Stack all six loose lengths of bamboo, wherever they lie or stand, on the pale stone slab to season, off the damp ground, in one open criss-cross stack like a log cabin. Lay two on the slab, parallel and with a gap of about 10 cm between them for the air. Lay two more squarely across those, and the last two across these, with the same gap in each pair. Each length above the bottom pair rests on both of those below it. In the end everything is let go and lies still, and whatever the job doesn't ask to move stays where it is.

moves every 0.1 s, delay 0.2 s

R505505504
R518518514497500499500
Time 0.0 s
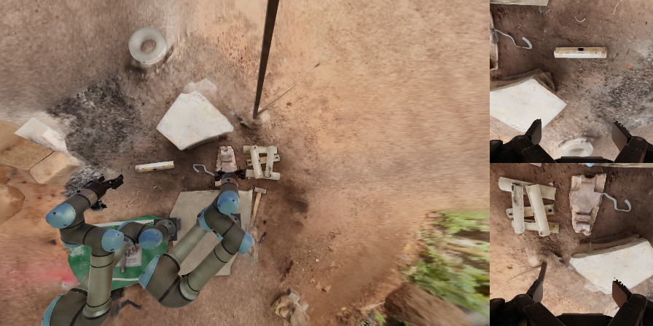C584 R481742270496588547400499494087 L333739260495587549400498494088

R536539529494499499500
R552562540491498498500
R560583545490498498500
R561601544488497498500
R557613538487497498500
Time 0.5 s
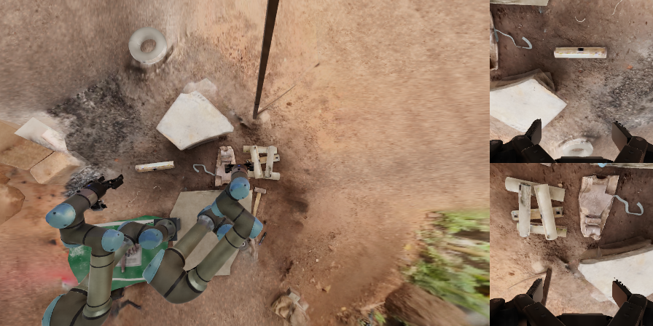C584 R498761282497592539400500493087 L333739260495587549400498494088

R548618529487496498500
R538614518488497498500
R527602509489497499500
R517581503492497499500
R509552500495498500500
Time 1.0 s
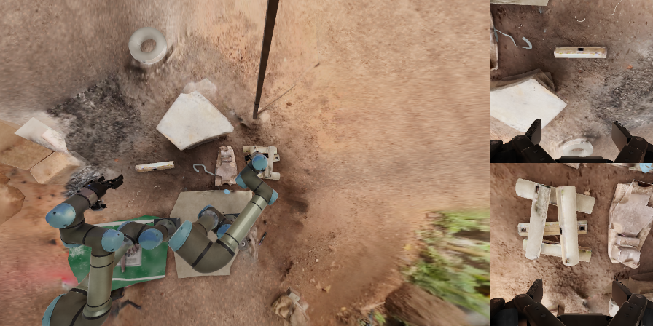C584 R519811294498598521401501488087 L333739260495587549400498494088

R503524499
R500506499
R500501500
hold
hold
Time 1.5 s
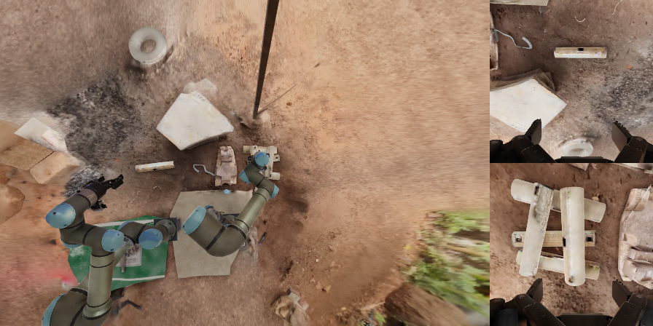C584 R521824294498599517401500486087 L333739260495587549400498494088

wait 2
R502511499499500499500
R505540497495499499500
R506575492491498499500
R503596486489497499500
R499593481489496499500
R497567483492497499500
R498533491496498500500
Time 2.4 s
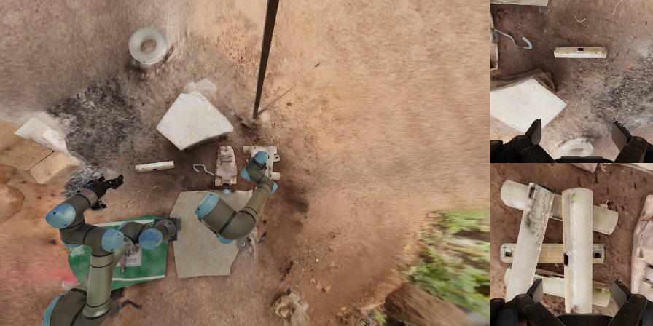C584 R523854290500600505401500484087 L333739260495587549400498494088

R499509497
hold
hold
hold
R499505499
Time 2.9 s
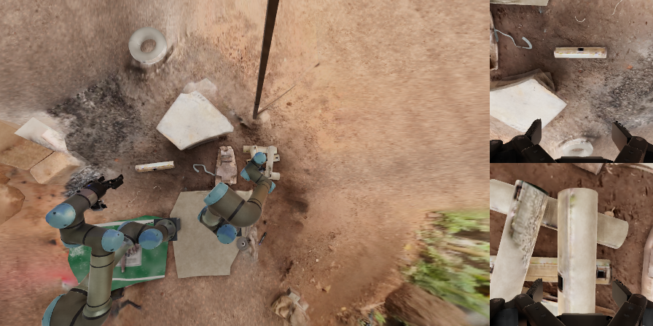C584 R522862288500600502402500482087 L333739260495587549400498494088

R499510499
R499514500
R500514500
R500513500
R500513499
R499514499
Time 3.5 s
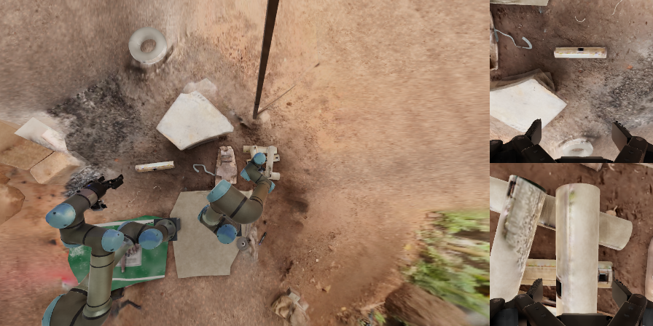C584 R522867288500600502402500482087 L333739260495587549400498494088

R499514499
R499514500
R500514500
R499514500
R500513500
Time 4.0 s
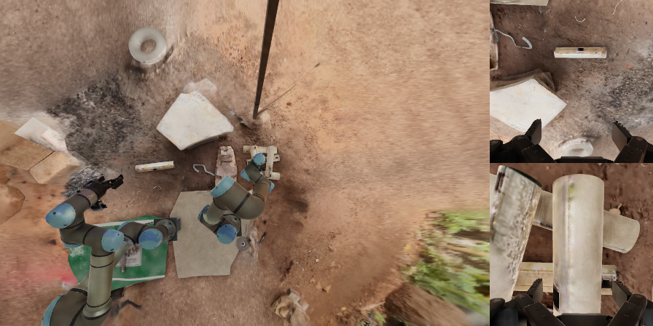C584 R522873287500600502402500482087 L333739260495587549400498494088

R500508500500500500460
R500503500500500500460
R500499501500500500460
R500499501500500500460
R500498501500500500460
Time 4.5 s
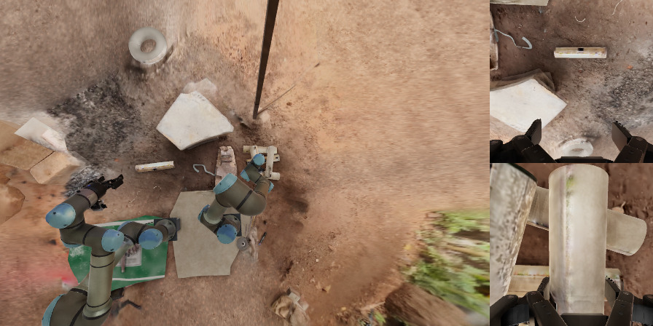C584 R522877287499600502402500482062 L333739260495587549400498494088

R500498501500500500460
R500493501500500500460
R500488501
R500484501
R500484500
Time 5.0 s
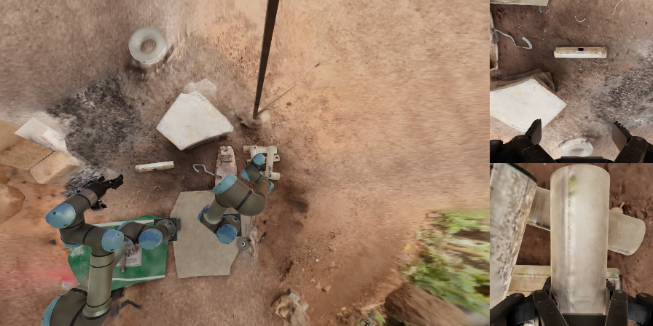C584 R522875287499600501402499482061 L333739260495587549400498494088

R500484500
R500484500
R500484500
R500484500
R500489500
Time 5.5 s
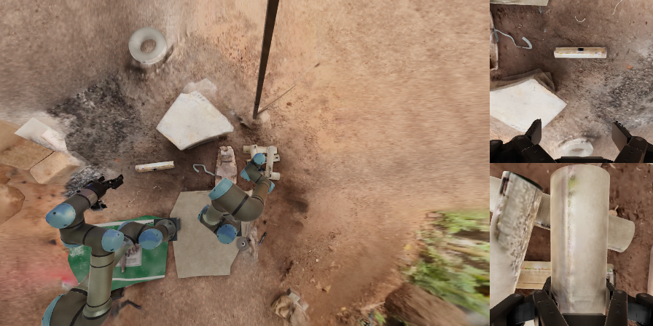C584 R522868287499600501402499482061 L333739260495587549400498494088

R500495500
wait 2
L500502502
L501507508499497499500
L502516517498493497500
L502527527496488495500
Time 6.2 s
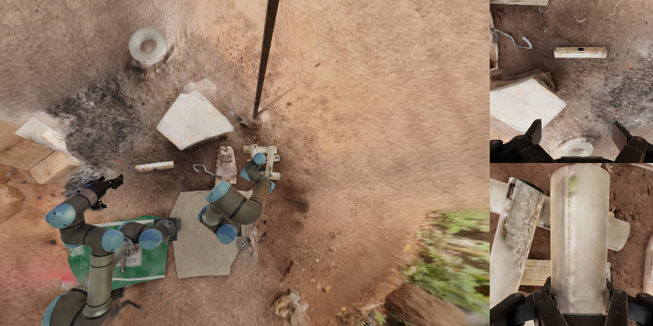C584 R522865287499600501402499482061 L333740261495587549400498493088

L502537534496485494500
L502546540495481493500
L502555542494478492500
L500565544493476491500
L498574542493474491500
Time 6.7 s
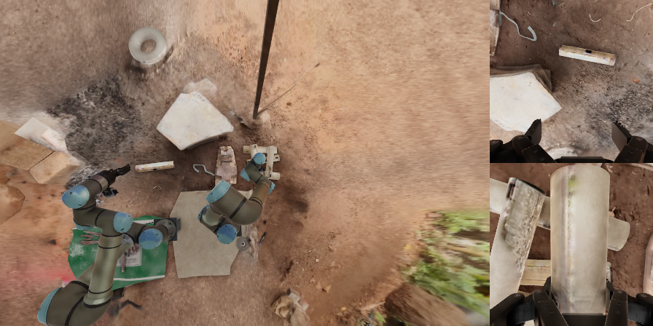C584 R522865287499600501402500482061 L334756276493591541405507469088

L496582539493472491500
L495589534493470492500
L493594528493469493500
L491598521493468493500
L489599512493468494500
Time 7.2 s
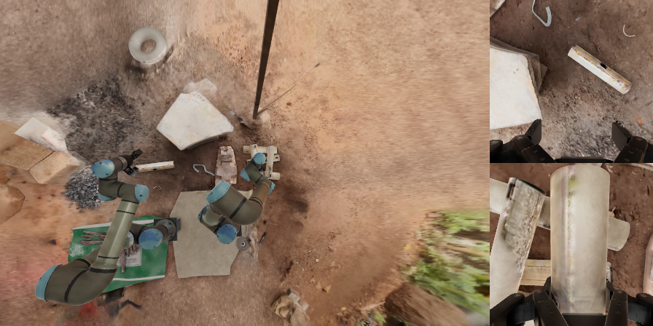C584 R522865287499600501402500482061 L333793293490596528429512431088

L488599504493468495500
L488595497493469496500
L487591491494470497500
L488584485494472497500
L489577480495474498500
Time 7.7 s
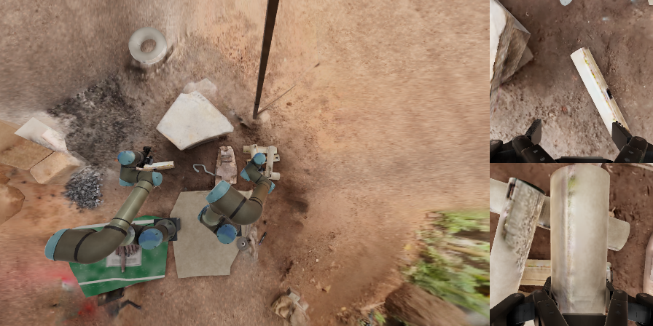C584 R522865287499600501402500482061 L328836295488599512471508404088

L489567479495477499500
L491558479496480500500
L492546481496484500500
L494534484498488500500
L496520490498493500500
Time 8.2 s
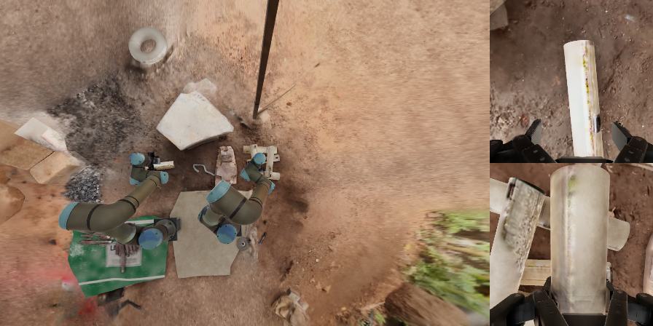C584 R522865287499600501402500482061 L324865287487599501506501400088

L498510495499497500500
L499503498
hold
hold
hold
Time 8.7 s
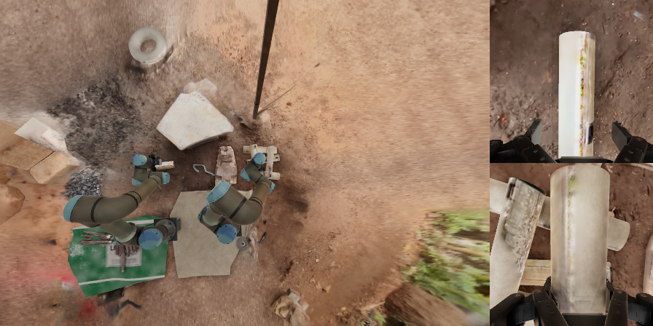C584 R522865287499600501402500482061 L323870284487599498512500401088

hold
R499496509500498499490
R496486530501490499490
R488469560502480499490
R476452584502471499490
R460437596503466498490
R448429594503465498490
R441428582503467498490
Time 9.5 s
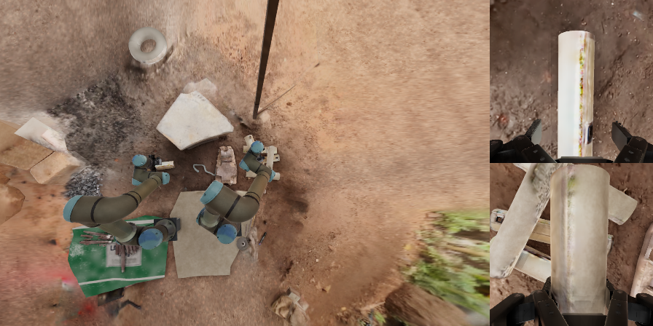C584 R514850314500600504412502452061 L323870284487599498512500401088

R444436563502473498490
R459457539502481499490
R481480516501491499490
R496495504
hold
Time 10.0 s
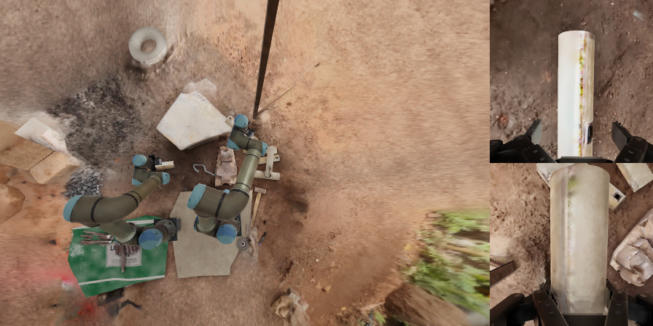C584 R494826340501600508436506423061 L323870284487599498512500401088

hold
hold
R492500508500497500490
R470502527501488500490
R435506552502476499490
R399511570503465498490
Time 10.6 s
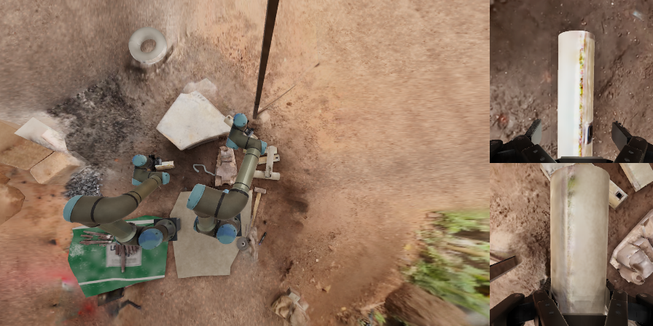C584 R491826343501600508440507421061 L323870284487599498512500401088

R368516575504457497490
R407513547502470498490
R396516539503469498490
R383518532503468498490
R393517529503471499490
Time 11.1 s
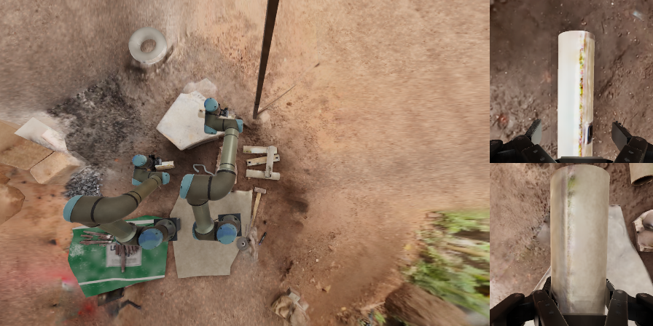C584 R450830369499599513485512402061 L323870284487599498512500401088

R405518515502475499490
R417516507502478499490
R413516506502478498490
R460509500501490499490
R491504500
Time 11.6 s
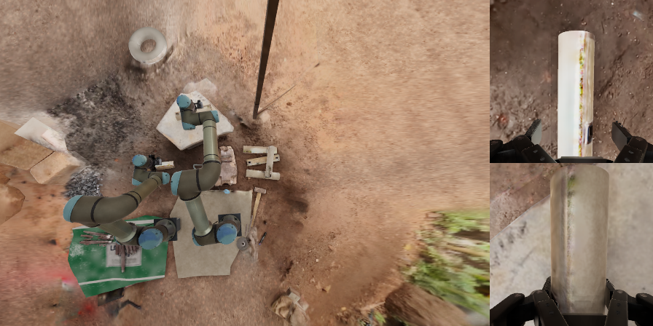C584 R401837379495598516529517406061 L323870284487599498512500401088

hold
hold
hold
R501504499 L500505500
R501508498 L499511500
R502512497 L499515499
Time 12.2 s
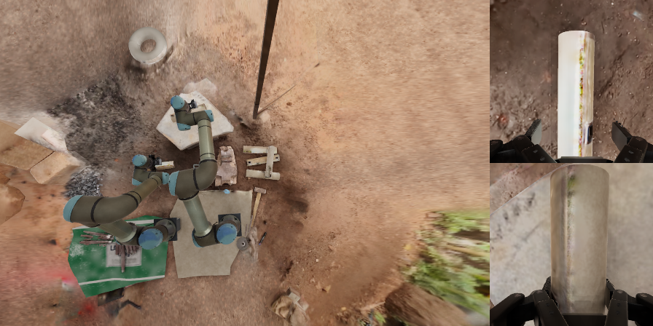C584 R398838379495598517531517407061 L323870284487599498512500401088

R502513498 L498515499
R502513498 L499514499
R501511499 L498515499
R500508499 L499515500
R500507499 L498515500
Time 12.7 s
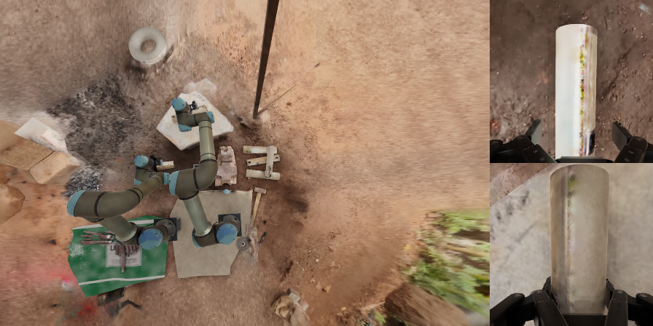C584 R399842378495598517531518407061 L322877284487599498512500401088

R500505499499500500526 L499514500
R500505499499500500526 L499514500
R500503500499500500526 L499515500500500501494
R501502500500500500521 L499515500500500501494
R501497499500500500508 L499509501500500501460
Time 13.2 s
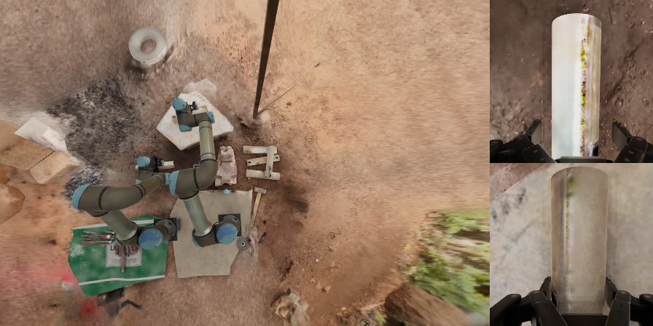C584 R399844378495599516531517407079 L322884283487599498512500401087

R501493498 L500503501501500500460
R501487498 L501498502501500500460
R501487498 L501498501500500500460
R501487498 L501497500500500500460
R501488498 L501497502500500500460
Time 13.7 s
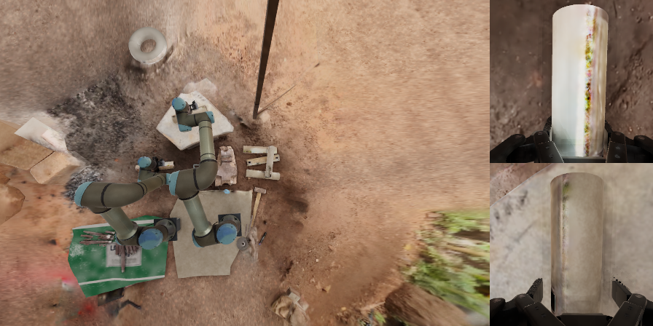C584 R399840378495598516531517407087 L321886283486599498512500401058

R501487498 L501492502501500500460
R501487498 L501487502
R501487498 L501483502
R501487498 L501483501
R501487498 L501483501
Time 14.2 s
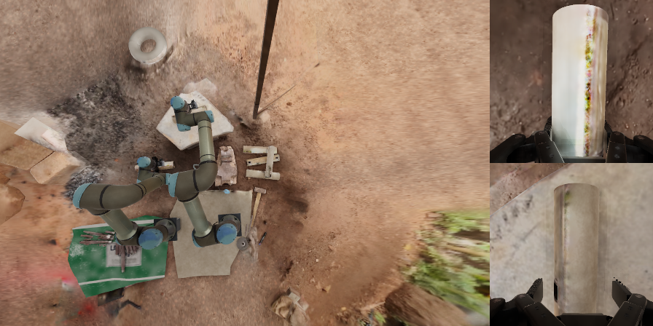C584 R399835377495599516531517407087 L321882283486599498512500401057

R502486498 L501483501
R502487499 L501483502
R501486499 L501483501
R500491499 L501488501
R500496499 L501494501
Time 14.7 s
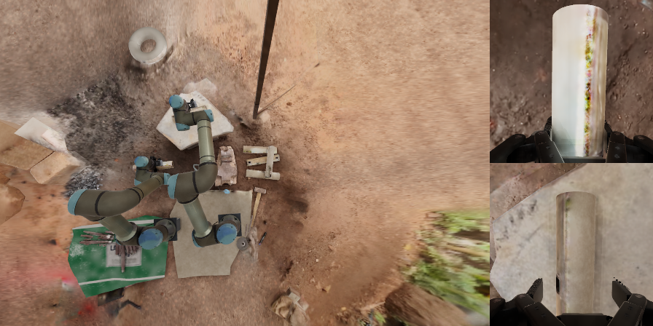C584 R400829376495599516531517407087 L321876283486599498512500401057

L501499501
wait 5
R518492498499505501500
R564474490498519501500
R620452474496536502500
R596462477497529501500
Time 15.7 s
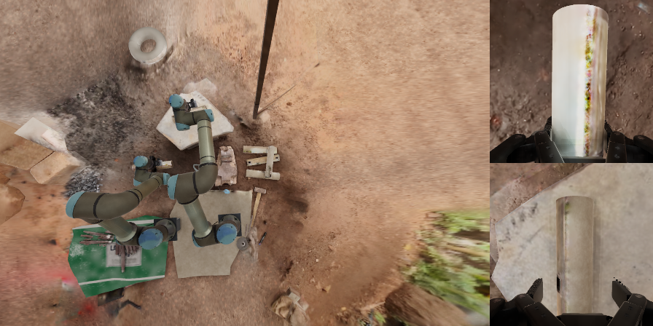C584 R407825375495599516525516404087 L321874283486599499512500401057

R607458461497534502500
R612460445496538502500
R600464449497534501500
R574473453498528501500
R546486465498519501500
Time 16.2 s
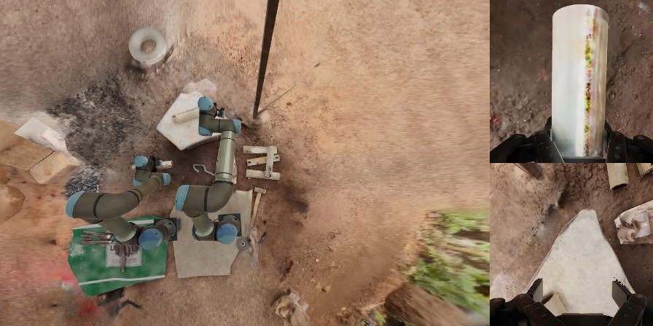C584 R459805354500599511467511406087 L321874283486599499512500401057

R541488470498516501500
R510497493499504500500
hold
hold
hold
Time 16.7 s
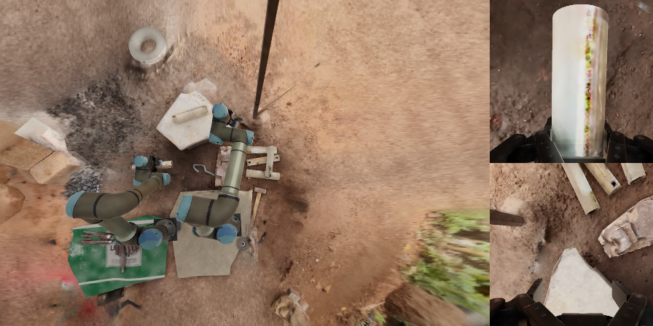C584 R470801345501600510452509413087 L321874283486599499512500401057

hold
R512509499500504500500
R544531493499514501500
R589562480498528501500
R626589460496542502500
R590564467497531502500
R594569450497535502500
R597575430497540502500
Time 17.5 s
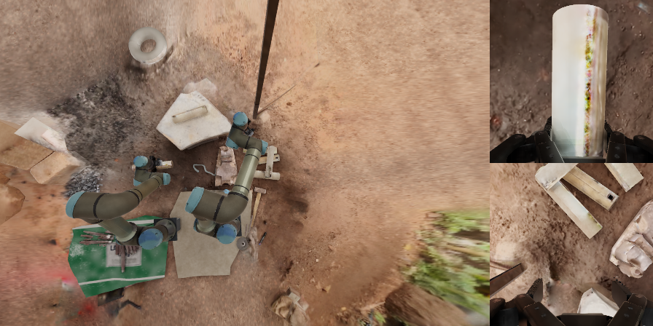C584 R506827334502600505420505440087 L321874283486599499512500401057

R587568434497536502500
R571560429498534502500
R560556425498533502500
R566565406497540502500
R536539438498526501500
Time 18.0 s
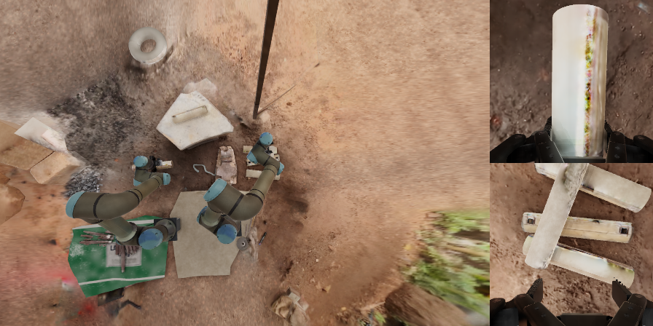C584 R541855304501600501401501490087 L321874283486599499512500401057

R515517471499512500500
R503504493500503500500
hold
hold
hold
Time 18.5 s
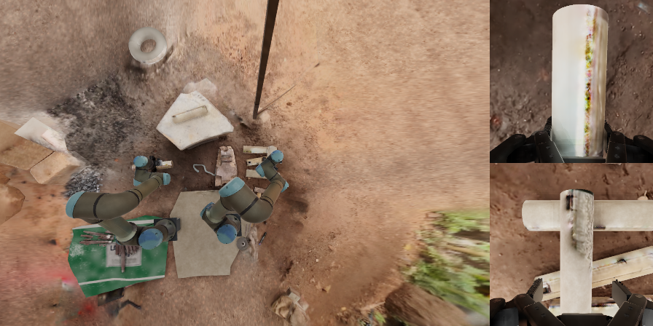C584 R549865288500600499401500512087 L321874283486599499512500401057

hold
L504489510501500500490
L515460532505499499490
L528421555510498497490
L538393563514497496490
L538389553513497496490
L529417533509498497490
L514459514504499498490
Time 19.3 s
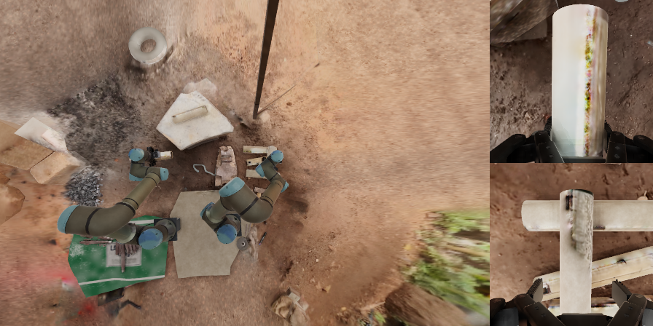C584 R549865288500600499401500512087 L333841303490599512515514402057

L504490503
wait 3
L505500505
L519501518499499499490
L540502535498498498490
L562504549496497496490
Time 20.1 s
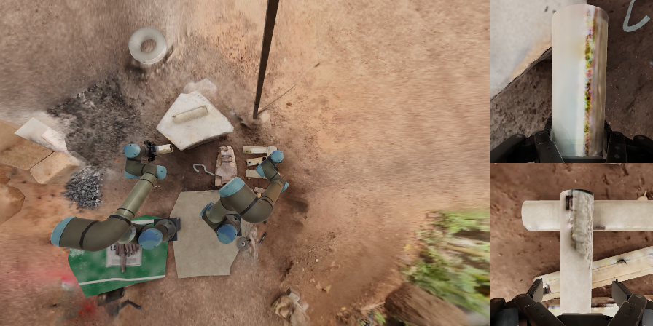C584 R549865288500600499401500512087 L339830309492598516517517403057

L581506556495496496490
L596509557494495495490
L605512552494494496490
L607514544494494497490
L603516533494495498490
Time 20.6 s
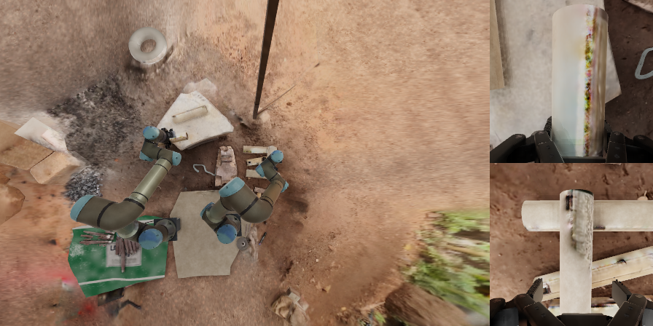C584 R549865288500600499401500512087 L375833332498600508524508403057

L592515523494496499490
L572513514495496499490
L546509507497497500490
L520506502
L505503500
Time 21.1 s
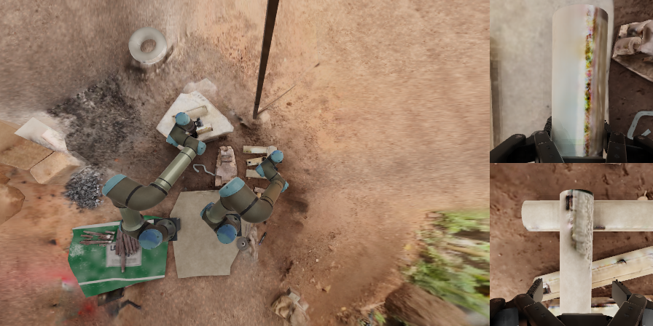C584 R549865288500600499401500512087 L413838342499600500531501405057

L500502500
L500502500
hold
hold
hold
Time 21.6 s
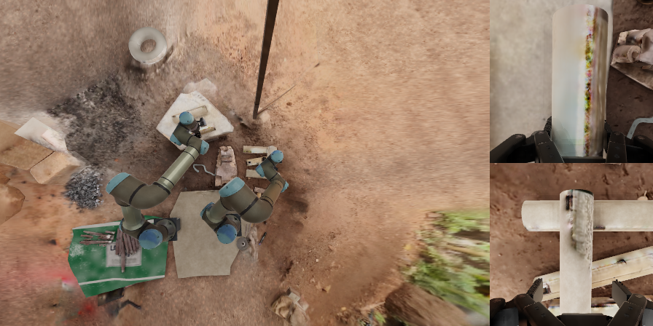C584 R549865288500600499401500512087 L415839342499600500531500405057

hold
R500505500 L500504499
R500510499 L500507498500501499490
R500514499 L500510497
R500515498 L501511497
R500515499 L500510498
R499515499 L500509499
R499515499 L500506499
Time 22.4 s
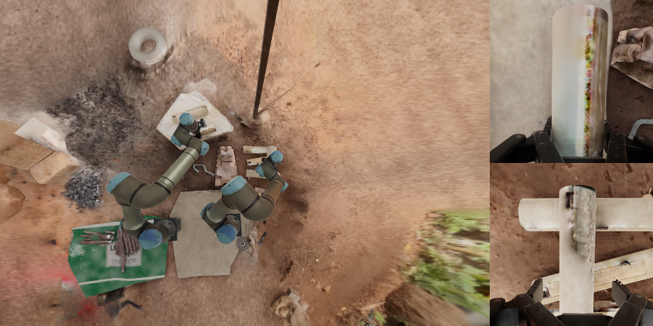C584 R550870288500600499401500512087 L415842341500600500531500405057

R499515499 L500504499
R499515499 L500502499500500500530
R499515499 L500502499500500500530
R499515499500500501488 L500501499500500500530
R499515498499500501488 L500500500500500500522
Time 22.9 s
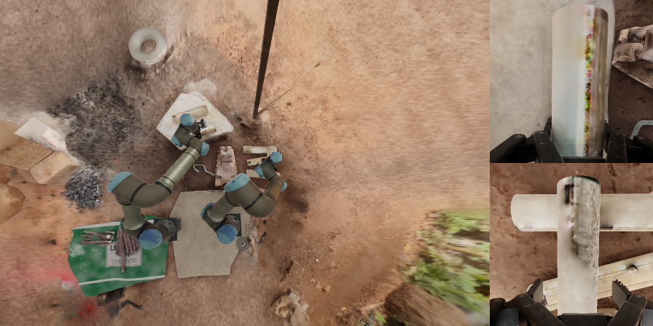C584 R549876288500600499401500512087 L415844341500600500531500405065

R500509499500500500460 L500495500500500500511
R500504500500500500460 L500490500
R500500500500500500460 L500486500
R499500500500500500460 L501483501
R500499500500500500460 L501483501
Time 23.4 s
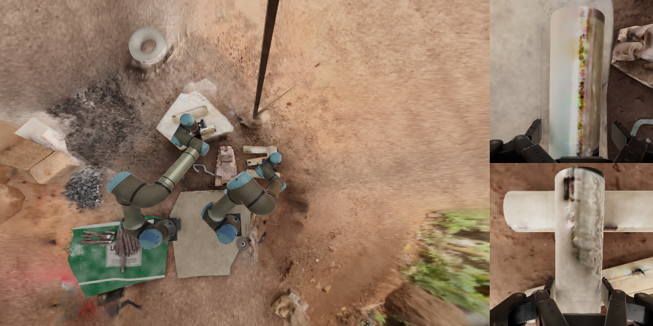C584 R549879288500600499401500512052 L415842341500600500531500405087

R500499500500500500460 L501483501
R500494500499500500460 L501483501
R500488500 L501483501
R501484501 L501483501
R500484501 L500483501
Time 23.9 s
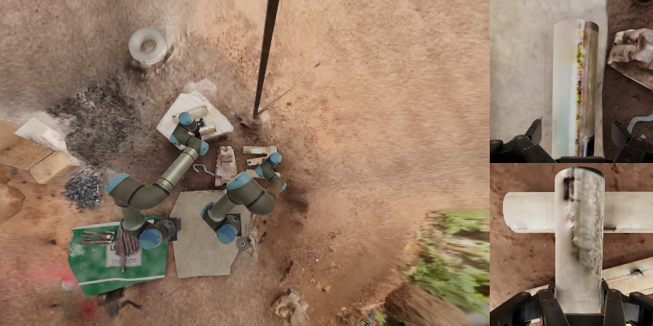C584 R549877287500600499401500512051 L415836341500600500531500405087

R500485501 L500484501
R500484501 L500483501
R499484500 L500483501
R499484500 L500483501
R499489500 L500488501
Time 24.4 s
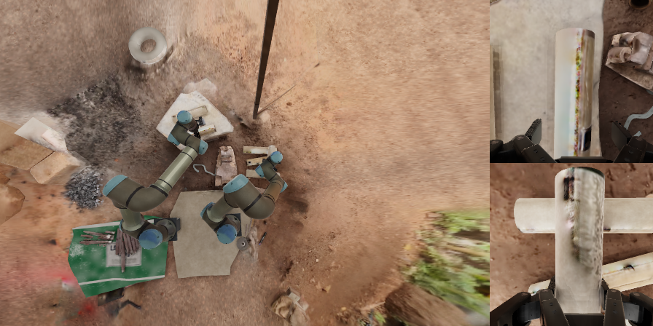C584 R549871287500600499401500512051 L415830341500600500531500405087

R500495501 L500493501
L500496501
L500497501
L500497501
hold
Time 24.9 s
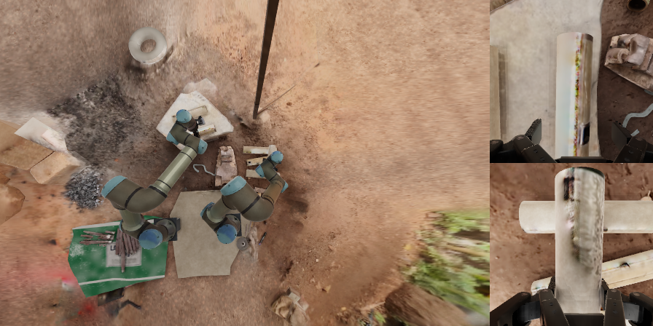C584 R549868287500600499401500512051 L415828341500600500531500405087

hold
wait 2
L487491501501498500500
L453468503503493499500
L405438501506487499500
L363414491508481499500
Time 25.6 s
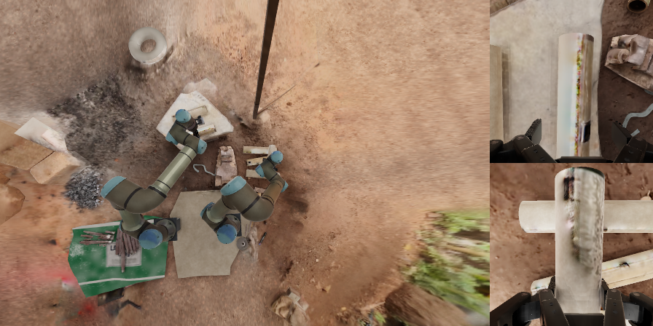C584 R549868288500600499401500512051 L410824341500600502533501406087

L402440490506486500500
L394437477506484501500
L386435462507483501500
L397441464506485501500
L414451460506487501500
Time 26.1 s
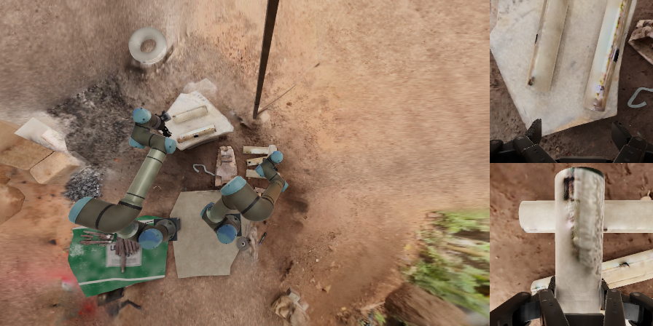C584 R549868288500600499401500512051 L357791335498599512556511418087

L428461460505488501500
L426460456505487501500
L468482478502494501500
L492497494
L500502500
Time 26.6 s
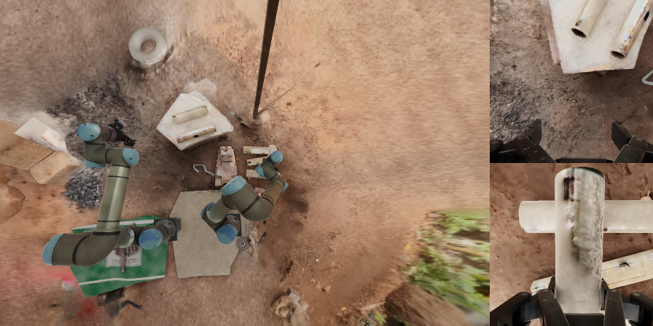C584 R549868288500600499401500512051 L326773319494598520569518430087

L501502500
L501502500
L501502500
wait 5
R494494509500498500490
R476478534501493500490
R448453565501486500490
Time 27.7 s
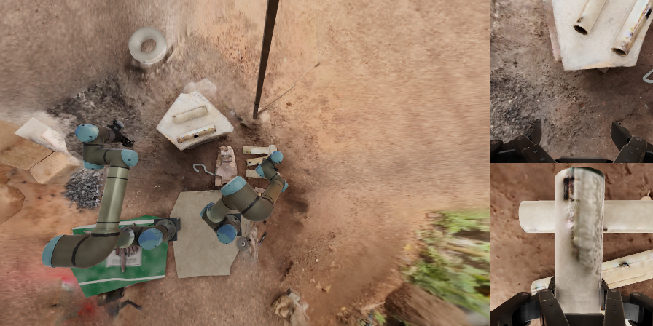C584 R549868288500600498401500512051 L326773319494598519569518430087

R417428589502479500490
R437446562501485500490
R420437560501483499490
R400427554501481499490
R410434549501483499490
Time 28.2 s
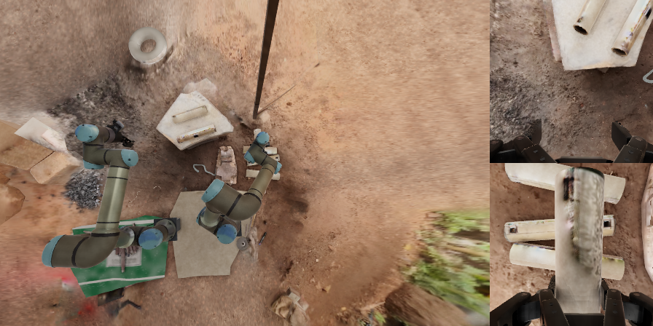C584 R524847315500600499401500490051 L326773319494598519569518430087

R414439531501485500490
R422446519501487500490
R417442519501486500490
R462473506501494500490
R490492502
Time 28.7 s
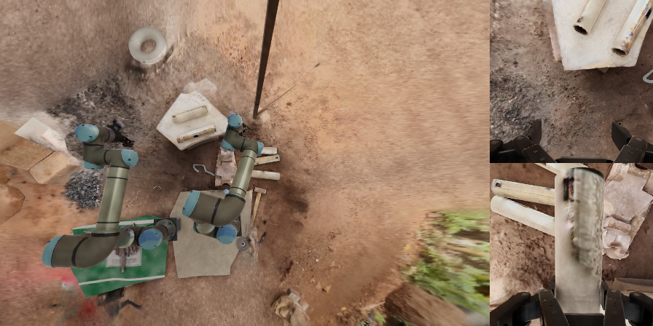C584 R481816333501600501407501463051 L326773319494598519569518430087

hold
hold
hold
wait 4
R491501509
R463505531500502500490
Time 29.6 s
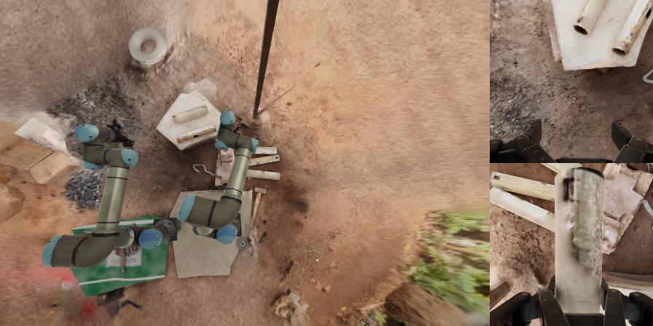C584 R478814334501600501407501462051 L326773319494598519569518430087

R423512558500503501490
R388521571500504501490
R370527566501504501490
R376529548500504501490
R410523527500503501490
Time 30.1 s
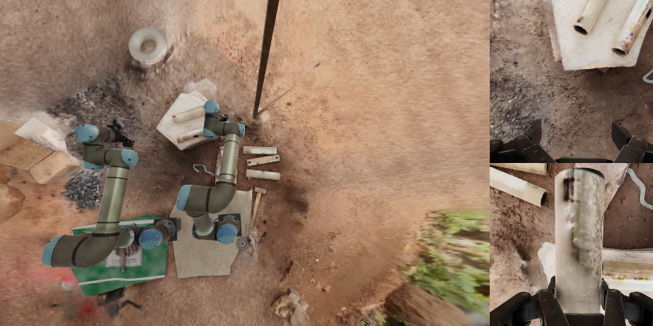C584 R444819357500600502406501467051 L326773319494598519569518430087

R456513510
R488505502
hold
hold
R500502499
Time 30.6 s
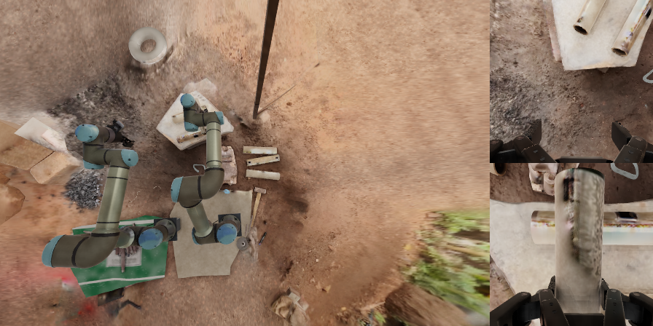C584 R422825364499600503405500469051 L326773319494598519569518430087

R500502499
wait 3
R500505500
R501509499
R501513499
R501512498
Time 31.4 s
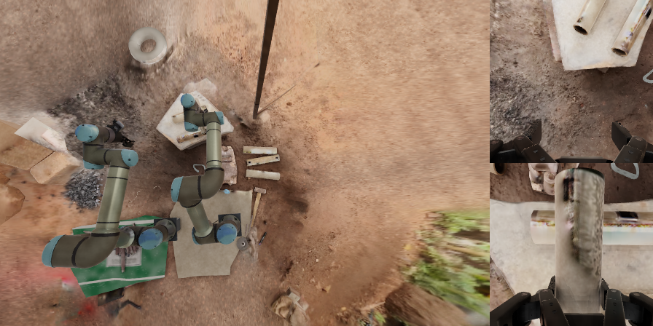C584 R422826364499600503405500469051 L326773319494598519569518430087

R501511499
R501508499
R501506500
R501504500
R501503500500500500536
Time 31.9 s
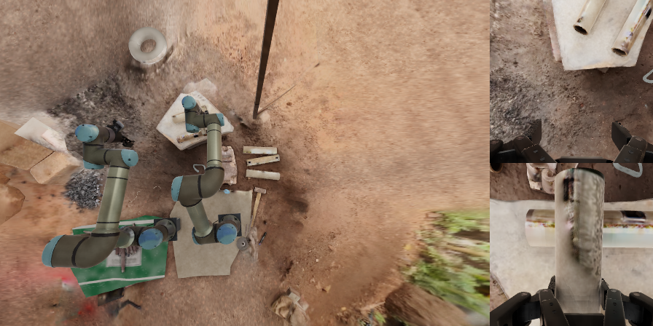C584 R422830364499600503405500469051 L326773319494598519569518430087

R501502500500500500536
R501500500500500500536
R501500500500500500529
R501494500500500500517
R501489499
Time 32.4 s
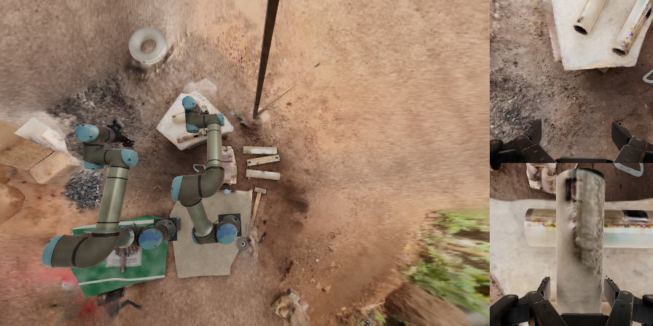C584 R422831364499600503405500469083 L326773319494598519569518430087

R501484499
R500481500
R500481501
R500481501
R500482500
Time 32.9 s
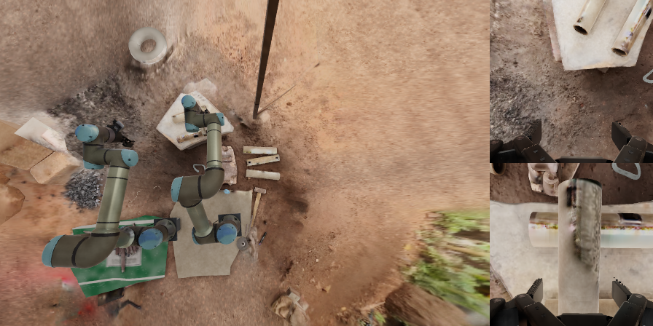C584 R423826363499600502405500469087 L326773319494598519569518430087

R500482500
R500481500
R500481500
R500487500
R500493500
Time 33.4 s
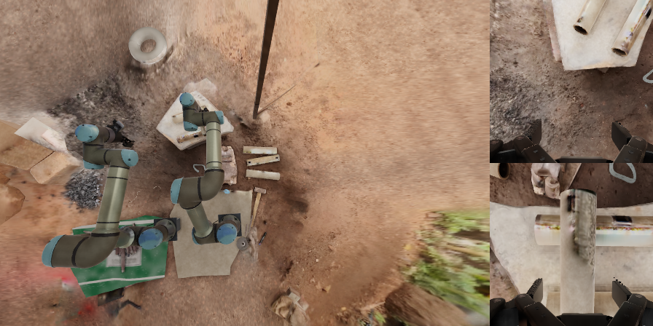C584 R423819363499600502405500469087 L326773319494598519569518430087

R500497501
R500497501
R500498501
hold
hold
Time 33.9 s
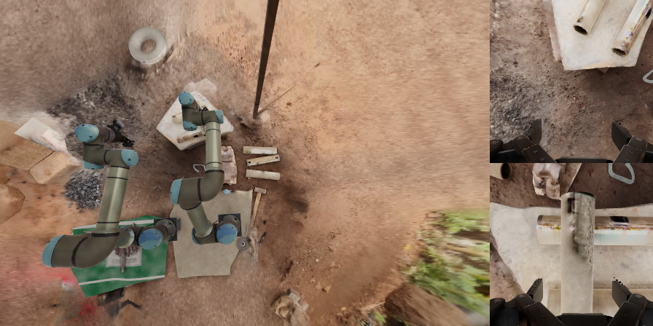C584 R423817363499600503405500469087 L326773319494598519569518430087

R529500502502509500500
R591502503505530501500
R646505495509548502500
R609504493507536502500
R573502489505524502500
R525501496502509501500
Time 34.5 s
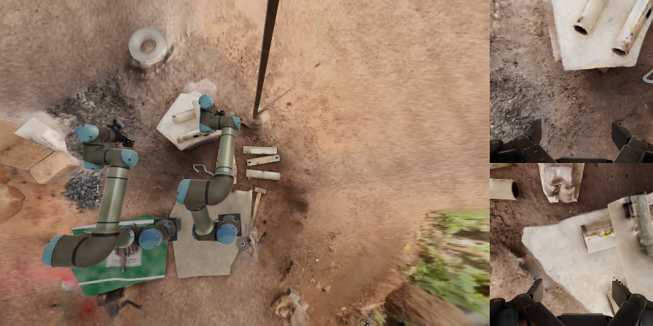C584 R461818361500599511401499512087 L326773319494598519569518430087

R521502496501508501500
hold
hold
hold
hold
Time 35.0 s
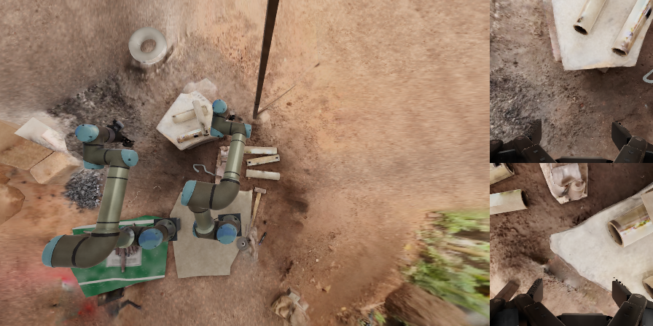C584 R467819360500599513402497520087 L326773319494598519569518430087

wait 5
R511508497499503500500
R540532486498514501500
R580563467496529503500
R611590442495543504500
R578564455496531503500
R578569438495535504500
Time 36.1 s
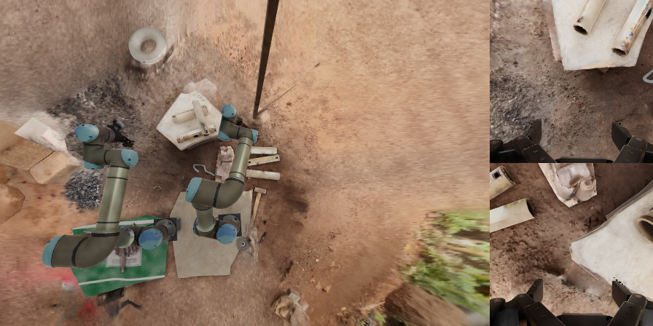C584 R490837350500600509412496548087 L326773319494598519569518430087

R579574419495540504500
R570566425495536504500
R553555423496534503500
R543550420496534503500
R546558401495541504500
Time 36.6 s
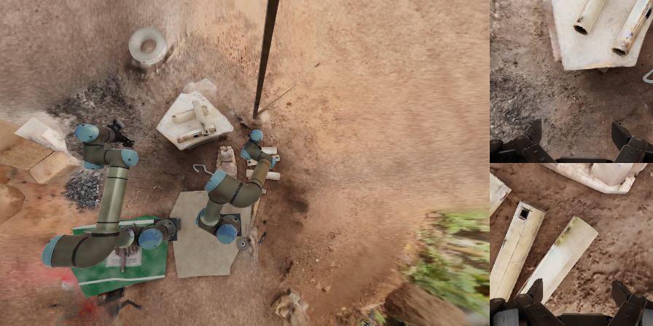C584 R519864321498600503447497585087 L326773319494598519569518430087

R524534436497527503500
R509514471498512502500
R502503493499503500500
hold
hold
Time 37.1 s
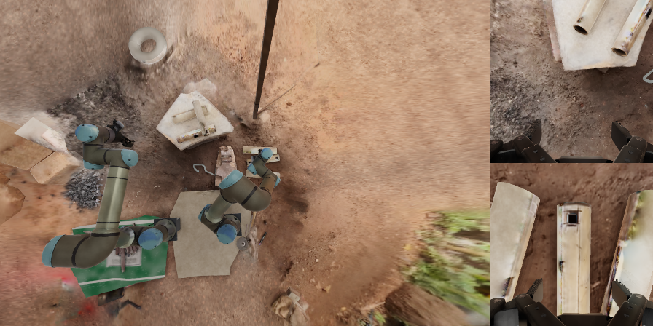C584 R530880294494600499484500599087 L326773319494598519569518430087

hold
hold
R499505498501500500475
R499509496501500499475
R499513497500500499476
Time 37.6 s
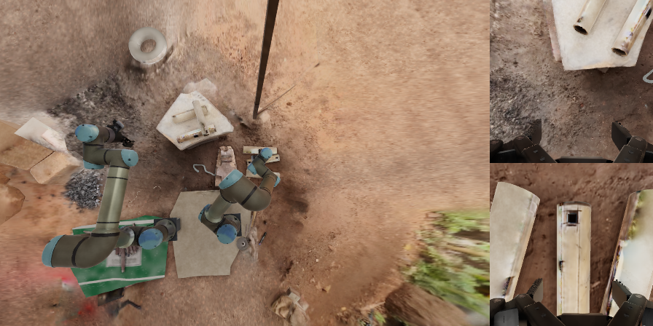C584 R530880294495600499484500599087 L326773319494598519569518430087

R500513498500500499492
R500513500
R500512500
R500512500
R500512501
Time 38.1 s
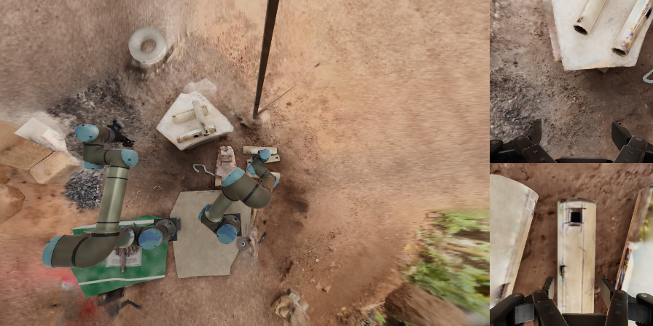C584 R530886293496600499483500599062 L326773319494598519569518430087

R500513500
R500513500
R500513500
R500512501
R500507501
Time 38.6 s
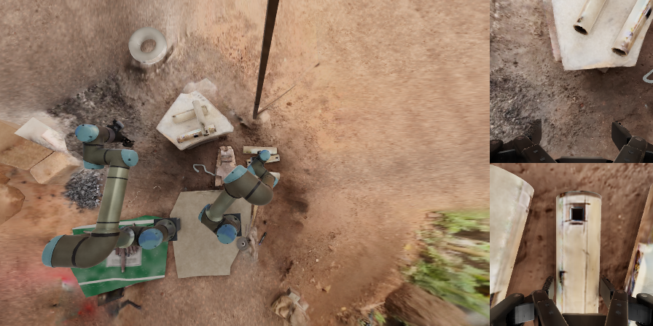C584 R530892293496600499483500599062 L326773319494598519569518430087

R500502501
R500499501500501500460
R500498501500501500460
R501498501500500500460
R501498501500500500460
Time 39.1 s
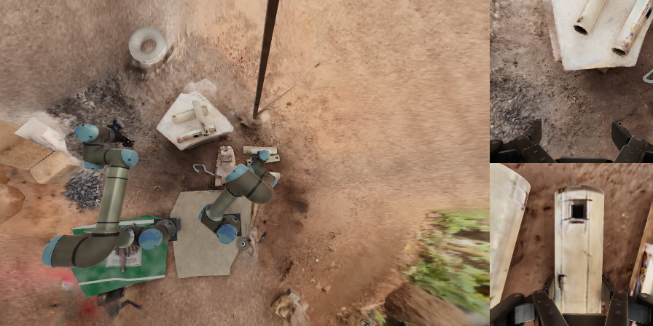C584 R530894293496600499484500599054 L326773319494598519569518430087

R501493501500500500460
R500488500500500500460
R500484500
R500484499
R500484500
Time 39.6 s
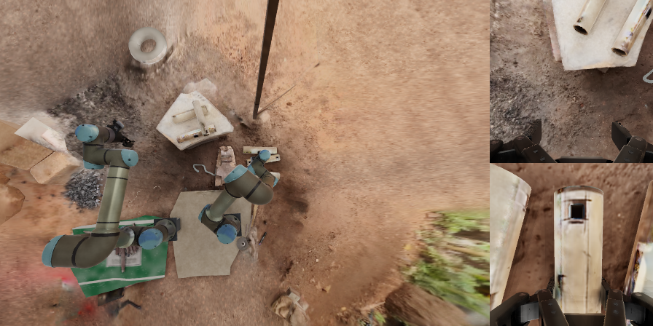C584 R530890293496600499484500599054 L326773319494598519569518430087

R500484500
R500485500
R500485500
R499490499
R499495499
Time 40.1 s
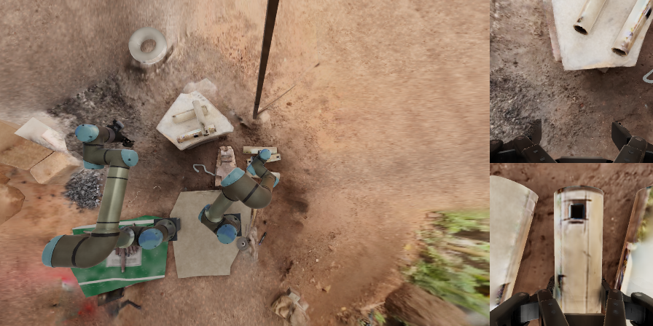C584 R530883293496600499484500599054 L326773319494598519569518430087

hold
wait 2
R497491507501498499490
R487465526503493498490
R469426551506486495490
R446387568509479493490
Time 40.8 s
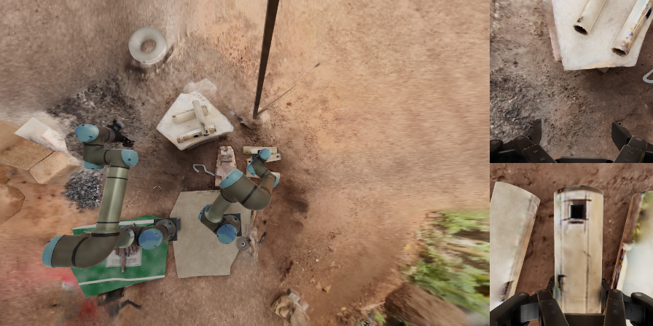C584 R528879296496600500481499598054 L326773319494598519569518430087

R458417547506484495490
R443403543507482495490
R425385536508479495490
R431394532509482495490
R429399515508483496490
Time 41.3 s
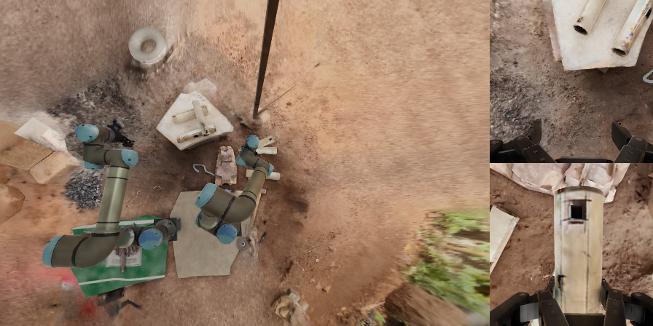C584 R504833320503599512453491588054 L326773319494598519569518430087

R426402502508483496490
R434411502507484496490
R451435493506489497490
R469460493503493499490
R473464494503494499490
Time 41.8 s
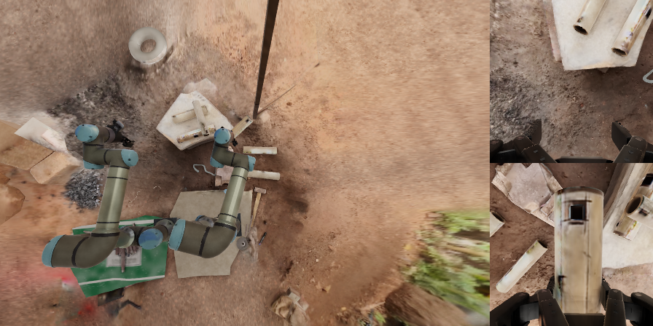C584 R476795323505597523434486573054 L326773319494598519569518430087

R494491499
hold
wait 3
R493502506499497500490
R473509519497487499490
R443521536494474497490
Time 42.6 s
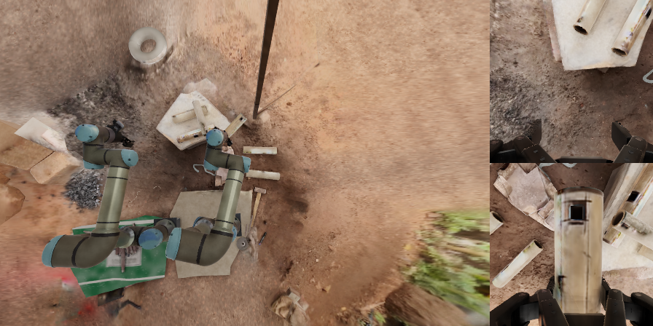C584 R469786322504596526429484569054 L326773319494598519569518430087

R411535548491461495490
R385548551490453495490
R368559543489449495490
R411542523493467497490
R412544513493469497490
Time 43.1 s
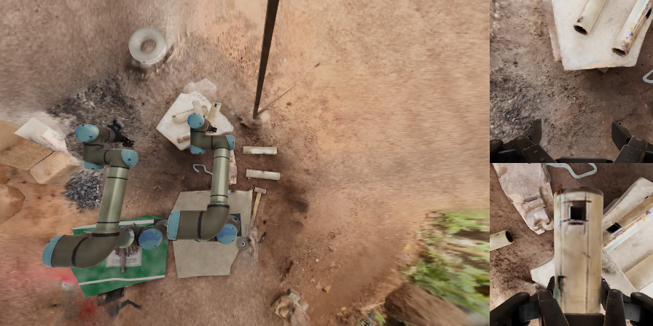C584 R430802342498599514402496520053 L326773319494598519569518430087

R412547505494469497490
R391557503493462496490
R429540496495475497490
R468519497497489499490
R493506498
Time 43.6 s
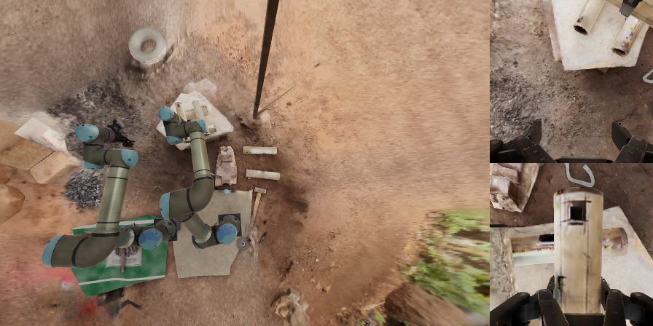C584 R389822346499600504404500471053 L326773319494598519569518430087

hold
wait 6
R501503500
R501507500
R501511500
R501513499
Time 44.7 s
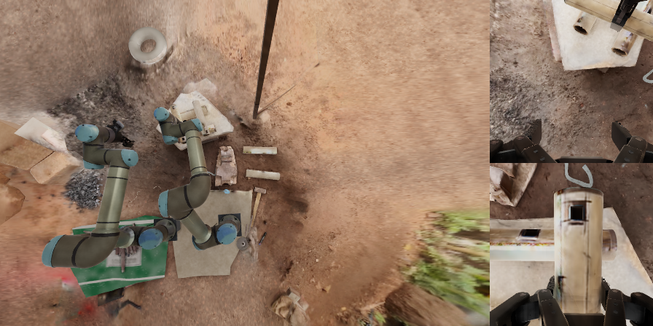C584 R388825345499600503405500470054 L326773319494598519569518430087

R501513499
R500511499
R500508500
R500506500
R500504500500501499534
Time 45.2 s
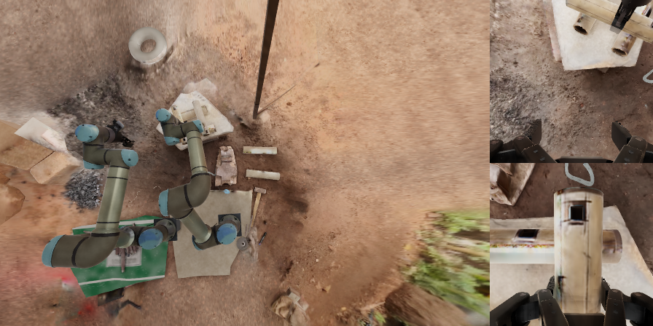C584 R388829345499600503405500470054 L326773319494598519569518430087

R500504500500500499534
R500502500500500500534
R499502499500499500527
R499496499500500500515
R500490499
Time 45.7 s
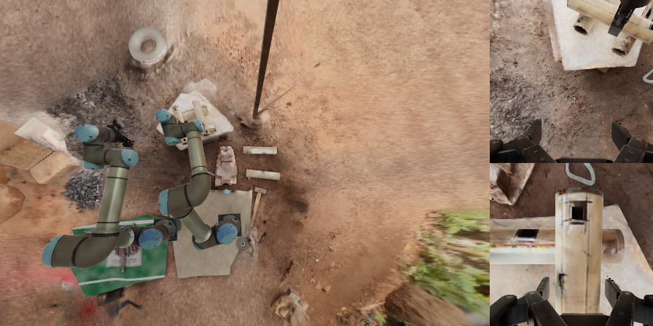C584 R388829345499600503405500470085 L326773319494598519569518430087

R499485499
R499484499
R499483500
R499483499
R499483499
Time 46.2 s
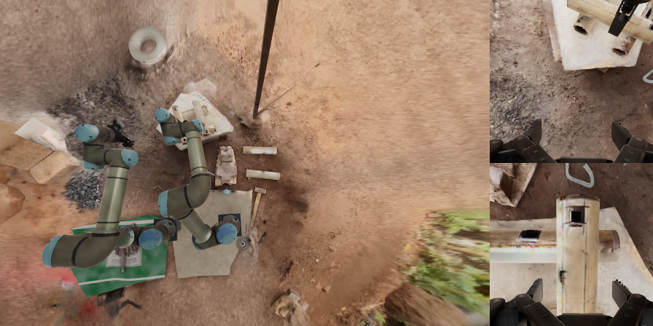C584 R388824345499600503405500470087 L326773319494598519569518430087

R499484499
R499483500
R499483500
R499489499
R499495499
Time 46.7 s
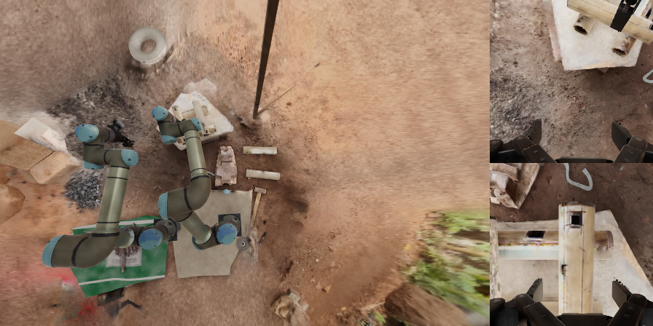C584 R388817345499600503405500470087 L326773319494598519569518430087

hold
hold
R526492505501507501500
R585478511504522502500
R638466511508537502500
R604475505506528501500
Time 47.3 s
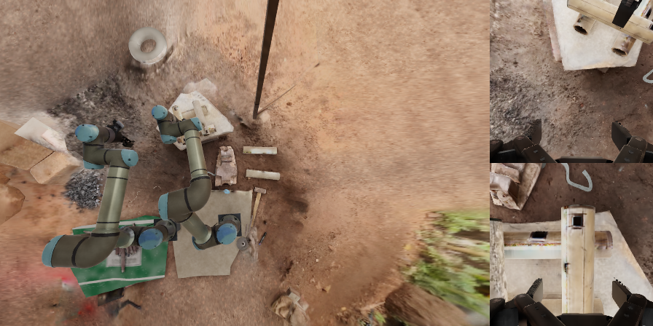C584 R398813346499600505402500479087 L326773319494598519569518430087

R571483499505519501500
R526494499501506500500
R521496498501505500500
hold
R500502500
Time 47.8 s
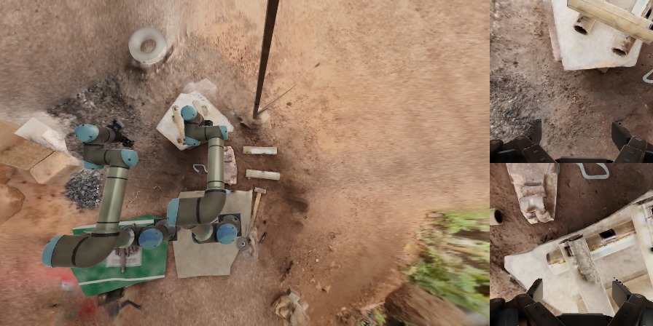C584 R430805346500599512400499509087 L326773319494598519569518430087

hold
hold
R508506500500503500500
R531521501499509501500
R565542498499518501500
R599562491498528501500
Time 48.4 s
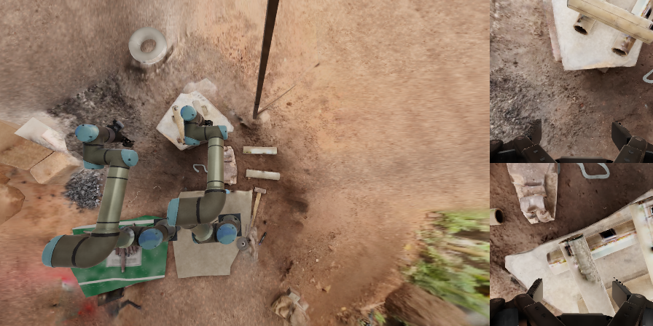C584 R433807346501599512401499512087 L326773319494598519569518430087

R622577477498536501500
R586553481498525501500
R591558466498528502500
R601565448498534502500
R591559450498531501500
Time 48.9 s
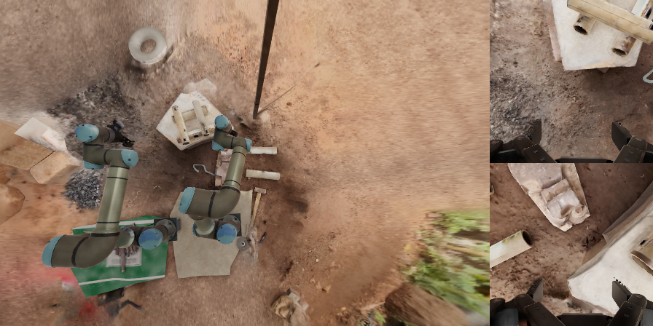C584 R473832339503600509413498550087 L326773319494598519569518430087

R581554439499531501500
R580556422499535501500
R571551428498532502500
R555543426498530501500
R547539419499532501500
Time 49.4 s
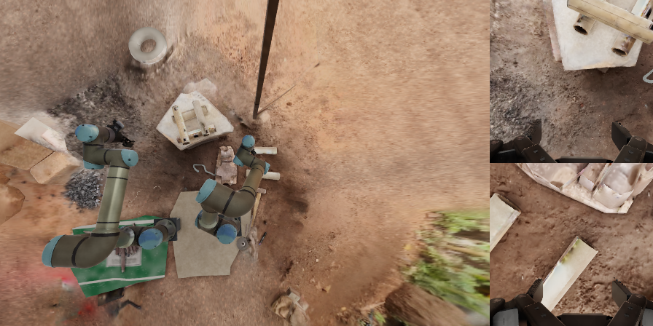C584 R515861306504600504455498589087 L326773319494598519569518430087

R552547391498541502500
R533534409499535502500
R518523430499526501500
R508514456499516500500
R503506480499507500500
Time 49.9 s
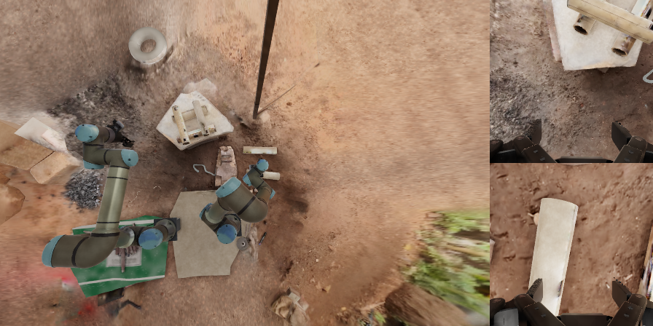C584 R531876270503600500502499600087 L326773319494598519569518430087

R501502495
hold
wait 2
R500505500
R500510499500501501500
R500514499
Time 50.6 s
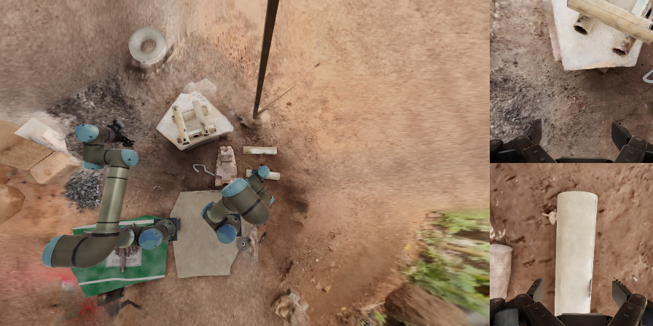C584 R532878265503600499508500600087 L326773319494598519569518430087

R501513499501501502500
R501513500
R501513500
R500514500500501501500
R500514500
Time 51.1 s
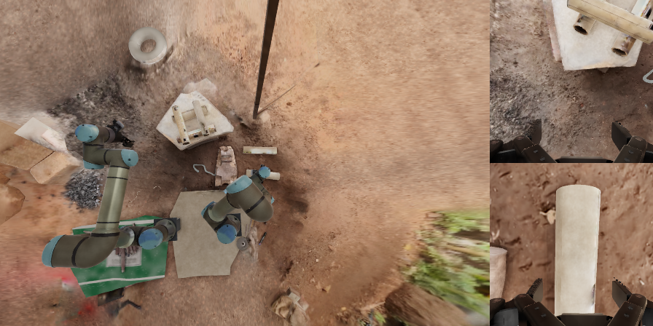C584 R532884264501600500509500600087 L326773319494598519569518430087

R501514500
R501514500500501501500
R501514500
R500513500
R500508500500501501460
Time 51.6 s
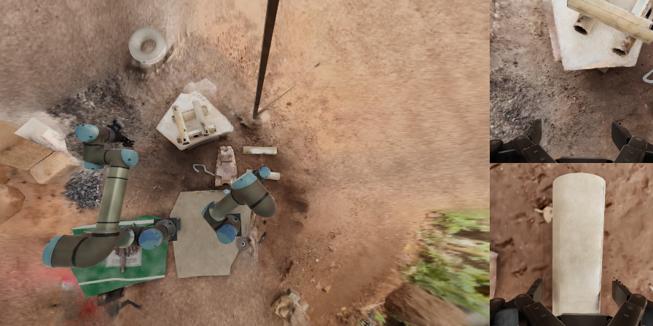C584 R532890264500600500511500599087 L326773319494598519569518430087

R500503500500501501460
R500499500500500500460
R500499500501500500460
R500498500500500500460
R500498500500500500460
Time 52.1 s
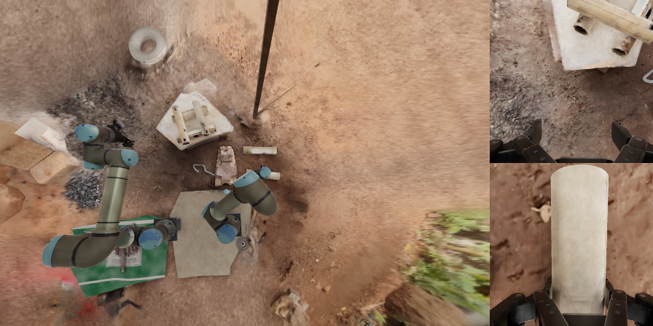C584 R532892264499600500512500599059 L326773319494598519569518430087

R501493500500500500460
R500489500
R500484501
R500484500
R500484500
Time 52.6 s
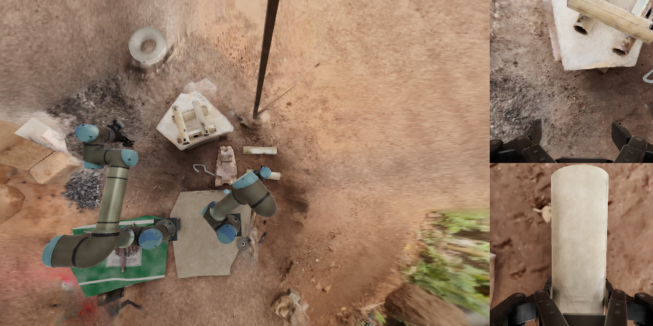C584 R532889264499600500512500599059 L326773319494598519569518430087

R500485500
R500484500
R500484500
R499490500
R500496500
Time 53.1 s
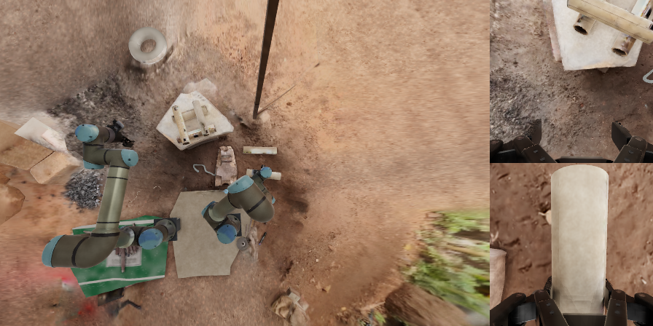C584 R532882264499600500512500599059 L326773319494598519569518430087

hold
hold
R499497508500499499490
R497487530501497498490
R491470563503495497490
R478450594505492496490
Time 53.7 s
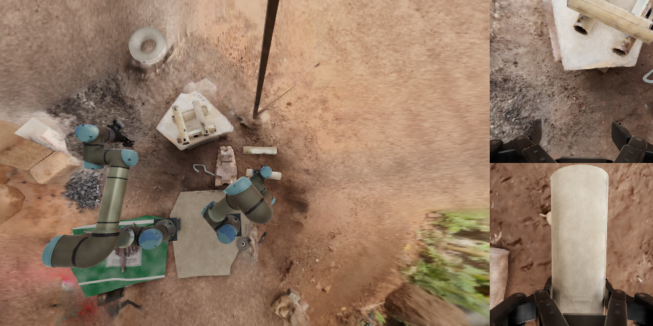C584 R532880267499600500511500599059 L326773319494598519569518430087

R457430616506490496490
R465449580504493497490
R448437582505493498490
R424421584507492498490
R430427577507492498490
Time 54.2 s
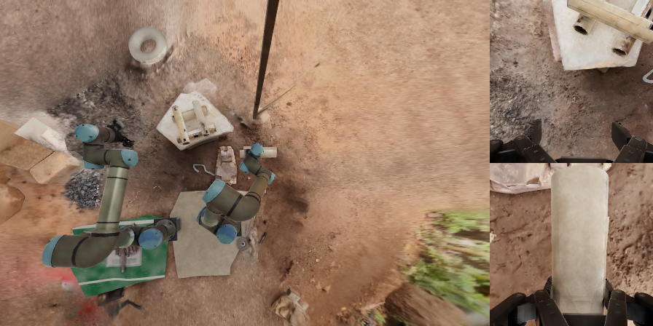C584 R520858305504600507500493600059 L326773319494598519569518430087

R419424561506493499490
R408418551505493500490
R416424546505493500490
R425434527505494501490
R434444516504495501490
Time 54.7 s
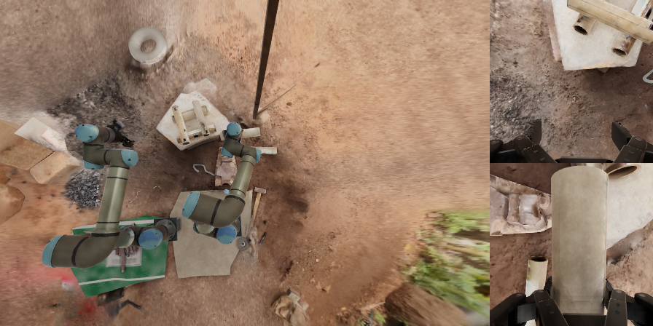C584 R479818338504598518487483598059 L326773319494598519569518430087

R431441517504495501490
R469473505
R493493501
hold
hold
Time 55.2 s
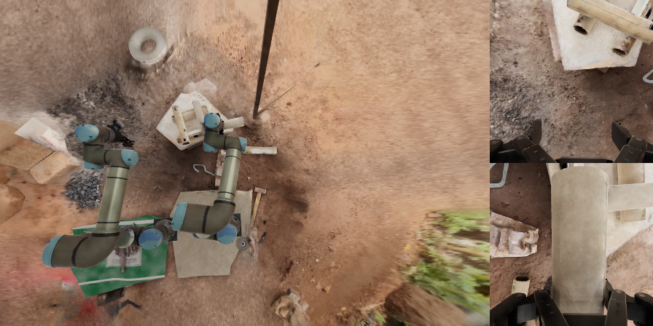C584 R461803343502598521482479596059 L326773319494598519569518430087

hold
R484502502499499500490
R443508504494497501490
R392517502488493502490
R360523492483491502490
R363523481484491501490
R400517480488494499490
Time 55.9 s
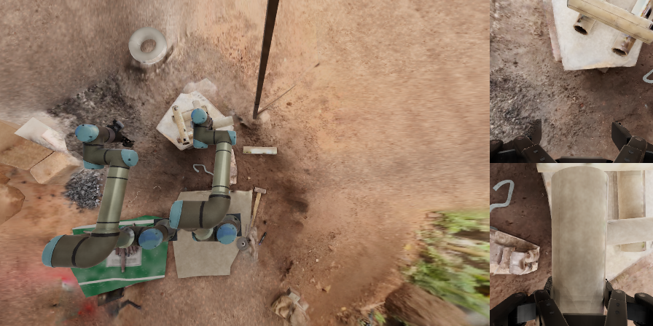C584 R430807343499600510476490597059 L326773319494598519569518430087

R451510488495497499490
R488504497
hold
hold
hold
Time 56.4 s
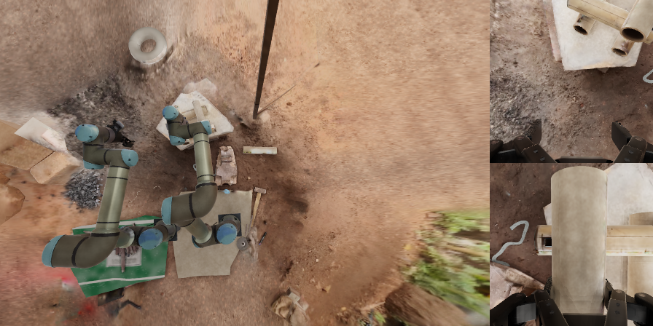C584 R405812339499600500471500596059 L326773319494598519569518430087

R501503500
R502507499500499501490
R503511499
R503513498
R501510499
R500510499
R500507500
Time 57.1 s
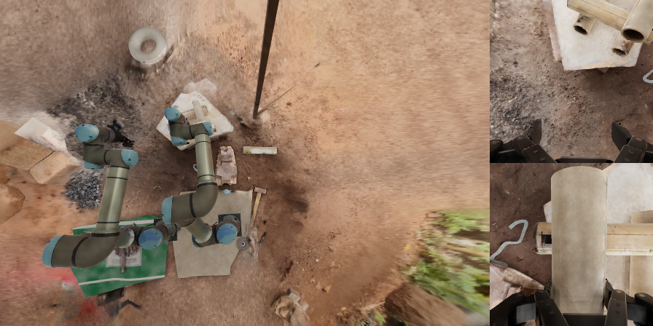C584 R406815338498600500470499595059 L326773319494598519569518430087

R500506500
R500504500499500500528
R500504500499500500528
R500503500499500500528
R500502499500500500522
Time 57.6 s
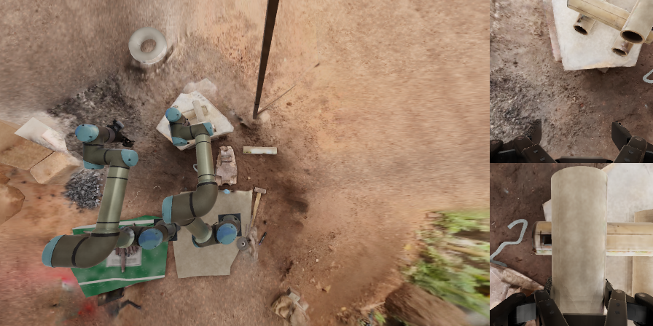C584 R406817338498600500470500595065 L326773319494598519569518430087

R500496499500500500510
R500491499
R500485500
R500484501
R500483501
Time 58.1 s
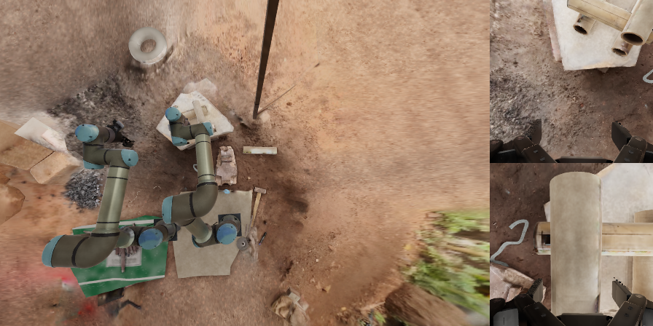C584 R406814338498600499470500595087 L326773319494598519569518430087

R500483500
R500484500
R500484500
R500483501
R501483500
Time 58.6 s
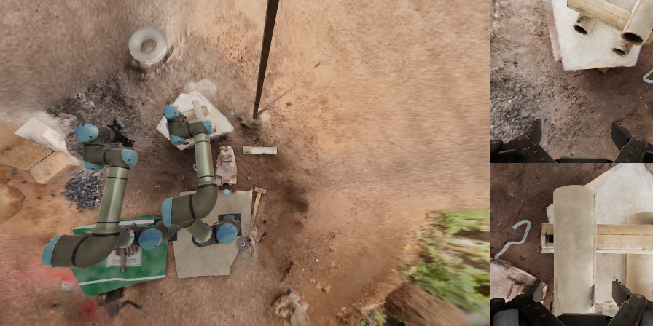C584 R406807338498600499470500595087 L326773319494598519569518430087

R501489500
R500495500
hold
hold
hold
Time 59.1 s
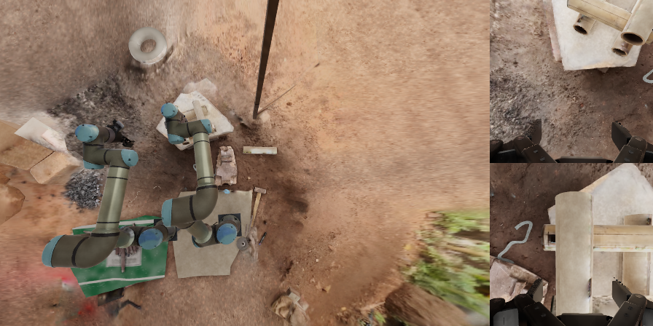C584 R406803338498600500470500595087 L326773319494598519569518430087

hold
R515501506501501500500
R554504520505504501500
R604506534509507501500
R637506535512510501500
R635505525511509500500
R599503512509507499500
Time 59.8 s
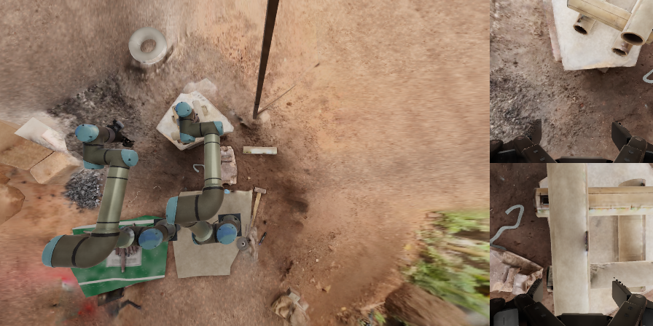C584 R436805347498600509477491597087 L326773319494598519569518430087

R548501504504503499500
R512500500
hold
hold
hold
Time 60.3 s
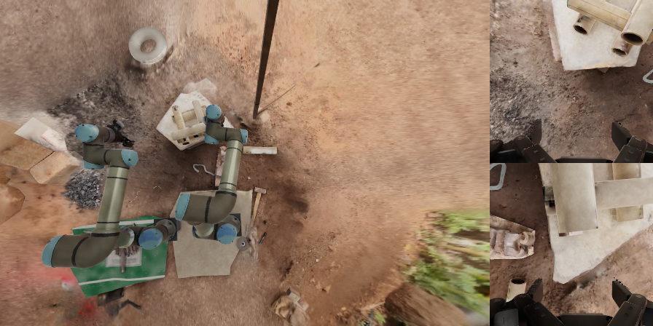C584 R461806350499599516483484597087 L326773319494598519569518430087

R518518500499501500500
R565563495496504501500
R623619479492509502500
R598595479493507502500
R606608456492508502500
R607615434493509504500
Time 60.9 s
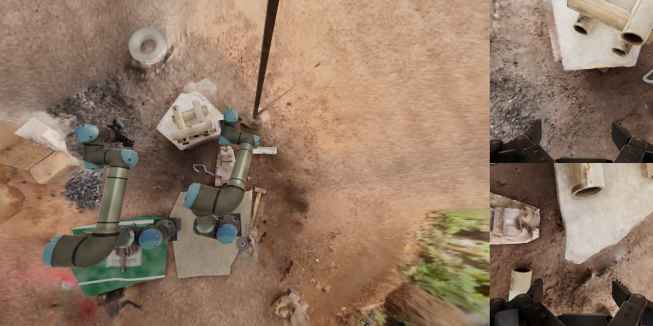C584 R492837344498600509491491599087 L326773319494598519569518430087

R596603438493509503500
R566578440495507504500
R539550457497504503500
R534543461497504503500
R508510491
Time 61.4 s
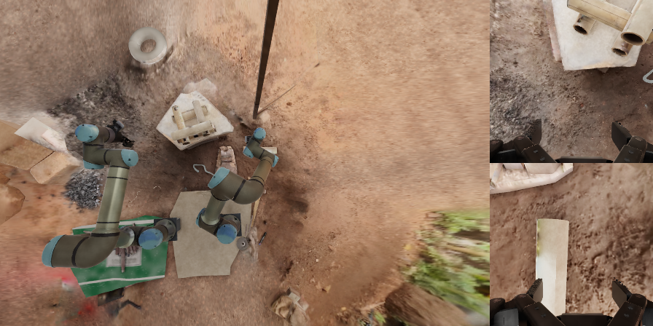C584 R527875318494600501502500600087 L326773319494598519569518430087

hold
hold
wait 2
R499506499
R499510499
R498514499
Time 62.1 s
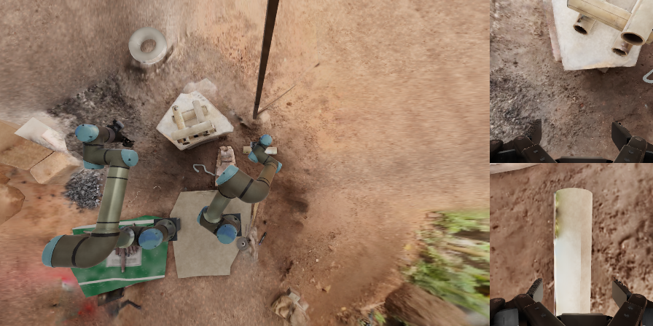C584 R528878316493600500503500600087 L326773319494598519569518430087

R498514499
R498514499
R499514498
R498513498
R498513498
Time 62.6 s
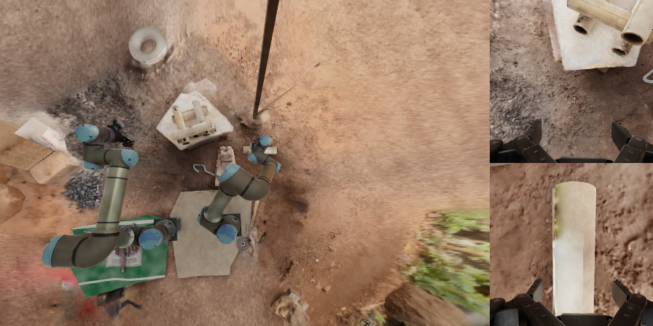C584 R528884316493600500503500600087 L326773319494598519569518430087

R498513499
R498514499
R499514499
R499514499
R500508500500500500460
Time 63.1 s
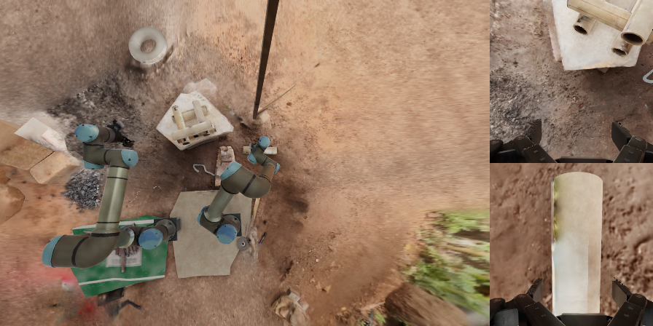C584 R527890315493600500503500600087 L326773319494598519569518430087

R500503500500500500460
R500499500500500500460
R500499500500500500460
R500498500500500500460
R500498500500500500460
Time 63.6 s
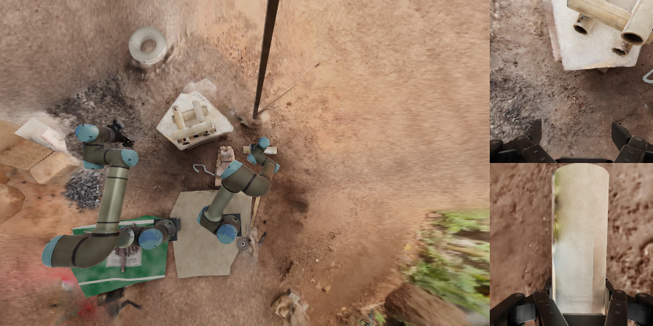C584 R527892315493600500503500600060 L326773319494598519569518430087

R500493500501500500460
R500488500
R500484500
R501484500
R501484500
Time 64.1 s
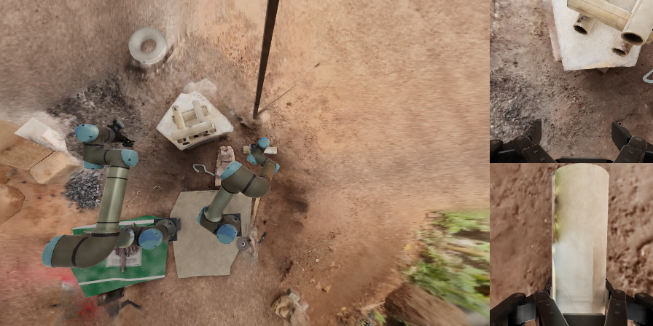C584 R527889315493600500502500600059 L326773319494598519569518430087

R501484500
R501484500
R501484500
R501489500
R501495500
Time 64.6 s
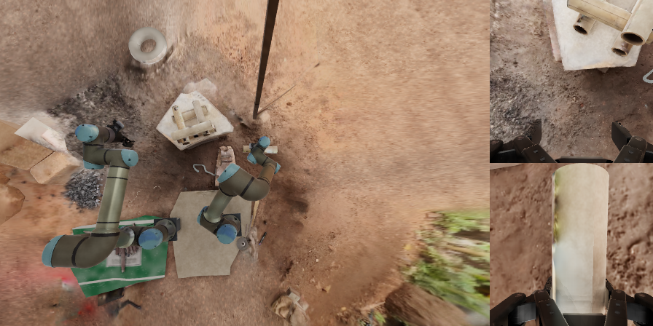C584 R527882315493600500502500600059 L326773319494598519569518430087

hold
hold
R499494505
R493476516
R483450532501501499490
R470423545502502498490
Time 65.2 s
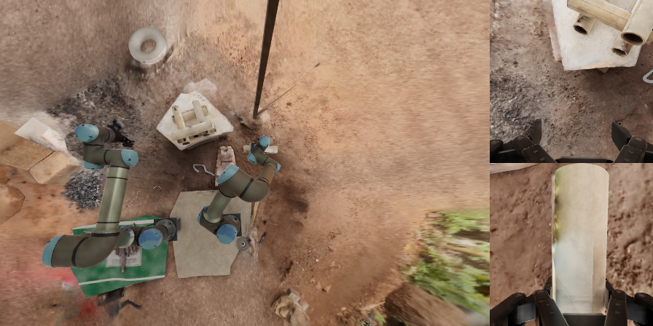C584 R526879316493600500503500600059 L326773319494598519569518430087

R458402550502502498490
R446385548503502498490
R437375540503502498490
R430372528504503498490
R430378515503503499490
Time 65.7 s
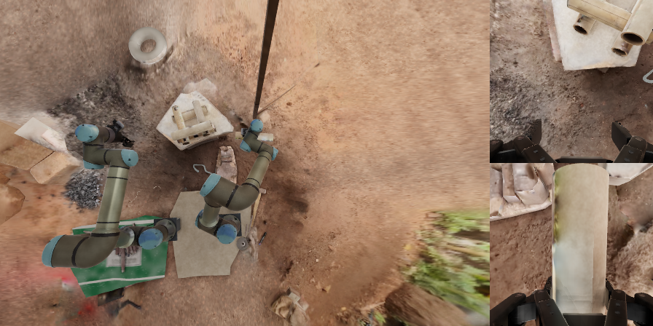C584 R507835336495600504506496600059 L326773319494598519569518430087

R436392504503502500490
R448415497502501500490
R466446496
R484475497
R496493499
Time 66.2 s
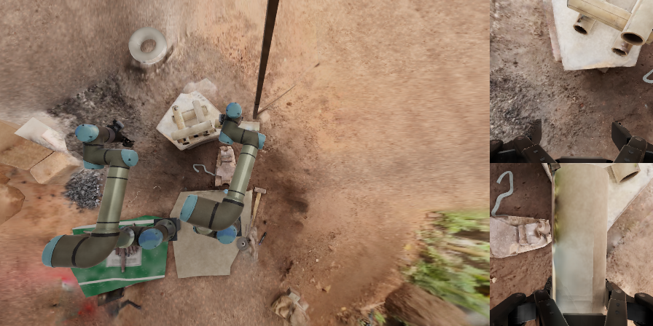C584 R481791340496600508508493599059 L326773319494598519569518430087

hold
hold
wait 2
R491502508501499500490
R466506529502495499490
R429514556503489499490
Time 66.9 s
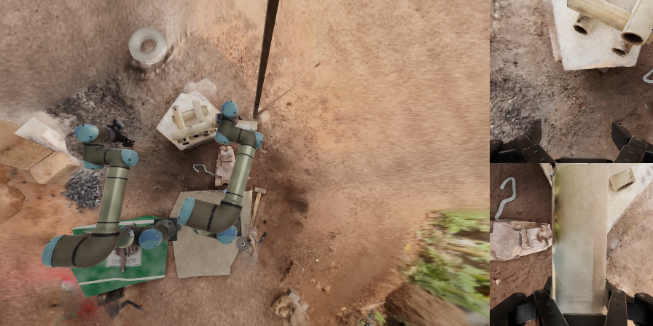C584 R480789340496600508508493599059 L326773319494598519569518430087

R390523574504483499490
R360533575504480499490
R402525546503487500490
R395529535503487500490
R389532526503487500490
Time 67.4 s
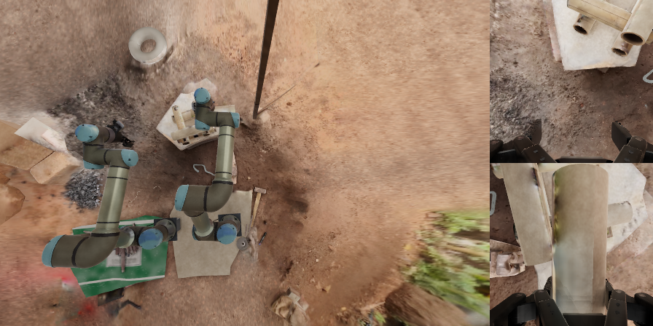C584 R435799368496599513485487598059 L326773319494598519569518430087

R399528523503488500490
R422525510502491500490
R450517504501494500490
R456513504501495500490
R490506501
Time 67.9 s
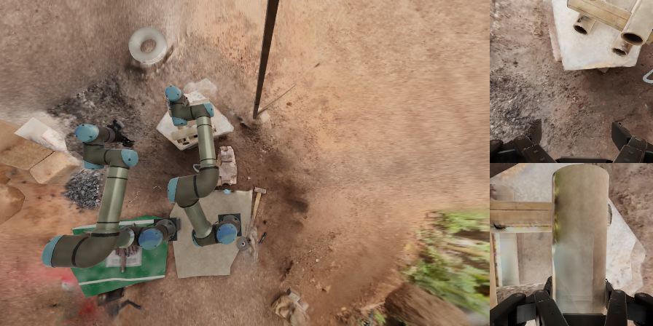C584 R397809376493598516470483594059 L326773319494598519569518430087

R501502501
hold
hold
R501502500
hold
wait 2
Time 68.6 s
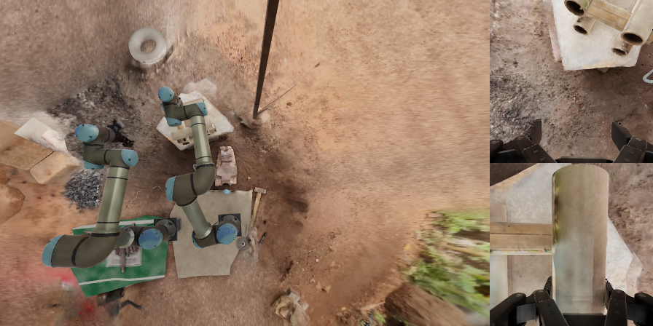C584 R394810376493599516469483594059 L326773319494598519569518430087

hold
R501504500
R502509500
R503513499
R503513499
R502511499
R501508500
R500506500
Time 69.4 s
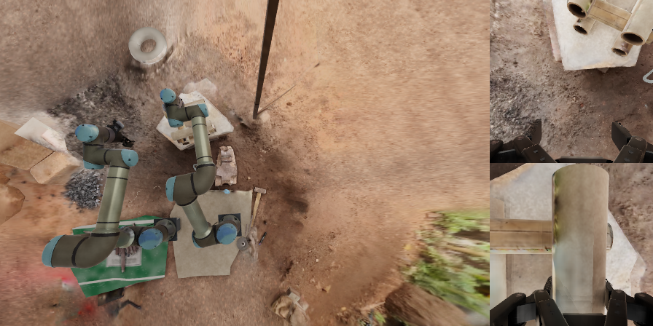C584 R395815376493599516470483594059 L326773319494598519569518430087

R500504500
R500502499500500500528
R500502499500500500528
R500501499500500500528
R500497501501500500522
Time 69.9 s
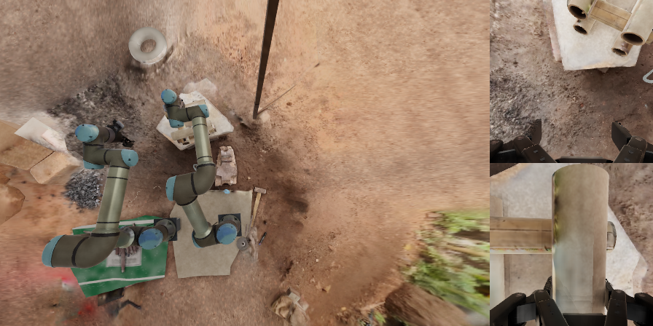C584 R396817375493599515470483594065 L326773319494598519569518430087

R500492499501500500510
R500488498
R501484497
R501484497
R501482498
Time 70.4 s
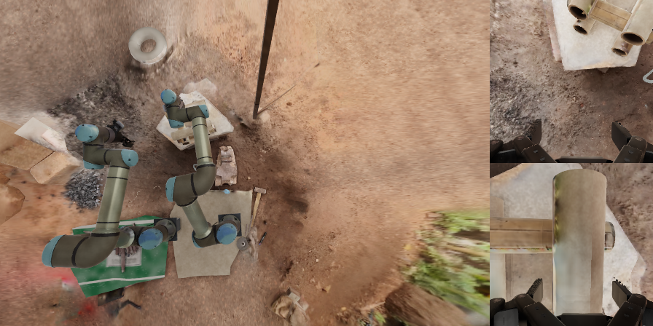C584 R396814375493598516470483594087 L326773319494598519569518430087

R501483498
R501483498
R501483497
R501482498
R501483498
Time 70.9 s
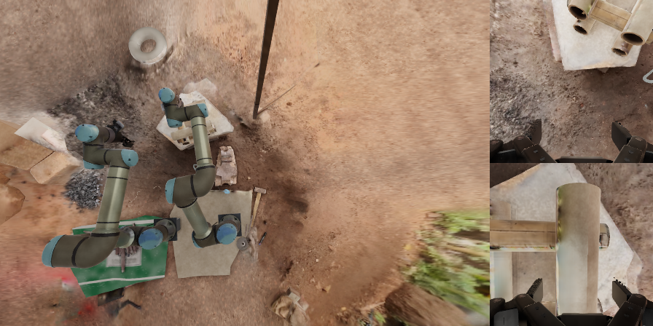C584 R396807374493598516470483594087 L326773319494598519569518430087

R501488499
R501494499
R501498500
hold
hold
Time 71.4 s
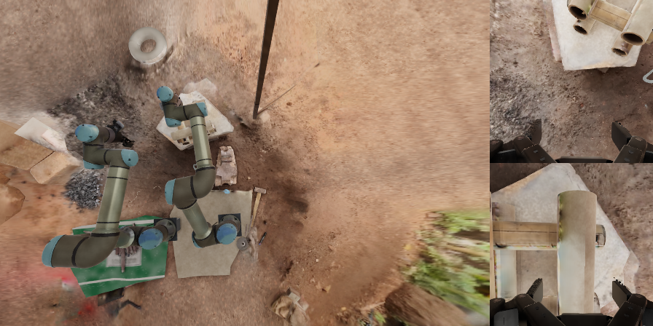C584 R396803373493598516470482594087 L326773319494598519569518430087

hold
R512489498500502501500
R542464493500506502500
R580434481501512504500
R606414467503516506500
R609413454504517507500
R592427451504515506500
R561453462502510504500
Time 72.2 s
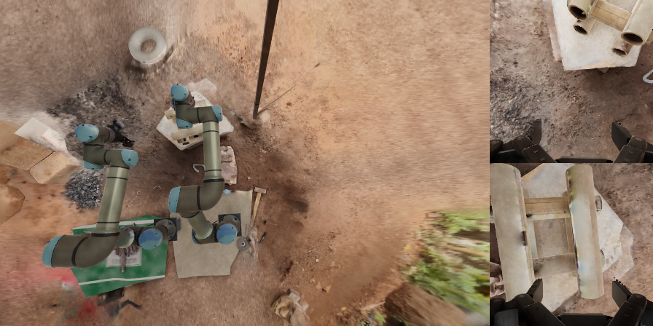C584 R430776363490597521488478597087 L326773319494598519569518430087

R527479480501504502500
R506495495
hold
hold
hold
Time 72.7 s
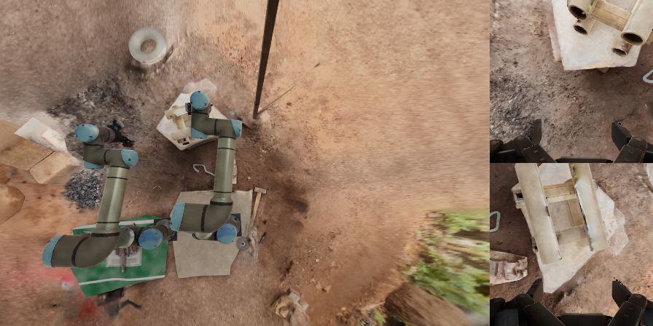C584 R445764353489597524496476597087 L326773319494598519569518430087

hold
hold
hold
hold
hold
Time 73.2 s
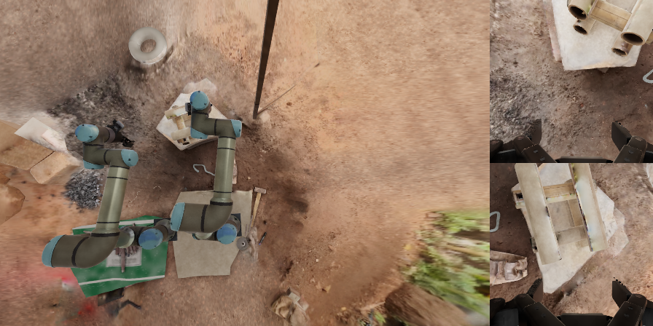C584 R445764353489596524496476597087 L326773319494598519569518430087

hold
hold
hold
hold
hold
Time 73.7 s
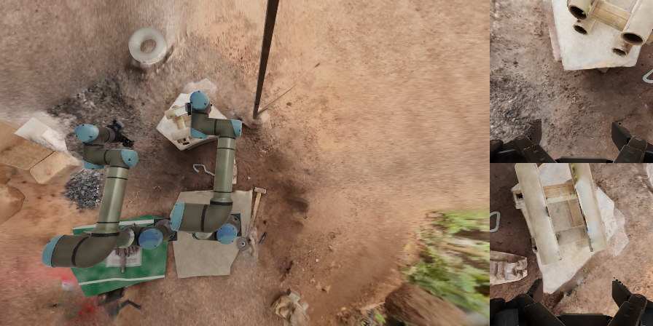C584 R445764353488596524496476597087 L326773319494598519569518430087

done
